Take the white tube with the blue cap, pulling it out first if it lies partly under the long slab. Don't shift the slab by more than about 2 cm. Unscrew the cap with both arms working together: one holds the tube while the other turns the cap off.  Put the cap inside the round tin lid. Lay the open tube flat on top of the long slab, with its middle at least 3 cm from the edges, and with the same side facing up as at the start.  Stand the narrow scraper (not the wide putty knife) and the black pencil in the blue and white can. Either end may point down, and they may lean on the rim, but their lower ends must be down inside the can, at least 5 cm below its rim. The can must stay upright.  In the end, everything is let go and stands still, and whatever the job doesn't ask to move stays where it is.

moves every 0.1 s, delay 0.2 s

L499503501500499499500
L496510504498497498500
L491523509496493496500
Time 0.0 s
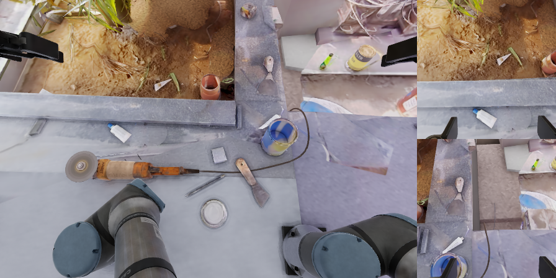C568 R592583322503587550600500493088 L409584329503587549600501494087

L485538514493488493500
L482555519490483491500
L479571522488479489500
L479586524485474487500
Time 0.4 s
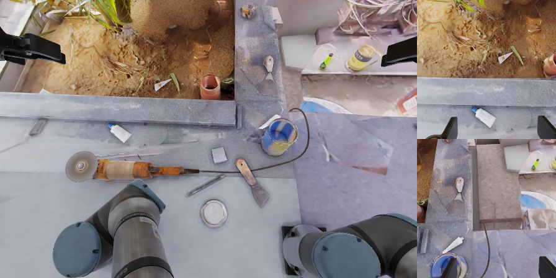C568 R592583322503587550600500493088 L407590331503589545600496501087

L481599523483471487500
L485609520482468487500
L490617515481466489500
L496621509480465491500
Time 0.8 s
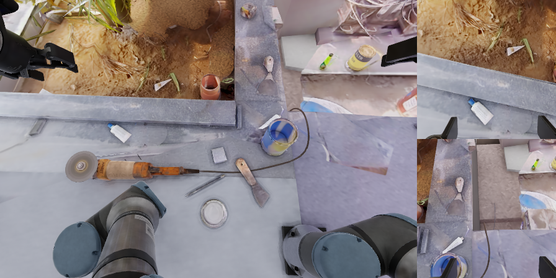C568 R592583322503587550600500493088 L402611337504594535596487523087

L501622502480465493500
L506619495480465495500
L509613488482466497500
L512603483483469499500
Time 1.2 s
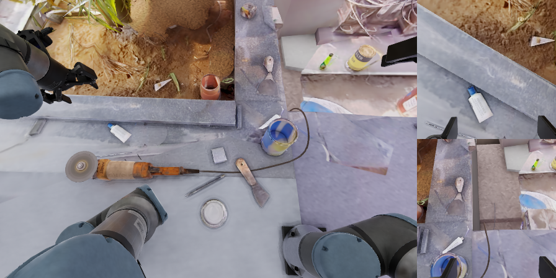C568 R592583322503587550600500493088 L401640339504598520584486552087

L513592480485472500500
L513578479487476501500
L512562480489480501500
L509545484492486501500
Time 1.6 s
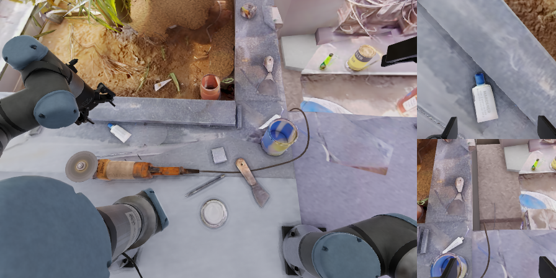C568 R592583322503587550600500493088 L403664335502600507568494573087

L506529489495491501500
L503516493497495501500
L502509496499497501500
L501504498
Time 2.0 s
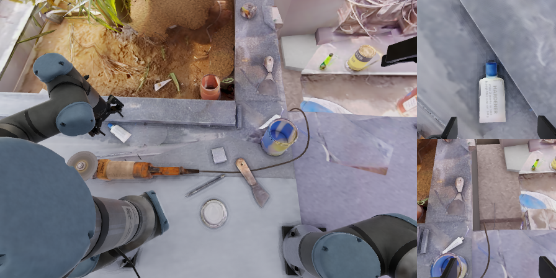C568 R592583322503587550600500493088 L405675332501600501559499581087

L501502499
hold
hold
hold
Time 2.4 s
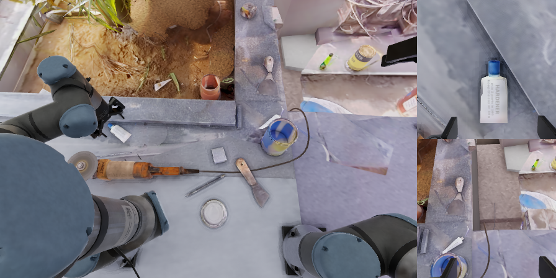C568 R592583322503587550600500493088 L406675331500600500558500582087

hold
hold
L500502500500500500467
L499504500500500500467
L499507500500500500467
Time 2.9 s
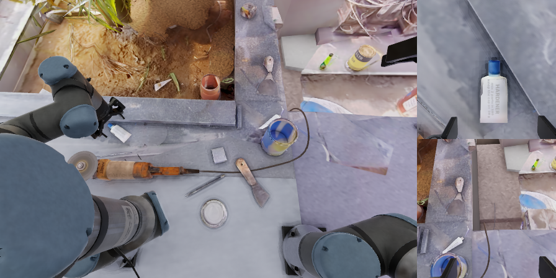C568 R592583322503587550600500493088 L406676331500600500558500582087

L499509500
L499510500500500500476
L499508500500500500492
L499508500
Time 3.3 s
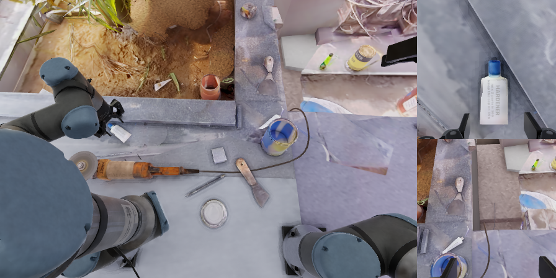C568 R592583322503587550600500493088 L406677331500600500558500582054

L499508500
L499508500
L499508500
L499507500
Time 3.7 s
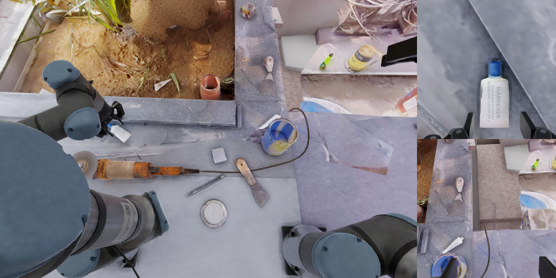C568 R592583322503587550600500493088 L406679331500600500558500582054

L499506500
L499506500
L499505500
L499505500
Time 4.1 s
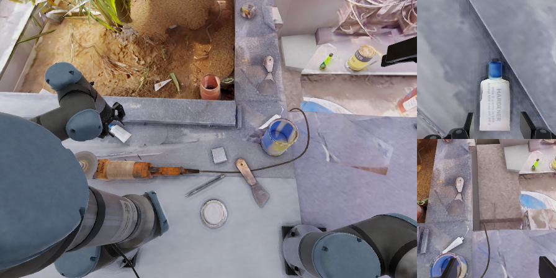C568 R592583322503587550600500493088 L405681331500600500558500582054

L500505500
L500505500
L500504500
L500504500
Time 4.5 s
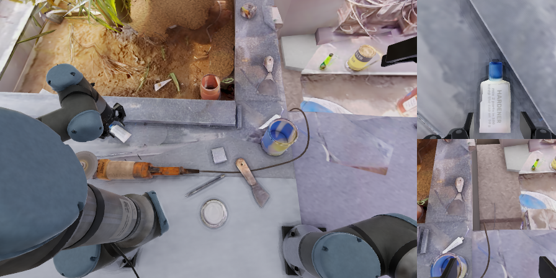C568 R592583322503587550600500493088 L405682331500600500558500582054

L500504500
L500504500
L500504500
L500504500
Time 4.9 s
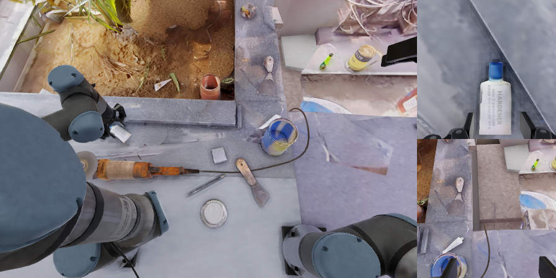C568 R592583322503587550600500493088 L405683331500600500558500582054

L500504500
L499504500
L499503500
hold
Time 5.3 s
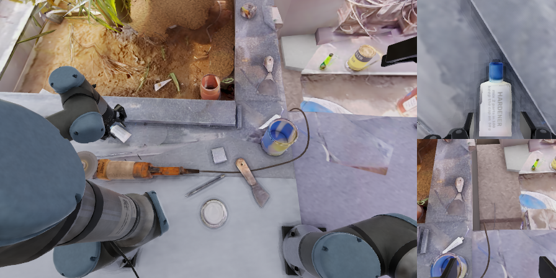C568 R592583322503587550600500493088 L405684331500600500558500582054

hold
hold
hold
hold
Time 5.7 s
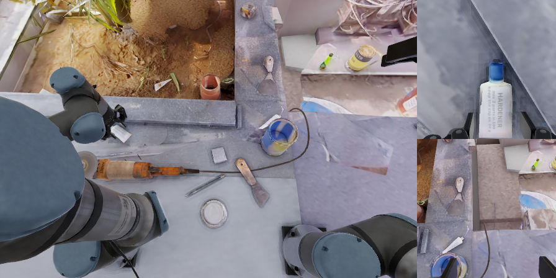C568 R592583322503587550600500493088 L405685331500600500558500582054

L500502500
L500505500
L501510500
L501514500
L501514500
L501512500
L501508500
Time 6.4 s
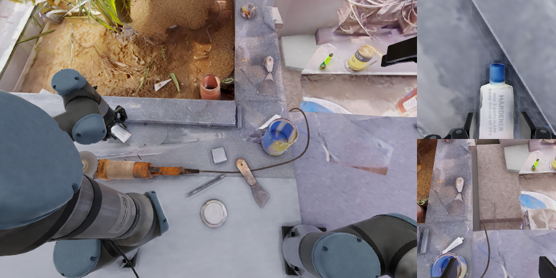C568 R592583322503587550600500493088 L405687331500600500558500582054

L501505500
L501503500500500500460
L500501501500500500460
L500501501500500500460
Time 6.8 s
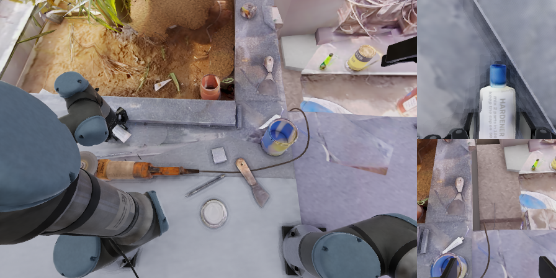C568 R592583322503587550600500493088 L405689331500600500558500582054

L500500500
L500499500500500500460
L500499500500500500460
L501499498500500500460
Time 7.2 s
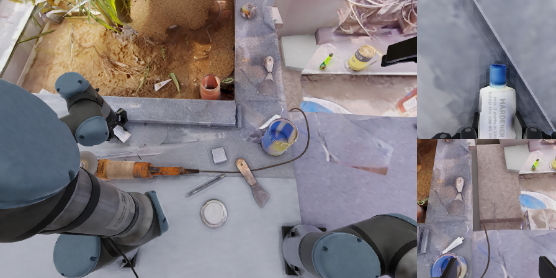C568 R592583322503587550600500493088 L405690331500600500558500582040

L502499497500500500460
L503499493
L505498490
L505492488
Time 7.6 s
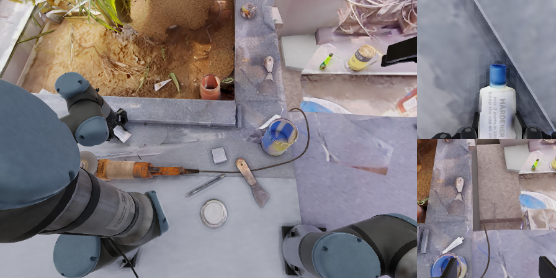C568 R592583322503587550600500493088 L406690331500600500558500582040

L506485488
L505482490
L504480492
L504484494501503499490
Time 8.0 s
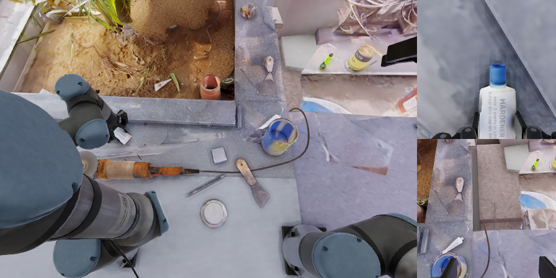C568 R592583322503587550600500493088 L407687328500600500558500582040

L505487496502506499490
L508489497504512498490
L511489496506518497490
L514488496508523497490
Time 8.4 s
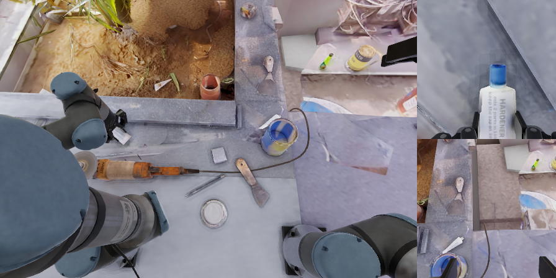C568 R592583322503587550600500493088 L408684327500600501560499580040

L516487496510527496490
L518487496511529496490
L518486496512530496490
L519486496512531496490
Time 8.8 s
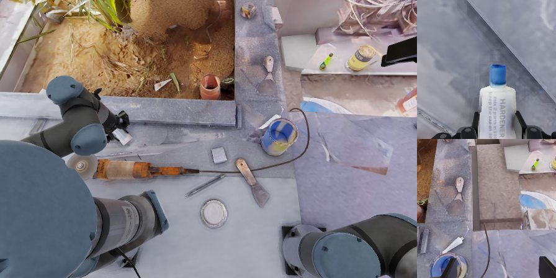C568 R592583322503587550600500493088 L412681326504600507574492566040

L519486496512531496490
L519486496512531496490
L520487496512531496490
L520487496512531496490
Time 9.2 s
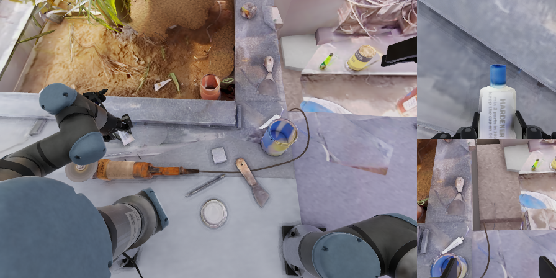C568 R592583322503587550600500493088 L416678325511598515588483544040

L520486496512532496490
L520486495512532496490
L520486495512532496490
L520486495512531495490
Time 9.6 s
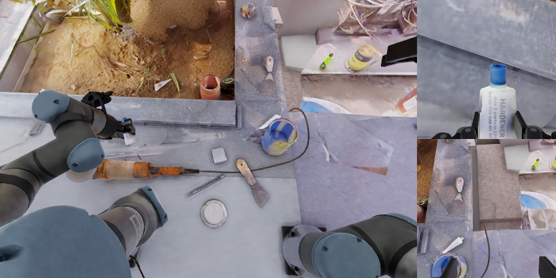C568 R592583322503587550600500493088 L421675324519596521596477517040

L520486495512531495490
L520486495512531495490
L520486495513531495490
L520486495513531496490
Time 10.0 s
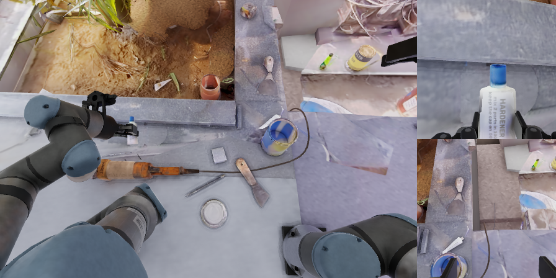C568 R592583322503587550600500493088 L426671323529593524596473489040

L520486496513531496490
L519485496512531496490
L519485496512531496490
L519485496512531496490
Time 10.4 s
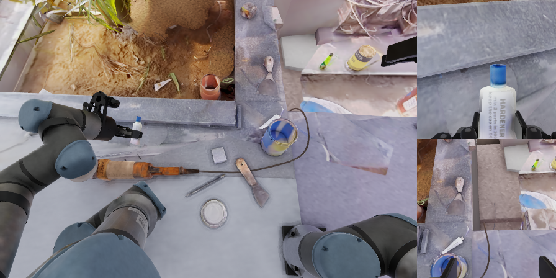C568 R592583322503587550600500493088 L431669322539589525588472462040

L519485495512531496490
L519485495513531496490
L519485495513531495490
L519485495513531495490
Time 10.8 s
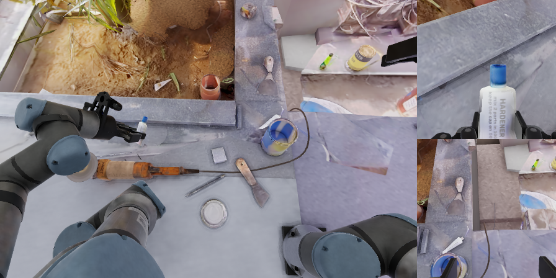C568 R592583322503587550600500493088 L436665321548585522574474438040

L519485495512531495490
L519486495512531496490
L520486495512532496490
L520486495512532496490
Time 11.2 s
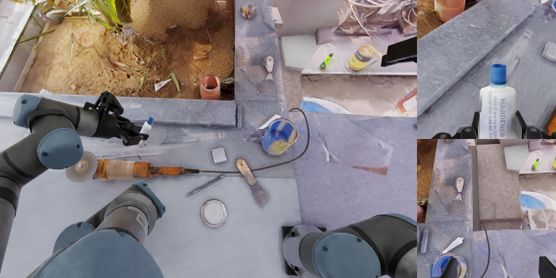C568 R592583322503587550600500493088 L440662319556581517554479419040

L520485495512532496490
L519485495512531495490
L519485495512531495490
L519486495512530495490
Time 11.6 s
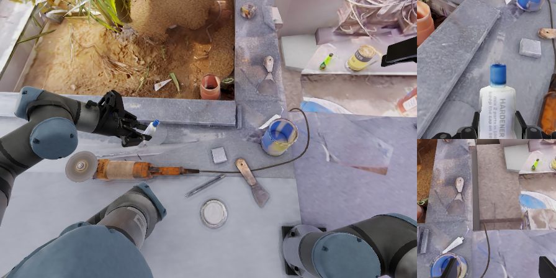C568 R592583322503587550600500493088 L445659318562578509530486406040

L518486495512530496490
L515488496510525497490
L512490496508521497490
L508494497505514498490
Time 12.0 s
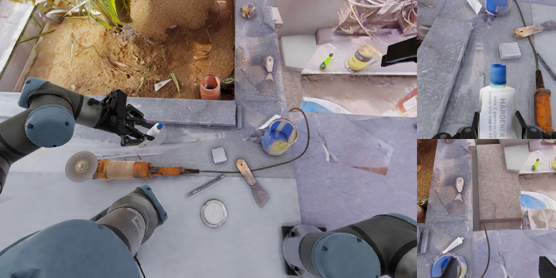C568 R592583322503587550600500493088 L450656317566575500505495400040

L505496498503508499490
L503498499502504499490
L501498500
hold
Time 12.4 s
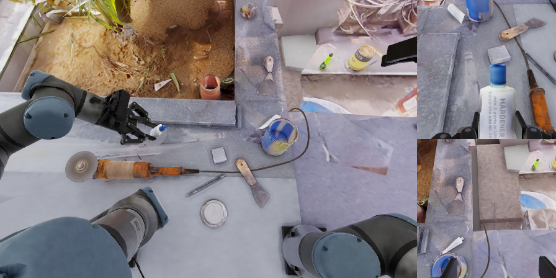C568 R592583322503587550600500493088 L451654316567574496494499400040

hold
hold
hold
hold
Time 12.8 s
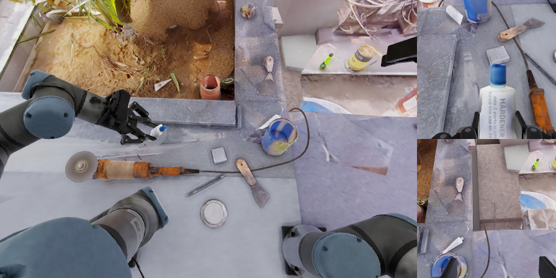C568 R592583322503587550600500493088 L452654316567574496493500400040

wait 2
R496501503
R484506513500497502500
R465513527501493504500
R440522542501489507500
R414532554501484510500
R388542560500480513500
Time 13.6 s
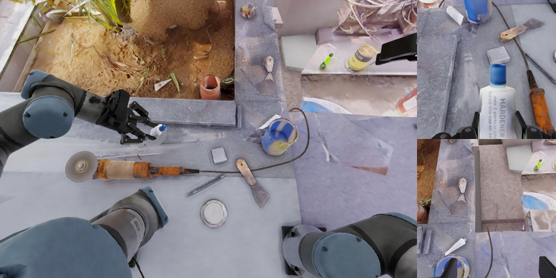C568 R587585326500586550600502497088 L452654316567574496493500400040

R406536547500483510500
R389543544500481512500
R372551538499478513500
R395543528499482511500
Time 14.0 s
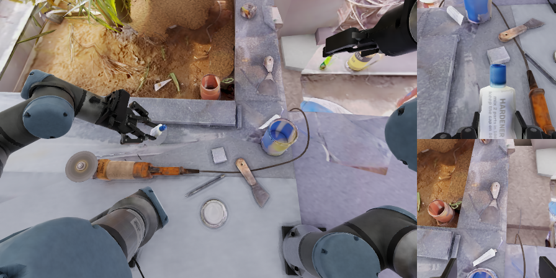C568 R563594339484585549599512512088 L452654316567574496494500400040

R375552520498478513500
R407539511498484510500
R387549502498480512500
R371558490497476513500
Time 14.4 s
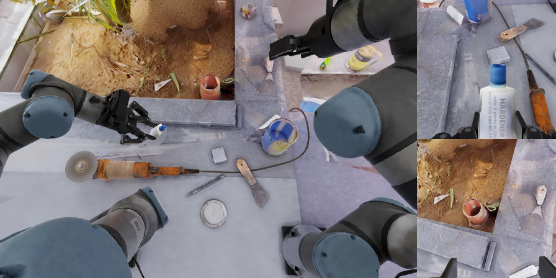C568 R535605346467583545594522528088 L451654316567574496494500400040

R393548488497480511500
R382556475496477512500
R379559460495476513500
R404548465496481510500
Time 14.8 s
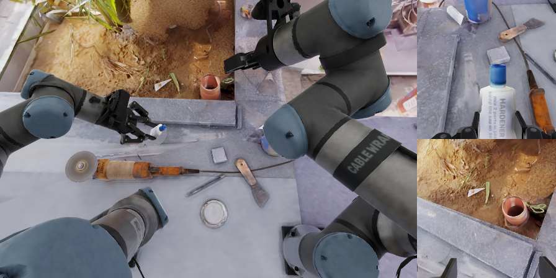C568 R508617345452580536585531543088 L451654316567574496494500400040

R402551453496479510500
R407552444495478510500
R410552436495477510500
R419549433495478510500
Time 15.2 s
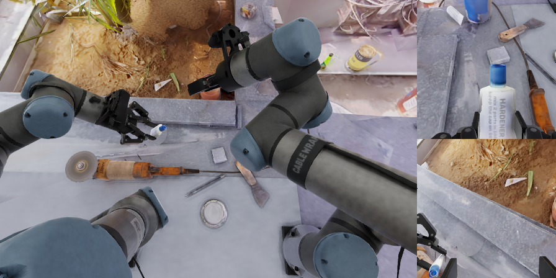C568 R483630336440576523573540556088 L452654316567574496493500400040

R434542439495481508500
R452531451496486506500
R470521467497491504500
R483512480498495502500
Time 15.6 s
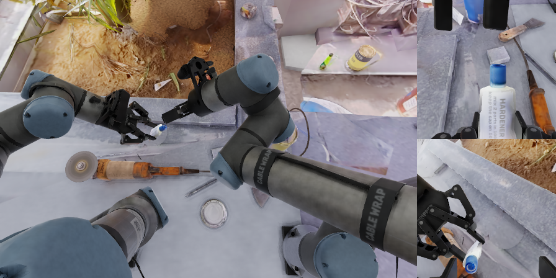C568 R464641321431572509559548565088 L452654316567574496493500400040

R492507490
R496504495
R498502497
R499501498
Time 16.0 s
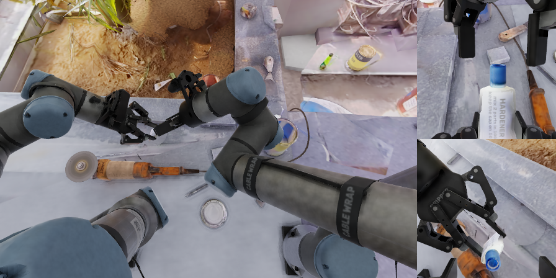C568 R460643316430571505555550567088 L452654316567574496493500400040

hold
hold
hold
hold
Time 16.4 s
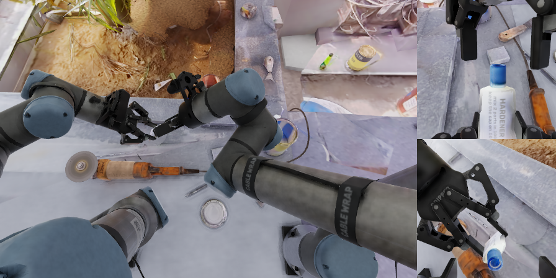C568 R460644315430571505555550567088 L452654316567574496493500400040

hold
R500500501500500500460
R499501500500500499460
R498501500500500499460
R497502500
R496502500501500499462
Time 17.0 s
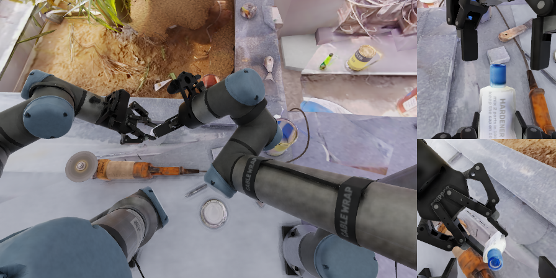C568 R460644315430571504555550567070 L452654316567574496493500400040

R496502500501500499478
R496501500501500499484
R497501500500500500485
R497500500500500500468
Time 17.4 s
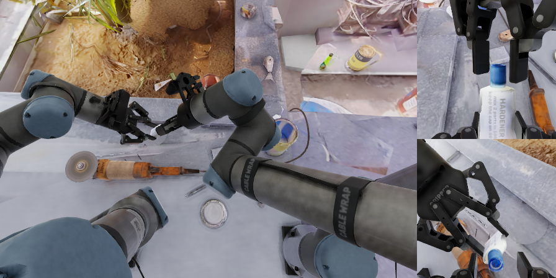C568 R459645315431572505555549567033 L452654316567574496493500400040

R498500501500500500468
R498499501500500500468
hold
R500500501500500500483
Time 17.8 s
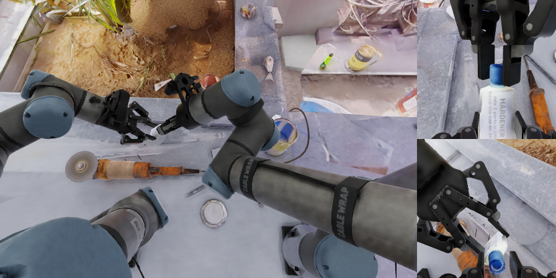C568 R458645315431572505555549567018 L452654316567574496493500400040

R500500501500500500483
R500500500516484499483
R500500500533467498490
R500500500548451497490
R500500500558440496490
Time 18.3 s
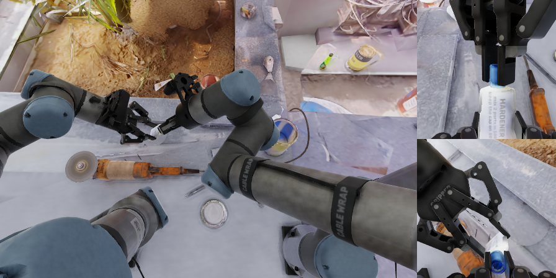C568 R458645315431572505551545573018 L451654316567574496493500400040

R500500500563435495490
R501500500566432495490
R501500500568429495490 L500501500
R501500500571427494490 L499502500
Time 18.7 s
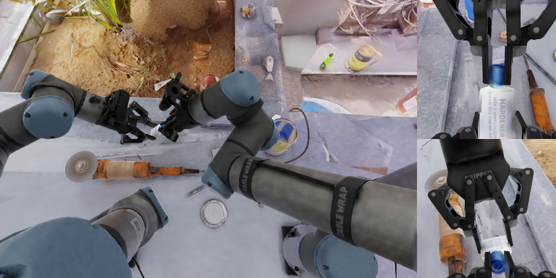C568 R458645315431572505509502600018 L451654316567574496493500400040

R501500500556442496490
R501500500559439495490 L499502500
R501500500561437495490 L499502500
R501500500548451496490
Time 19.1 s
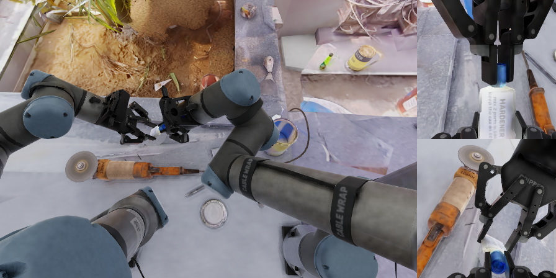C568 R458645315431572505461457581018 L451654316567574496493500400040

R501500500550448496490 L499501500
R500501500553445496490 L499501500
R500500500542456497490
R500500500530469498490
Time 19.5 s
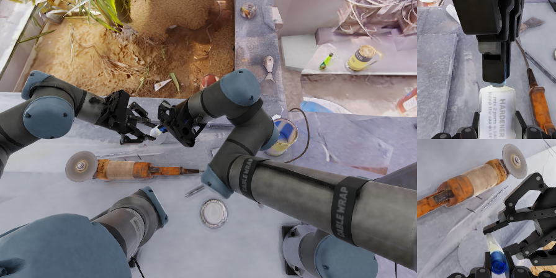C568 R458645316431572505433433532018 L451655316567574496493500400040

R500500500517482499490
R501500500508491499490
R501500500504496500490
hold
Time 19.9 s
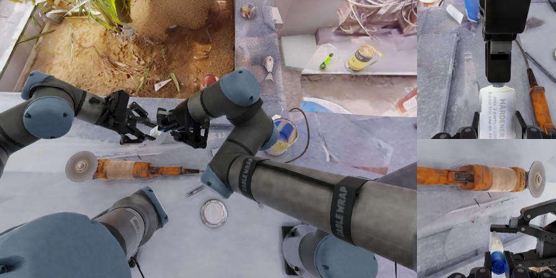C568 R458645316431572505428431497018 L451655316567574496493500400040

R504497500
R507494500
R515486498
R521478496
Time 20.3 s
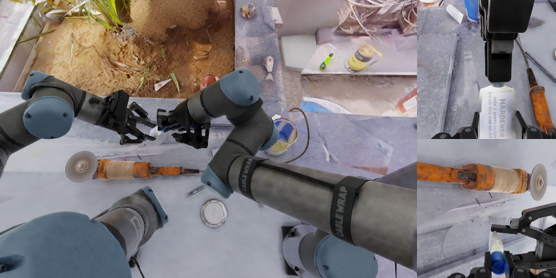C568 R458644316431572505428431494018 L451655316567574496493500400040

R522477495
R522477494
R516483495
R511489497
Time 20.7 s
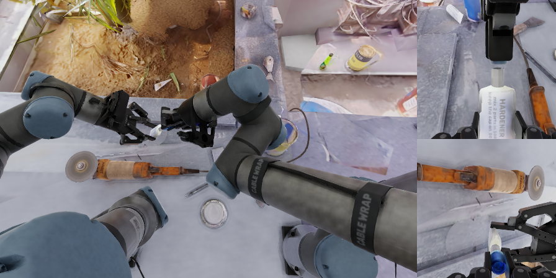C568 R463640315430572505428431493018 L451655316567574496493500400040

R506494498
R503497499
R502498499
hold
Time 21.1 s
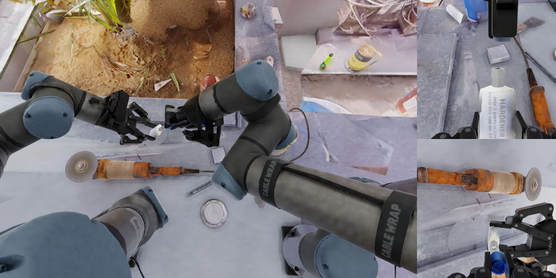C568 R465637314430572505428431493018 L451655316567574496493500400041

hold
hold
hold
L497503502499501503490
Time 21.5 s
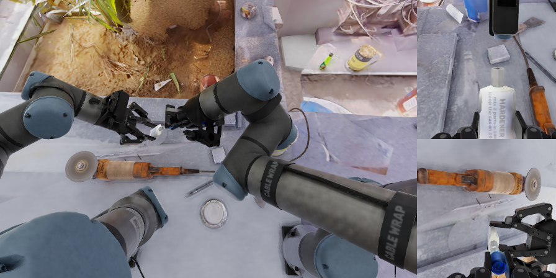C568 R465637314430572505428431494018 L451655316567574496493500400041

L490511508497503509490
L478522518495505519490
L466532534495506529490
L457540554496506539490
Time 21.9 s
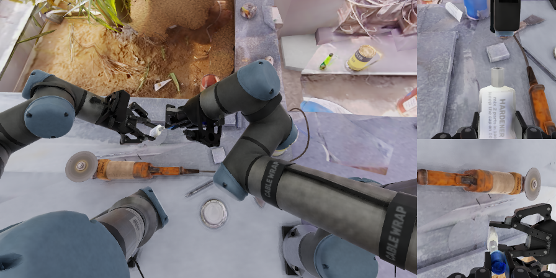C568 R465637314431572505428431495018 L450656317564577494492498400041

L454543574499504545490
L457542590504500548490
L465536598509497546490
L476528594512495540490
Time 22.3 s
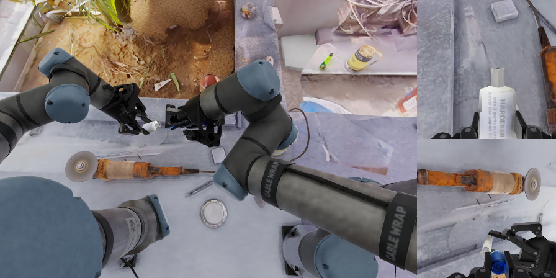C568 R465637314431572505428431495018 L439666330536593488489491401041

L486519576512495530490
L493511552509496520490
L497506532506498511490
L499502517503499506490
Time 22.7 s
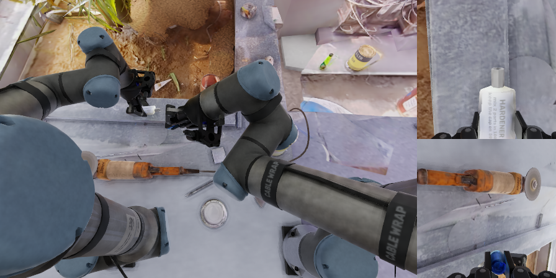C568 R465637314430572505428431494018 L433673351505600497494497400041

L499501508502500503490
L499500504
L499500502
hold
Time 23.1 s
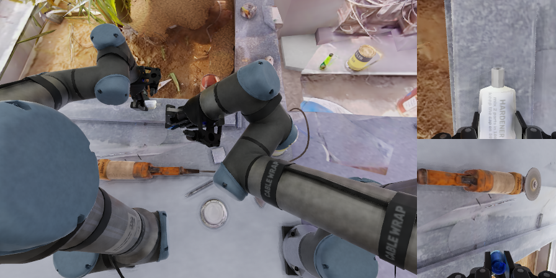C568 R465637314431572505428431494018 L433673355500600500495500400040

hold
hold
R499506492499498497490
R499521468499494491490
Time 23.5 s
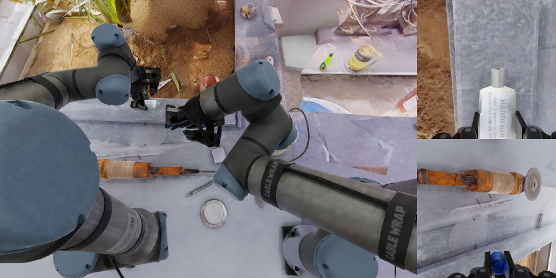C568 R465637314431572505428431494018 L433673355500600500494500400040

R504542434498488481490
R515564398499480471490
R516556411500482474490
R534567395502476467490
R555573391506471463490
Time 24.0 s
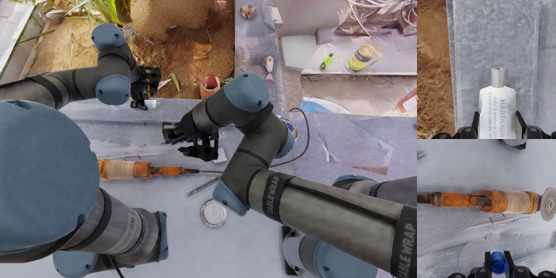C568 R466647297443582497419443487018 L433673355500600500494500400040

R550559413506476469490
R566561415510472466490
R576557427512470466490
R579552439514470468490
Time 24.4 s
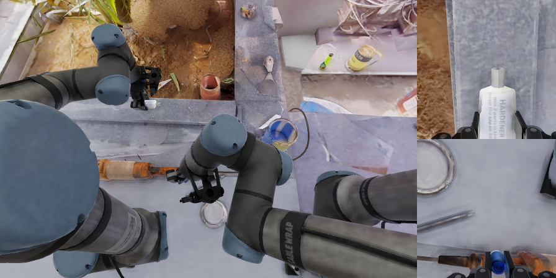C568 R477663274469595491411468468018 L433673355500600500494500400040

R569541455513474474490
R549527473509481482490
R530515486506488489490
R516508493503494494490
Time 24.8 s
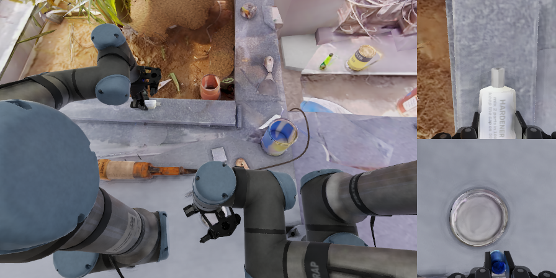C568 R494675259495600497416494446018 L433673355500600500494500400040

R508504497502497497490
R504502498
R503501499
hold
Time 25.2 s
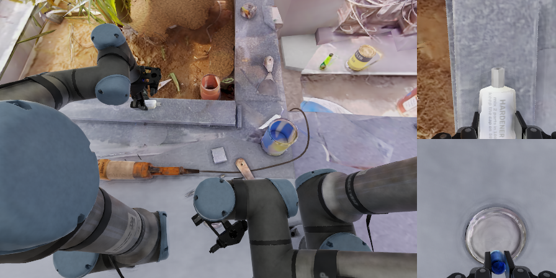C568 R498677258500600500419500441018 L433673355500600500494500400040

hold
hold
hold
hold
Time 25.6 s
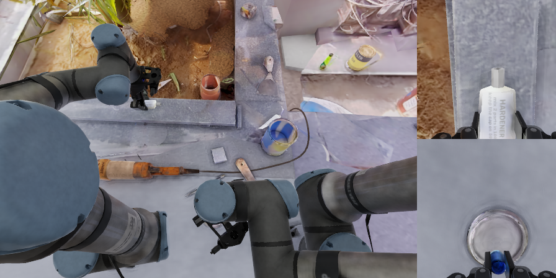C568 R498677258500600501419501441018 L433673355500600500494500400040

hold
R499501500
R499502499
R499506497 L501502500
R500510496 L500503500
R501514494 L500507500
R501516494 L501511500
R501517495 L500514500
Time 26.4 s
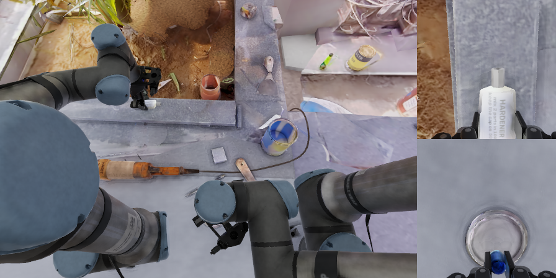C568 R498678257500600500419500441018 L433674355500600501494501400040

R501518496 L500516500
R501517498 L500515499
R500515499 L500514499
R500512499 L500511499
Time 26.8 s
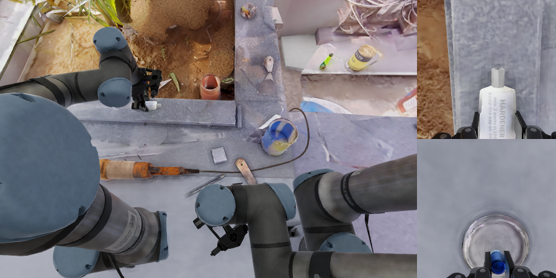C568 R498682256500600500419500441018 L433677355500600501494501400040

R500509500 L500509500
R500506499 L500506500
R501504499 L500504500
R501502499500500500533 L500502500499500500520
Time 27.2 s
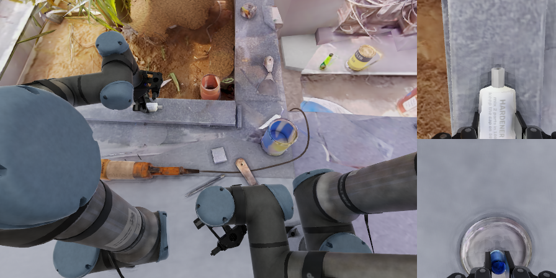C568 R498685256500600500419500441018 L433679355500600501494501400040

R501501499500500500533 L500502499499500500520
R501501499500500500533 L500501499499500500520
R500500499500500500533 L501500500500500500520
R500496500500500500520 L501495500500500500520
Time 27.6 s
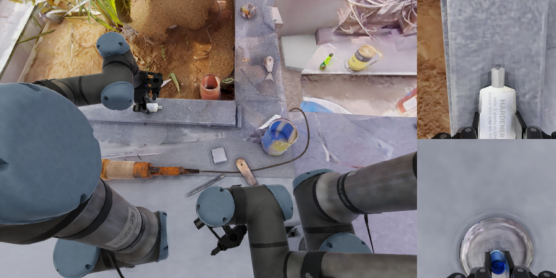C568 R498685256500600500419500441030 L433680355500600500494500400040

R500492500 L501491500500499500505
R501481501 L500481500500500500527
R500471502 L500471501500500500527
R504463507 L500463501500500500527
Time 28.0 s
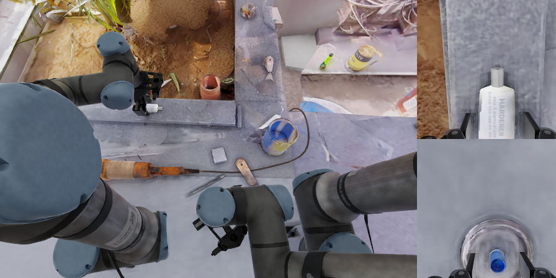C568 R499684256500600500419500441051 L433679355500600499495499400060

R507459512 L500458501501500500527
R509463515 L500462500501500500519
R510468515 L500467500
R508478512 L500477500
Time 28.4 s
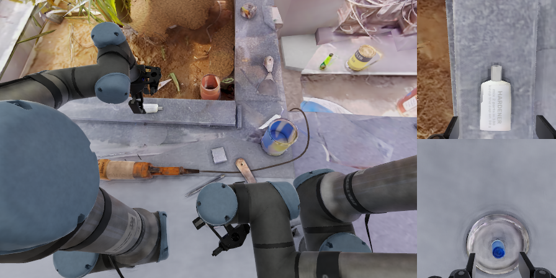C568 R500676257500600500419500441051 L433670355500600499495499400087

R505485508 L500485500
R503492505 L500491500
R501495503 L500495500
R500497502 L500497501
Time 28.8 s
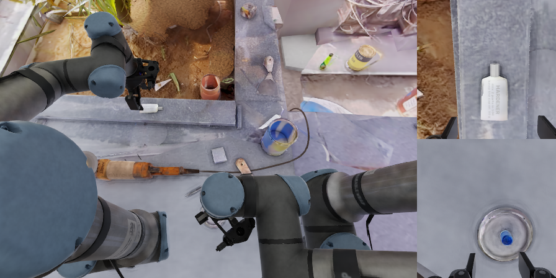C568 R502671260500600500419500441051 L433665355500600500495500400087

R500498501
hold
hold
hold
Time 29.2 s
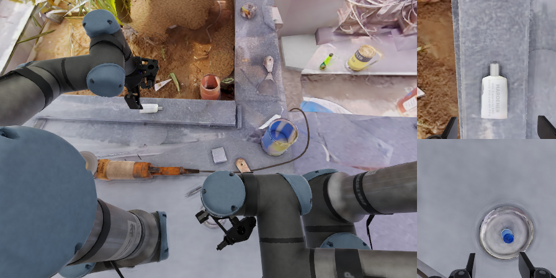C568 R502670260500600500419500441051 L433664355500600500495500400087

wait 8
R502501504499500499500
R507504516498501496500
R515508533495502492500
R524513551492504489500
R536518565488506486500
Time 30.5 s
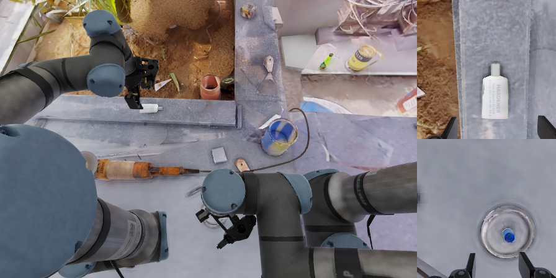C568 R503671262502600499419501442051 L433665355500600500495500400087

R546523574484507486500
R555526576481508488500
R559527572479509491500
R557526562480508494500
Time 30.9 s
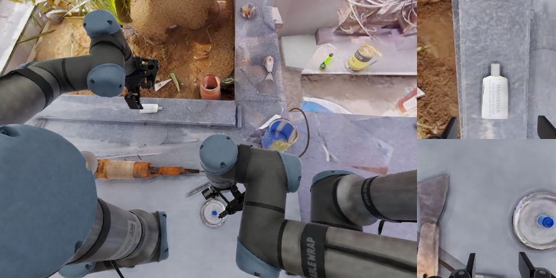C568 R511675278513599489416505445051 L433665355500600500495500400087

R547521547484507496500
R532514530489505498500
R520508518493503499500
R510504509496502500500
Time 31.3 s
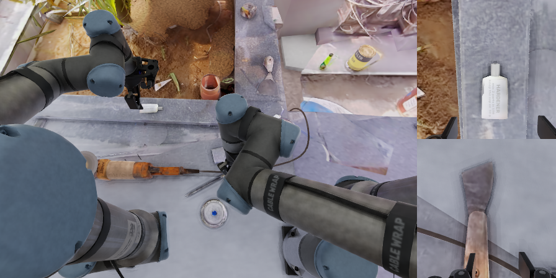C568 R524681292517595473413501450051 L433665355500600500495500400087

R505502505
R502501502
hold
hold
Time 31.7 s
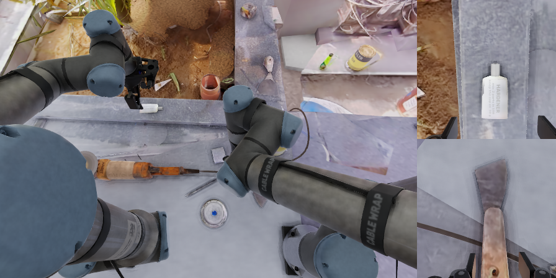C568 R526682294516594470412500452051 L433665355500600500495500400087

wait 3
R500502500
R500504499
R500509499
R501513498501499500500
R501515498
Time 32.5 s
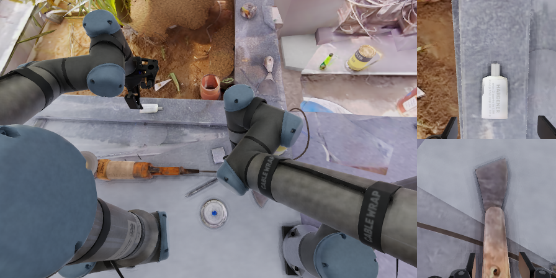C568 R526683295516594470412500452051 L433665355500600500495500400087

R501515499
R500513499
R500510500
R500507500
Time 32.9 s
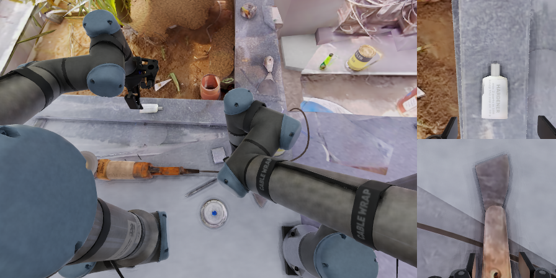C568 R526686294516594470413500451051 L433665355500600500495500400087

R500504500
R500503499500500500460
R501501499500500500460
R501501499500500500460
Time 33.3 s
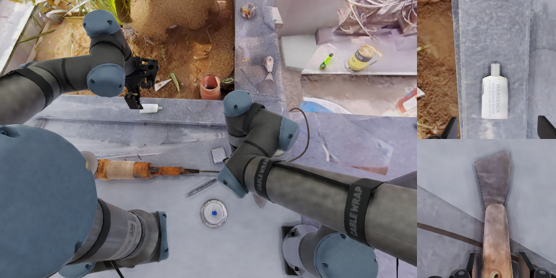C568 R526688294516594470413500451051 L433665355500600500495500400087

hold
R500500499500500500467
R500500500500500500468
R500496500500500499468
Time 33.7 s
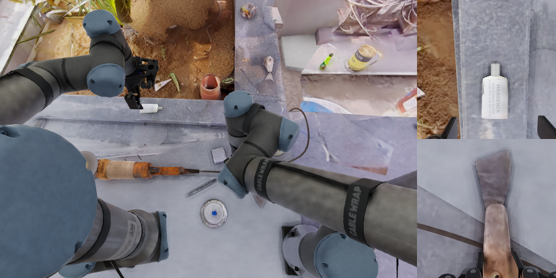C568 R526688294516594470413500451033 L433665355500600500495500400087

R500492500
R500485500
R499478500
R499474501502502501490
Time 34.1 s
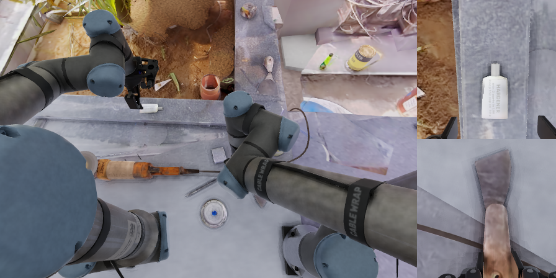C568 R527687294517594470413500451033 L433665355500600500495500400087

R499471501504503501490
R499459501510507501490
R499448502514510501490
R503439505519514501490
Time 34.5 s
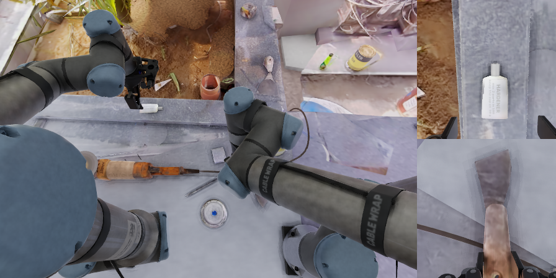C568 R526681294516595472412501453033 L433665355500600500495500400087

R506435508522516501490
R514439516524518501490
R520444522525518502490
R526450528525519502490
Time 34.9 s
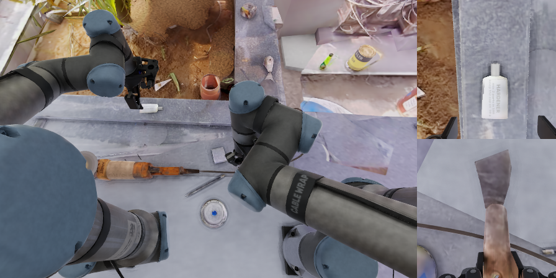C568 R527667296513598486407508464033 L433665355500600500495500400087

R530454532525519502490
R532456535525519502490
R534458536525519501490
R535458537525519501490
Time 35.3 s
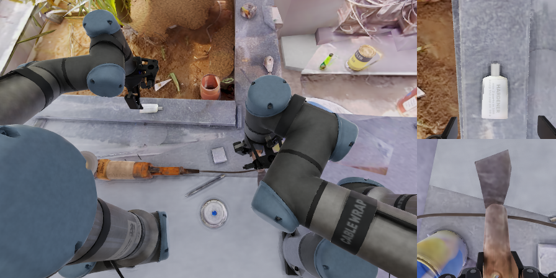C568 R533655302511599505403512481033 L433665355500600500495500400087

R535458537525519501490
R535458537525519501490
R536458537525519501490
R536458536526519502490
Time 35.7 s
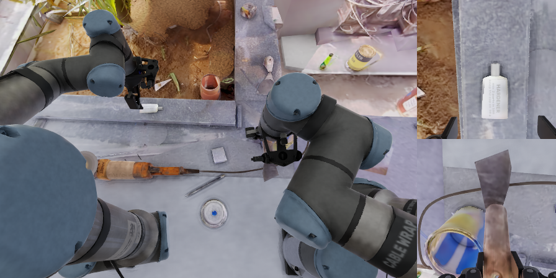C568 R541645311513596523401513499033 L433665355500600500495500400087

R536458536526519502490
R536458536526519502490
R536458536525519501490
R535459535525519501490
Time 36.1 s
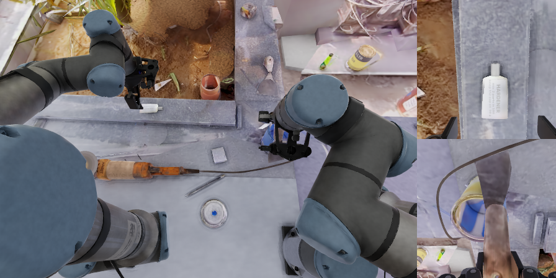C568 R549635320517590541402510517033 L433665355500600500495500400087

R534460534524518501490
R529466529520515501490
R523472524517512501490
R516481516511508501490
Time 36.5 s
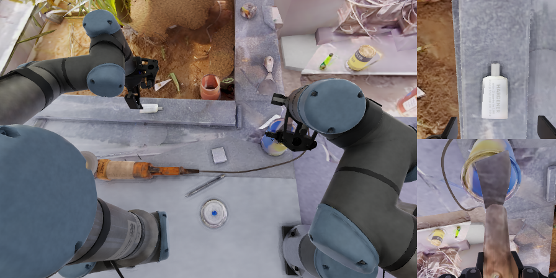C568 R557626329524580555406505534033 L433665355500600500495500400087

R510488509507505501490
R506493505504503501490
R504496502
R502497501
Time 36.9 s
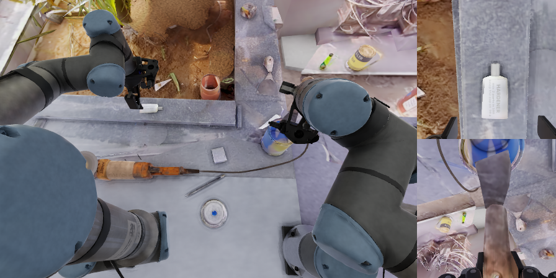C568 R561622332527575561408501540033 L433665355500600500495500400087

R502498500
hold
hold
hold
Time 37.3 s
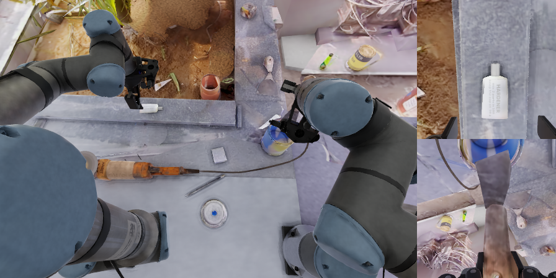C568 R561621333527574561409500540033 L433665355500600500495500400087

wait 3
R499502500
R499504500
R499509500
R499513499
R499518499
R498520498
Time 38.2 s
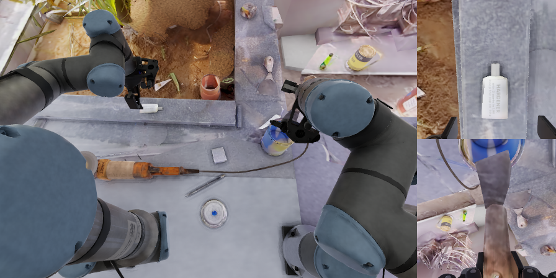C568 R562622333527574561409500541033 L433665355500600500495500400087

R498522498
R498522498
R498523498
R498523498
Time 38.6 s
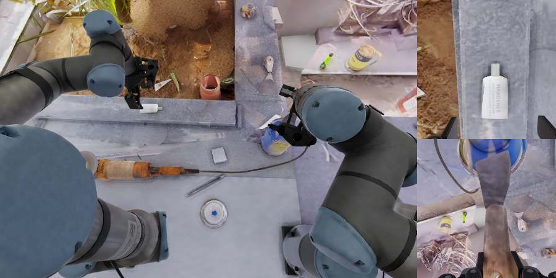C568 R561627332527574561409500541033 L433665355500600500495500400087

R498523497
R498523497
R498523497
R498523497
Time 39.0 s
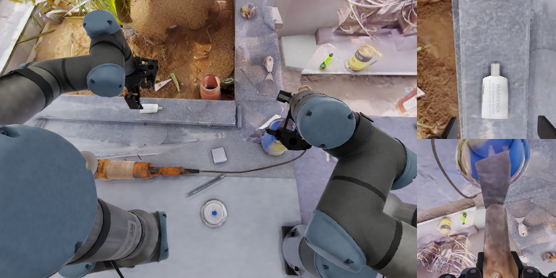C568 R561632331527574561409500541033 L433665355500600500495500400087

R498522497
R497522496
R497522496
R497523496
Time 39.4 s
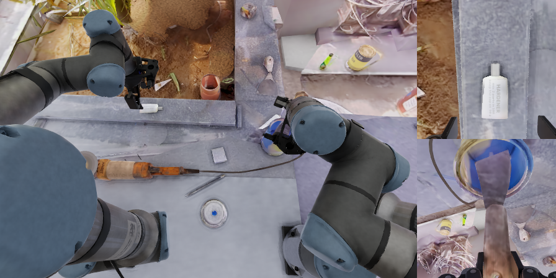C568 R561637331527574561409500541033 L433665355500600500495500400087

R498523496
R498523497
R498523497
R498522497
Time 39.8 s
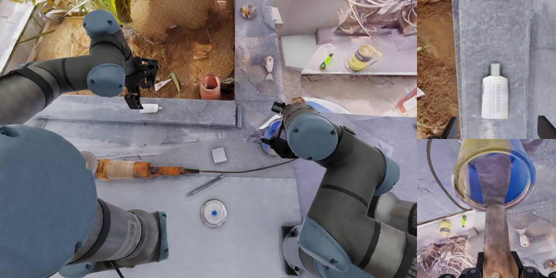C568 R560642330527574561409500541033 L433665355500600500495500400087

R498521497
R498519497
R499515497
R499511498
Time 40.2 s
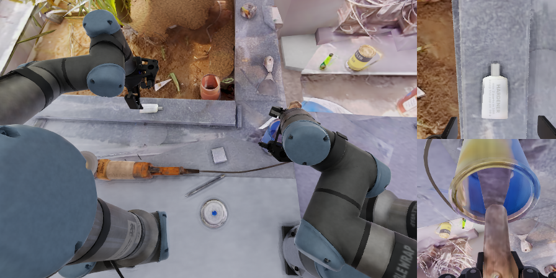C568 R560648329527574561409500541033 L433665355500600500495500400087

R499508499500500499523
R499505499500500499523
R499503499500500500523
R499502500500500500523
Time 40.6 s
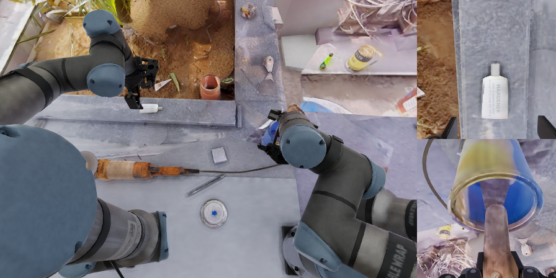C568 R560650329527574561409500541033 L433665355500600500495500400087

R499498498500500500514
R498494496
R495485492
R493475488
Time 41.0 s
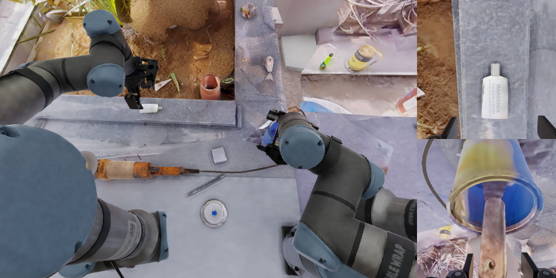C568 R560650328527574561409500541056 L433665355500600500495500400087

R488463485
R485453484
R482446483
R481442484
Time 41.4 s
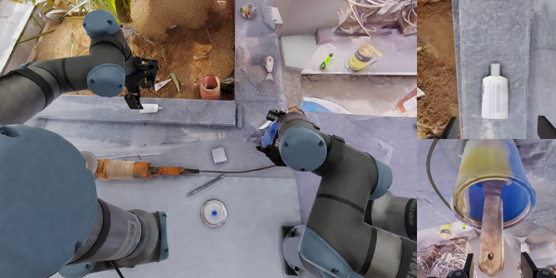C568 R558644325527574561409500541055 L433665355500600500495500400087

R483449486
R486457489
R491470492
R494481495
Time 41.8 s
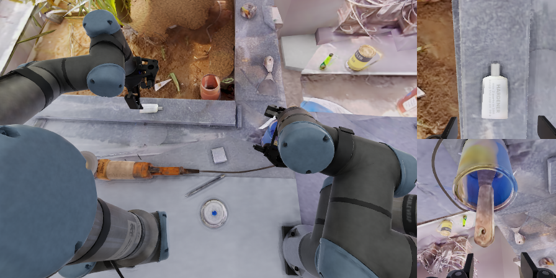C568 R553631322527574561409500541055 L433665355500600500495500400087

R497490497
R498495498
R499497499
R499498500
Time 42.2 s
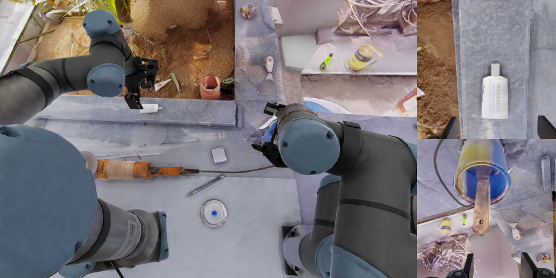C568 R552627321527574561409500541055 L433665355500600500495500400087

hold
hold
hold
hold
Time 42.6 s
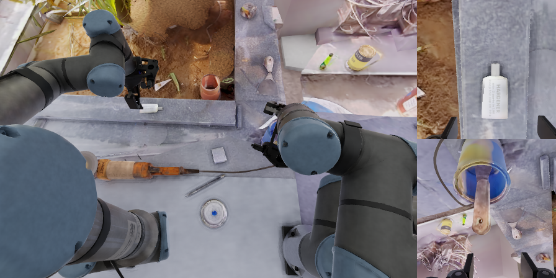C568 R552627321527574561409500541055 L433665355500600500495500400087

hold
R499503499499500501500
R493511497497502503500
R484523493494505506500
R474537487490508510500
R463551482486511515500
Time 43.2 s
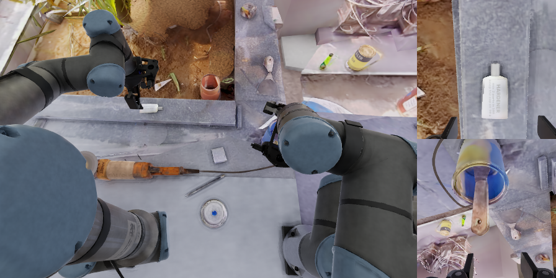C568 R550628320526575560409499541055 L433665355500600500495500400087

R452564476483514519500
R443574471479516522500
R436580465477518525500
R432584461474520526500
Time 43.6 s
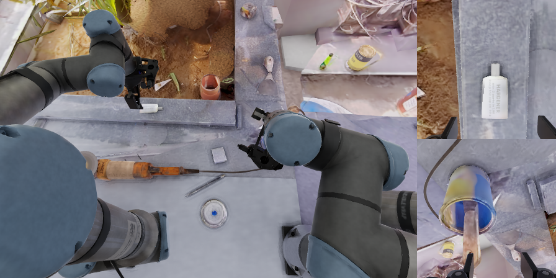C568 R541640316521585548414492550055 L433665355500600500495500400087

R430583457472521527500
R430580454471521527500
R432575452470521527500
R435567451470520526500
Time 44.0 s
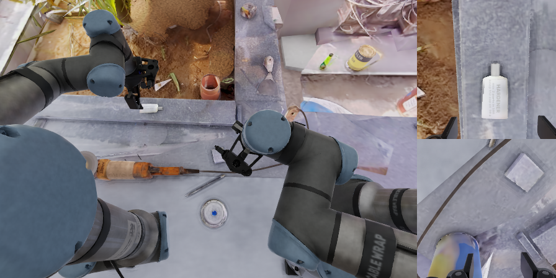C568 R524660306506596526426487566055 L433665355500600500495500400087

R441558452471519525500
R448548454473517522500
R456539458475515520500
R465530463478512517500
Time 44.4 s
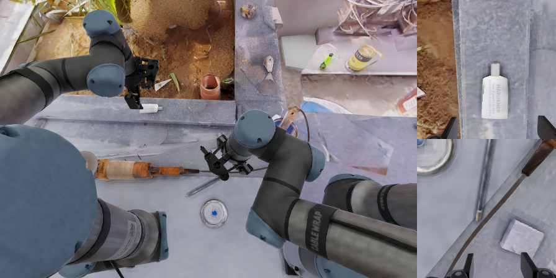C568 R508676295487599502441490580055 L433665355500600500495500400087

R473522470482510513500
R482515477486507509500
R489509485491504506500
R495506491495503503500
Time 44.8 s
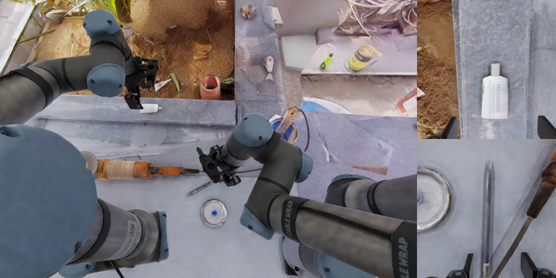C568 R500683287473595487450497586055 L433665355500600500495500400087

R498503495497501501500
R500502497
R501502498
hold
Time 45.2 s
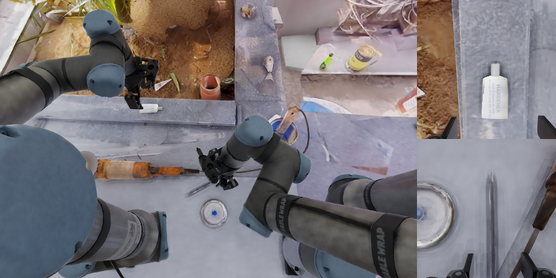C568 R498684285470594484451500587055 L433665355500600500495500400087

hold
hold
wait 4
R500502500500501500469
R500505500500501500469
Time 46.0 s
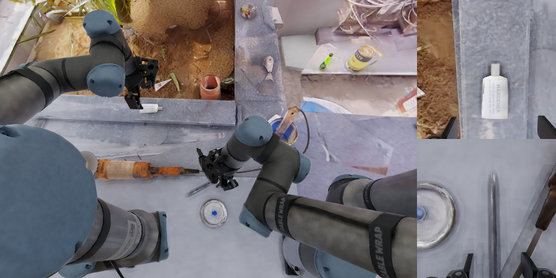C568 R498684284470594483451500587055 L433665355500600500495500400087

R500509499500501500469
R500513499500500500470
R500512499501500501487
R500511499
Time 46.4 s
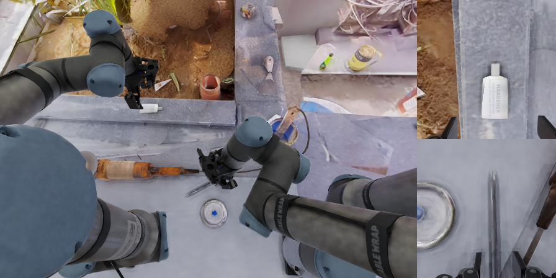C568 R499686284470594483452501588024 L433665355500600500495500400087

R500507499
R499504499
R499502499500500500476
R499501499500500500476
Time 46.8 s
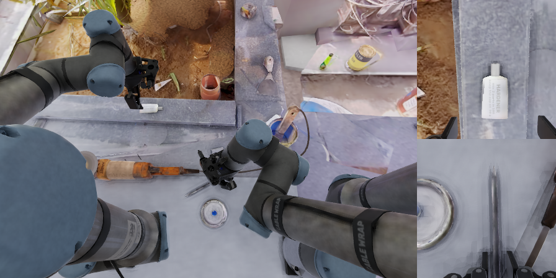C568 R499688284470594484452500588024 L433665355500600500495500400087

R499500500500500500476
R499500500500500500477
R499500500500500500493
R499500500500500500494
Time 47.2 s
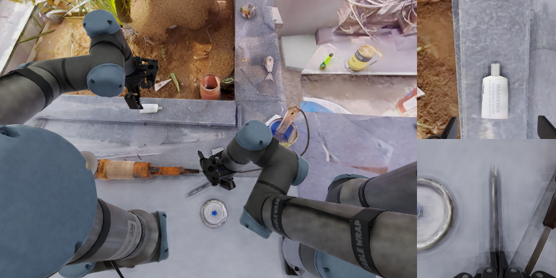C568 R499688284470594484452500588007 L433665355500600500495500400087

R500496500500500500494
R500492500
R500485500
R500478501
R501474501501499498494
R502471502503498496494
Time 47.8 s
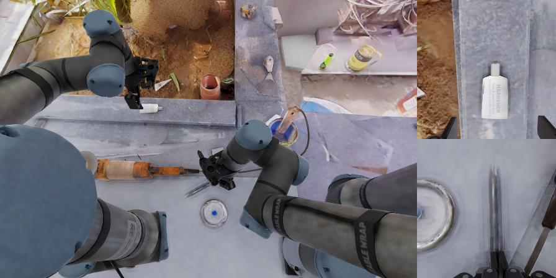C568 R499686284470594484452500588007 L433665355500600500495500400087

R512462509507496492494
R521454515511495487494
R536449525515493483494
R548446532517492480494
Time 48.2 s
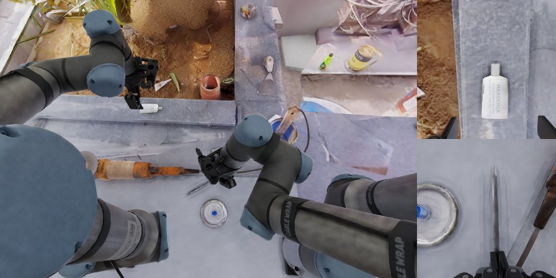C568 R500679285475596486450499587007 L433665355500600500495500400087

R558445538519491478494
R563445542520490476494
R550457533515492482494
R551457533515492481494
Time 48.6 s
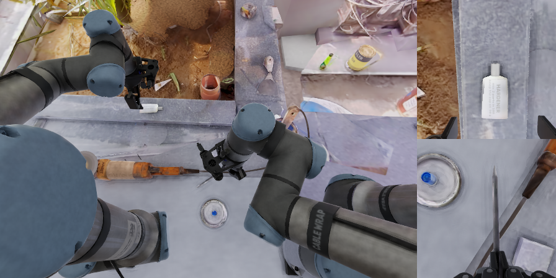C568 R511667293492600500444496583007 L433665355500600500495500400087

R553456535516492481494
R558453538518491479494
R562449542519491477494
R565447544520490476494
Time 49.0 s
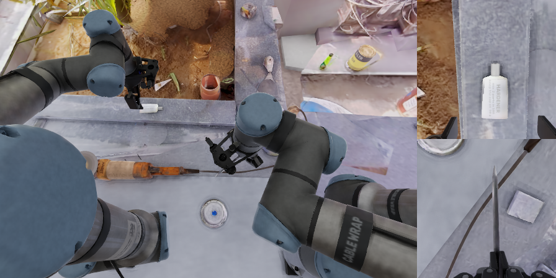C568 R524656301508599513438495578007 L433665355500600500495500400087

R550458534515493482494
R551457534515492482494
R552456535516492481494
R557452539518492479494
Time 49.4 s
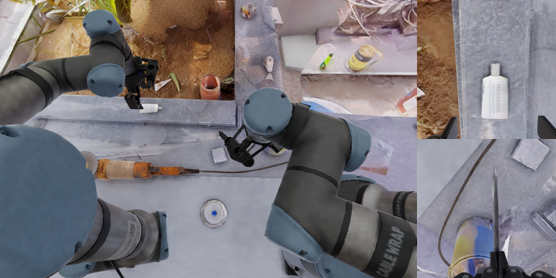C568 R538645311524593529432495573007 L433665355500600500495500400087

R560450541519491478494
R561449541519491477494
R552456535516493481494
R543463529513494484494
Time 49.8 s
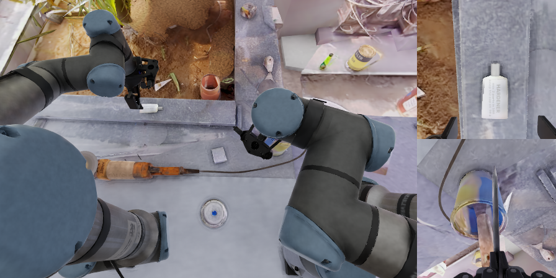C568 R551634320537582544426497567007 L433665355500600500495500400087

R530475519509496489494
R519484512505498493494
R511492506503499496494
R506496502
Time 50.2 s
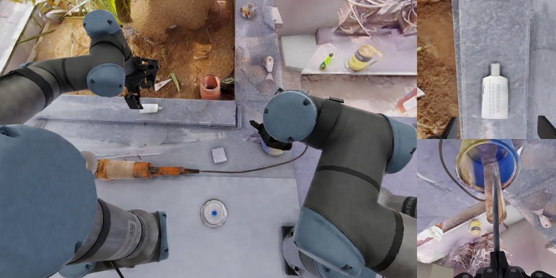C568 R560626327544572554423500563007 L433665355500600500495500400087

R504499501
R503500500
hold
hold
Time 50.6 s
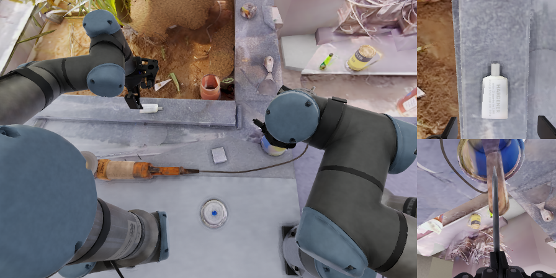C568 R562625328545570555422500563007 L433665355500600500495500400087

hold
hold
hold
hold
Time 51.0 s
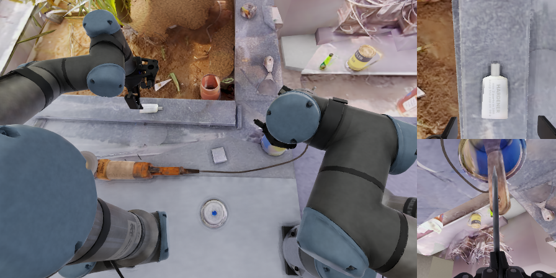C568 R562625328545570555422500563007 L433665355500600500495500400087

R499502500
R499503499
R499508499
R499512499
R499516498
R499519498
R499521498
R499522498
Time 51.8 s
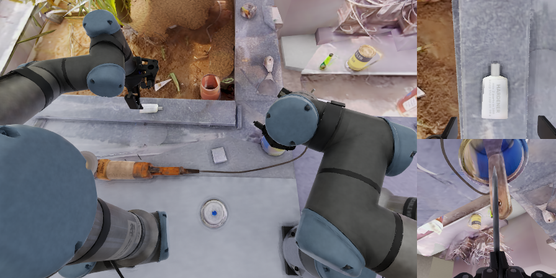C568 R562628327545570555422500563007 L433665355500600500495500400087

R498522497
R498522497
R498522496
R497522496
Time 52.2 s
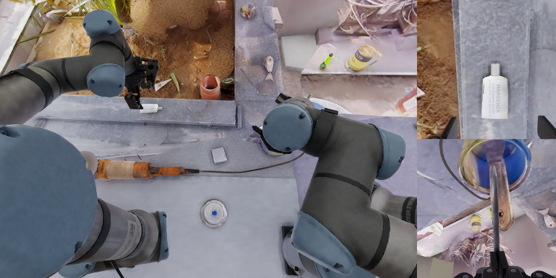C568 R562633327545570555422500563007 L433665355500600500495500400087

R497522495
R497521495
R497521495
R497521495
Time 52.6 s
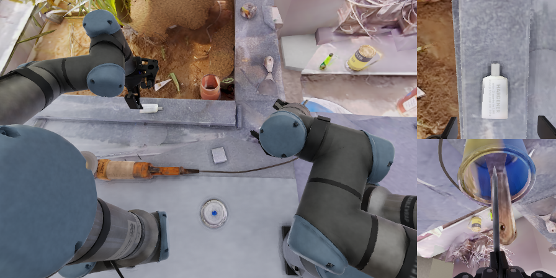C568 R562638326545570555422500563007 L433665355500600500495500400087

R497522495
R497522495
R497520495
R497518495
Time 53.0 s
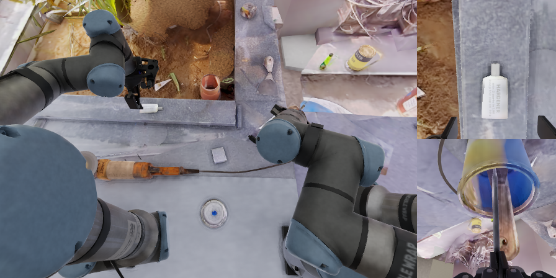C568 R561644324545570555422500563007 L433665355500600500495500400087

R497514496
R498511497
R498507498500500500529
R498504499500500500529
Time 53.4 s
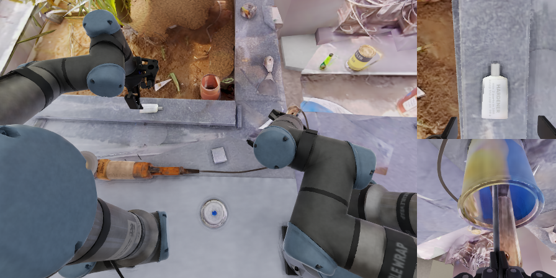C568 R561648323545570555422500563007 L433665355500600500495500400087

R499502500500500500529
R499501500500500500529
R497497498500500500514
R496493496
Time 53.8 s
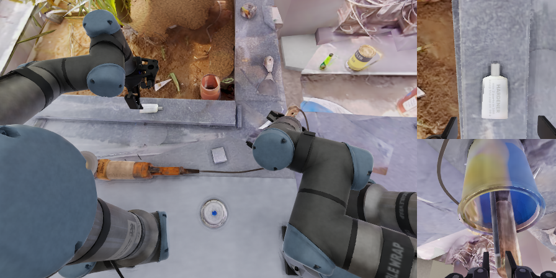C568 R561648323545570555422500563036 L433665355500600500495500400087

R494479493
R491466491
R492452492500500501540
R494441493500500501540
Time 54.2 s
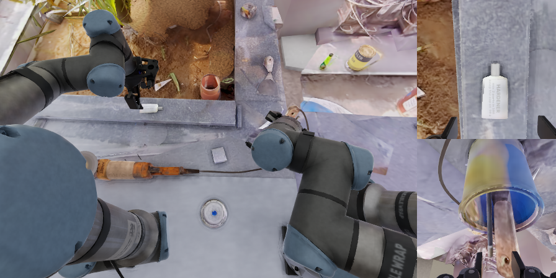C568 R560646322545570555423501563035 L433665355500600500495500400087

R496444495500500501540
R498449497500500500540
R499464498500500500535
R499477499500499500519
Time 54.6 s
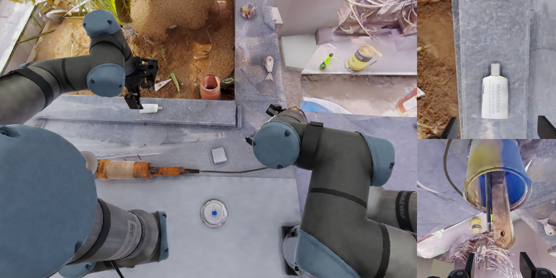C568 R558633320545571555423500563069 L433665355500600500495500400087

R500487500500499500512
R500493500500500500511
R500496500
R500497500
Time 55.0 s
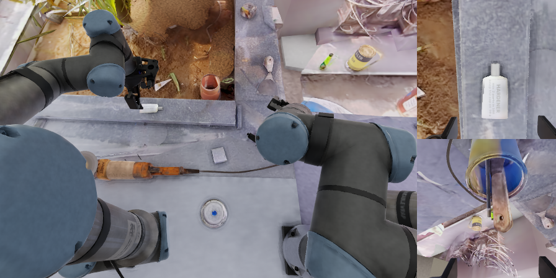C568 R558628320545571555422501563088 L433665355500600500495500400087

hold
hold
hold
hold
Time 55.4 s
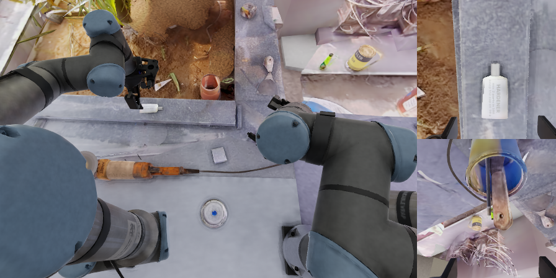C568 R558627320545571555422500563088 L433665355500600500495500400087

hold
hold
hold
hold
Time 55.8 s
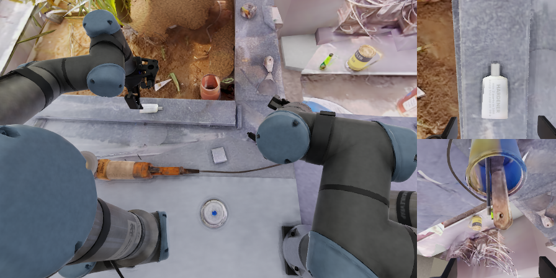C568 R558627320545571555422500563088 L433665355500600500495500400087

hold
hold
hold
hold
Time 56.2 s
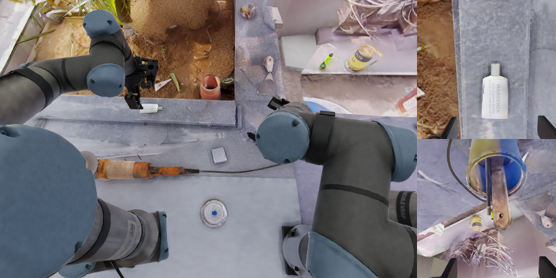C568 R558627320545571555422500563088 L433665355500600500495500400087

hold
hold
hold
hold
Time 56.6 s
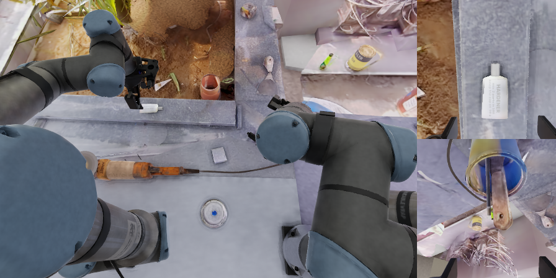C568 R558627320545571555423500563088 L433665355500600500495500400087

done
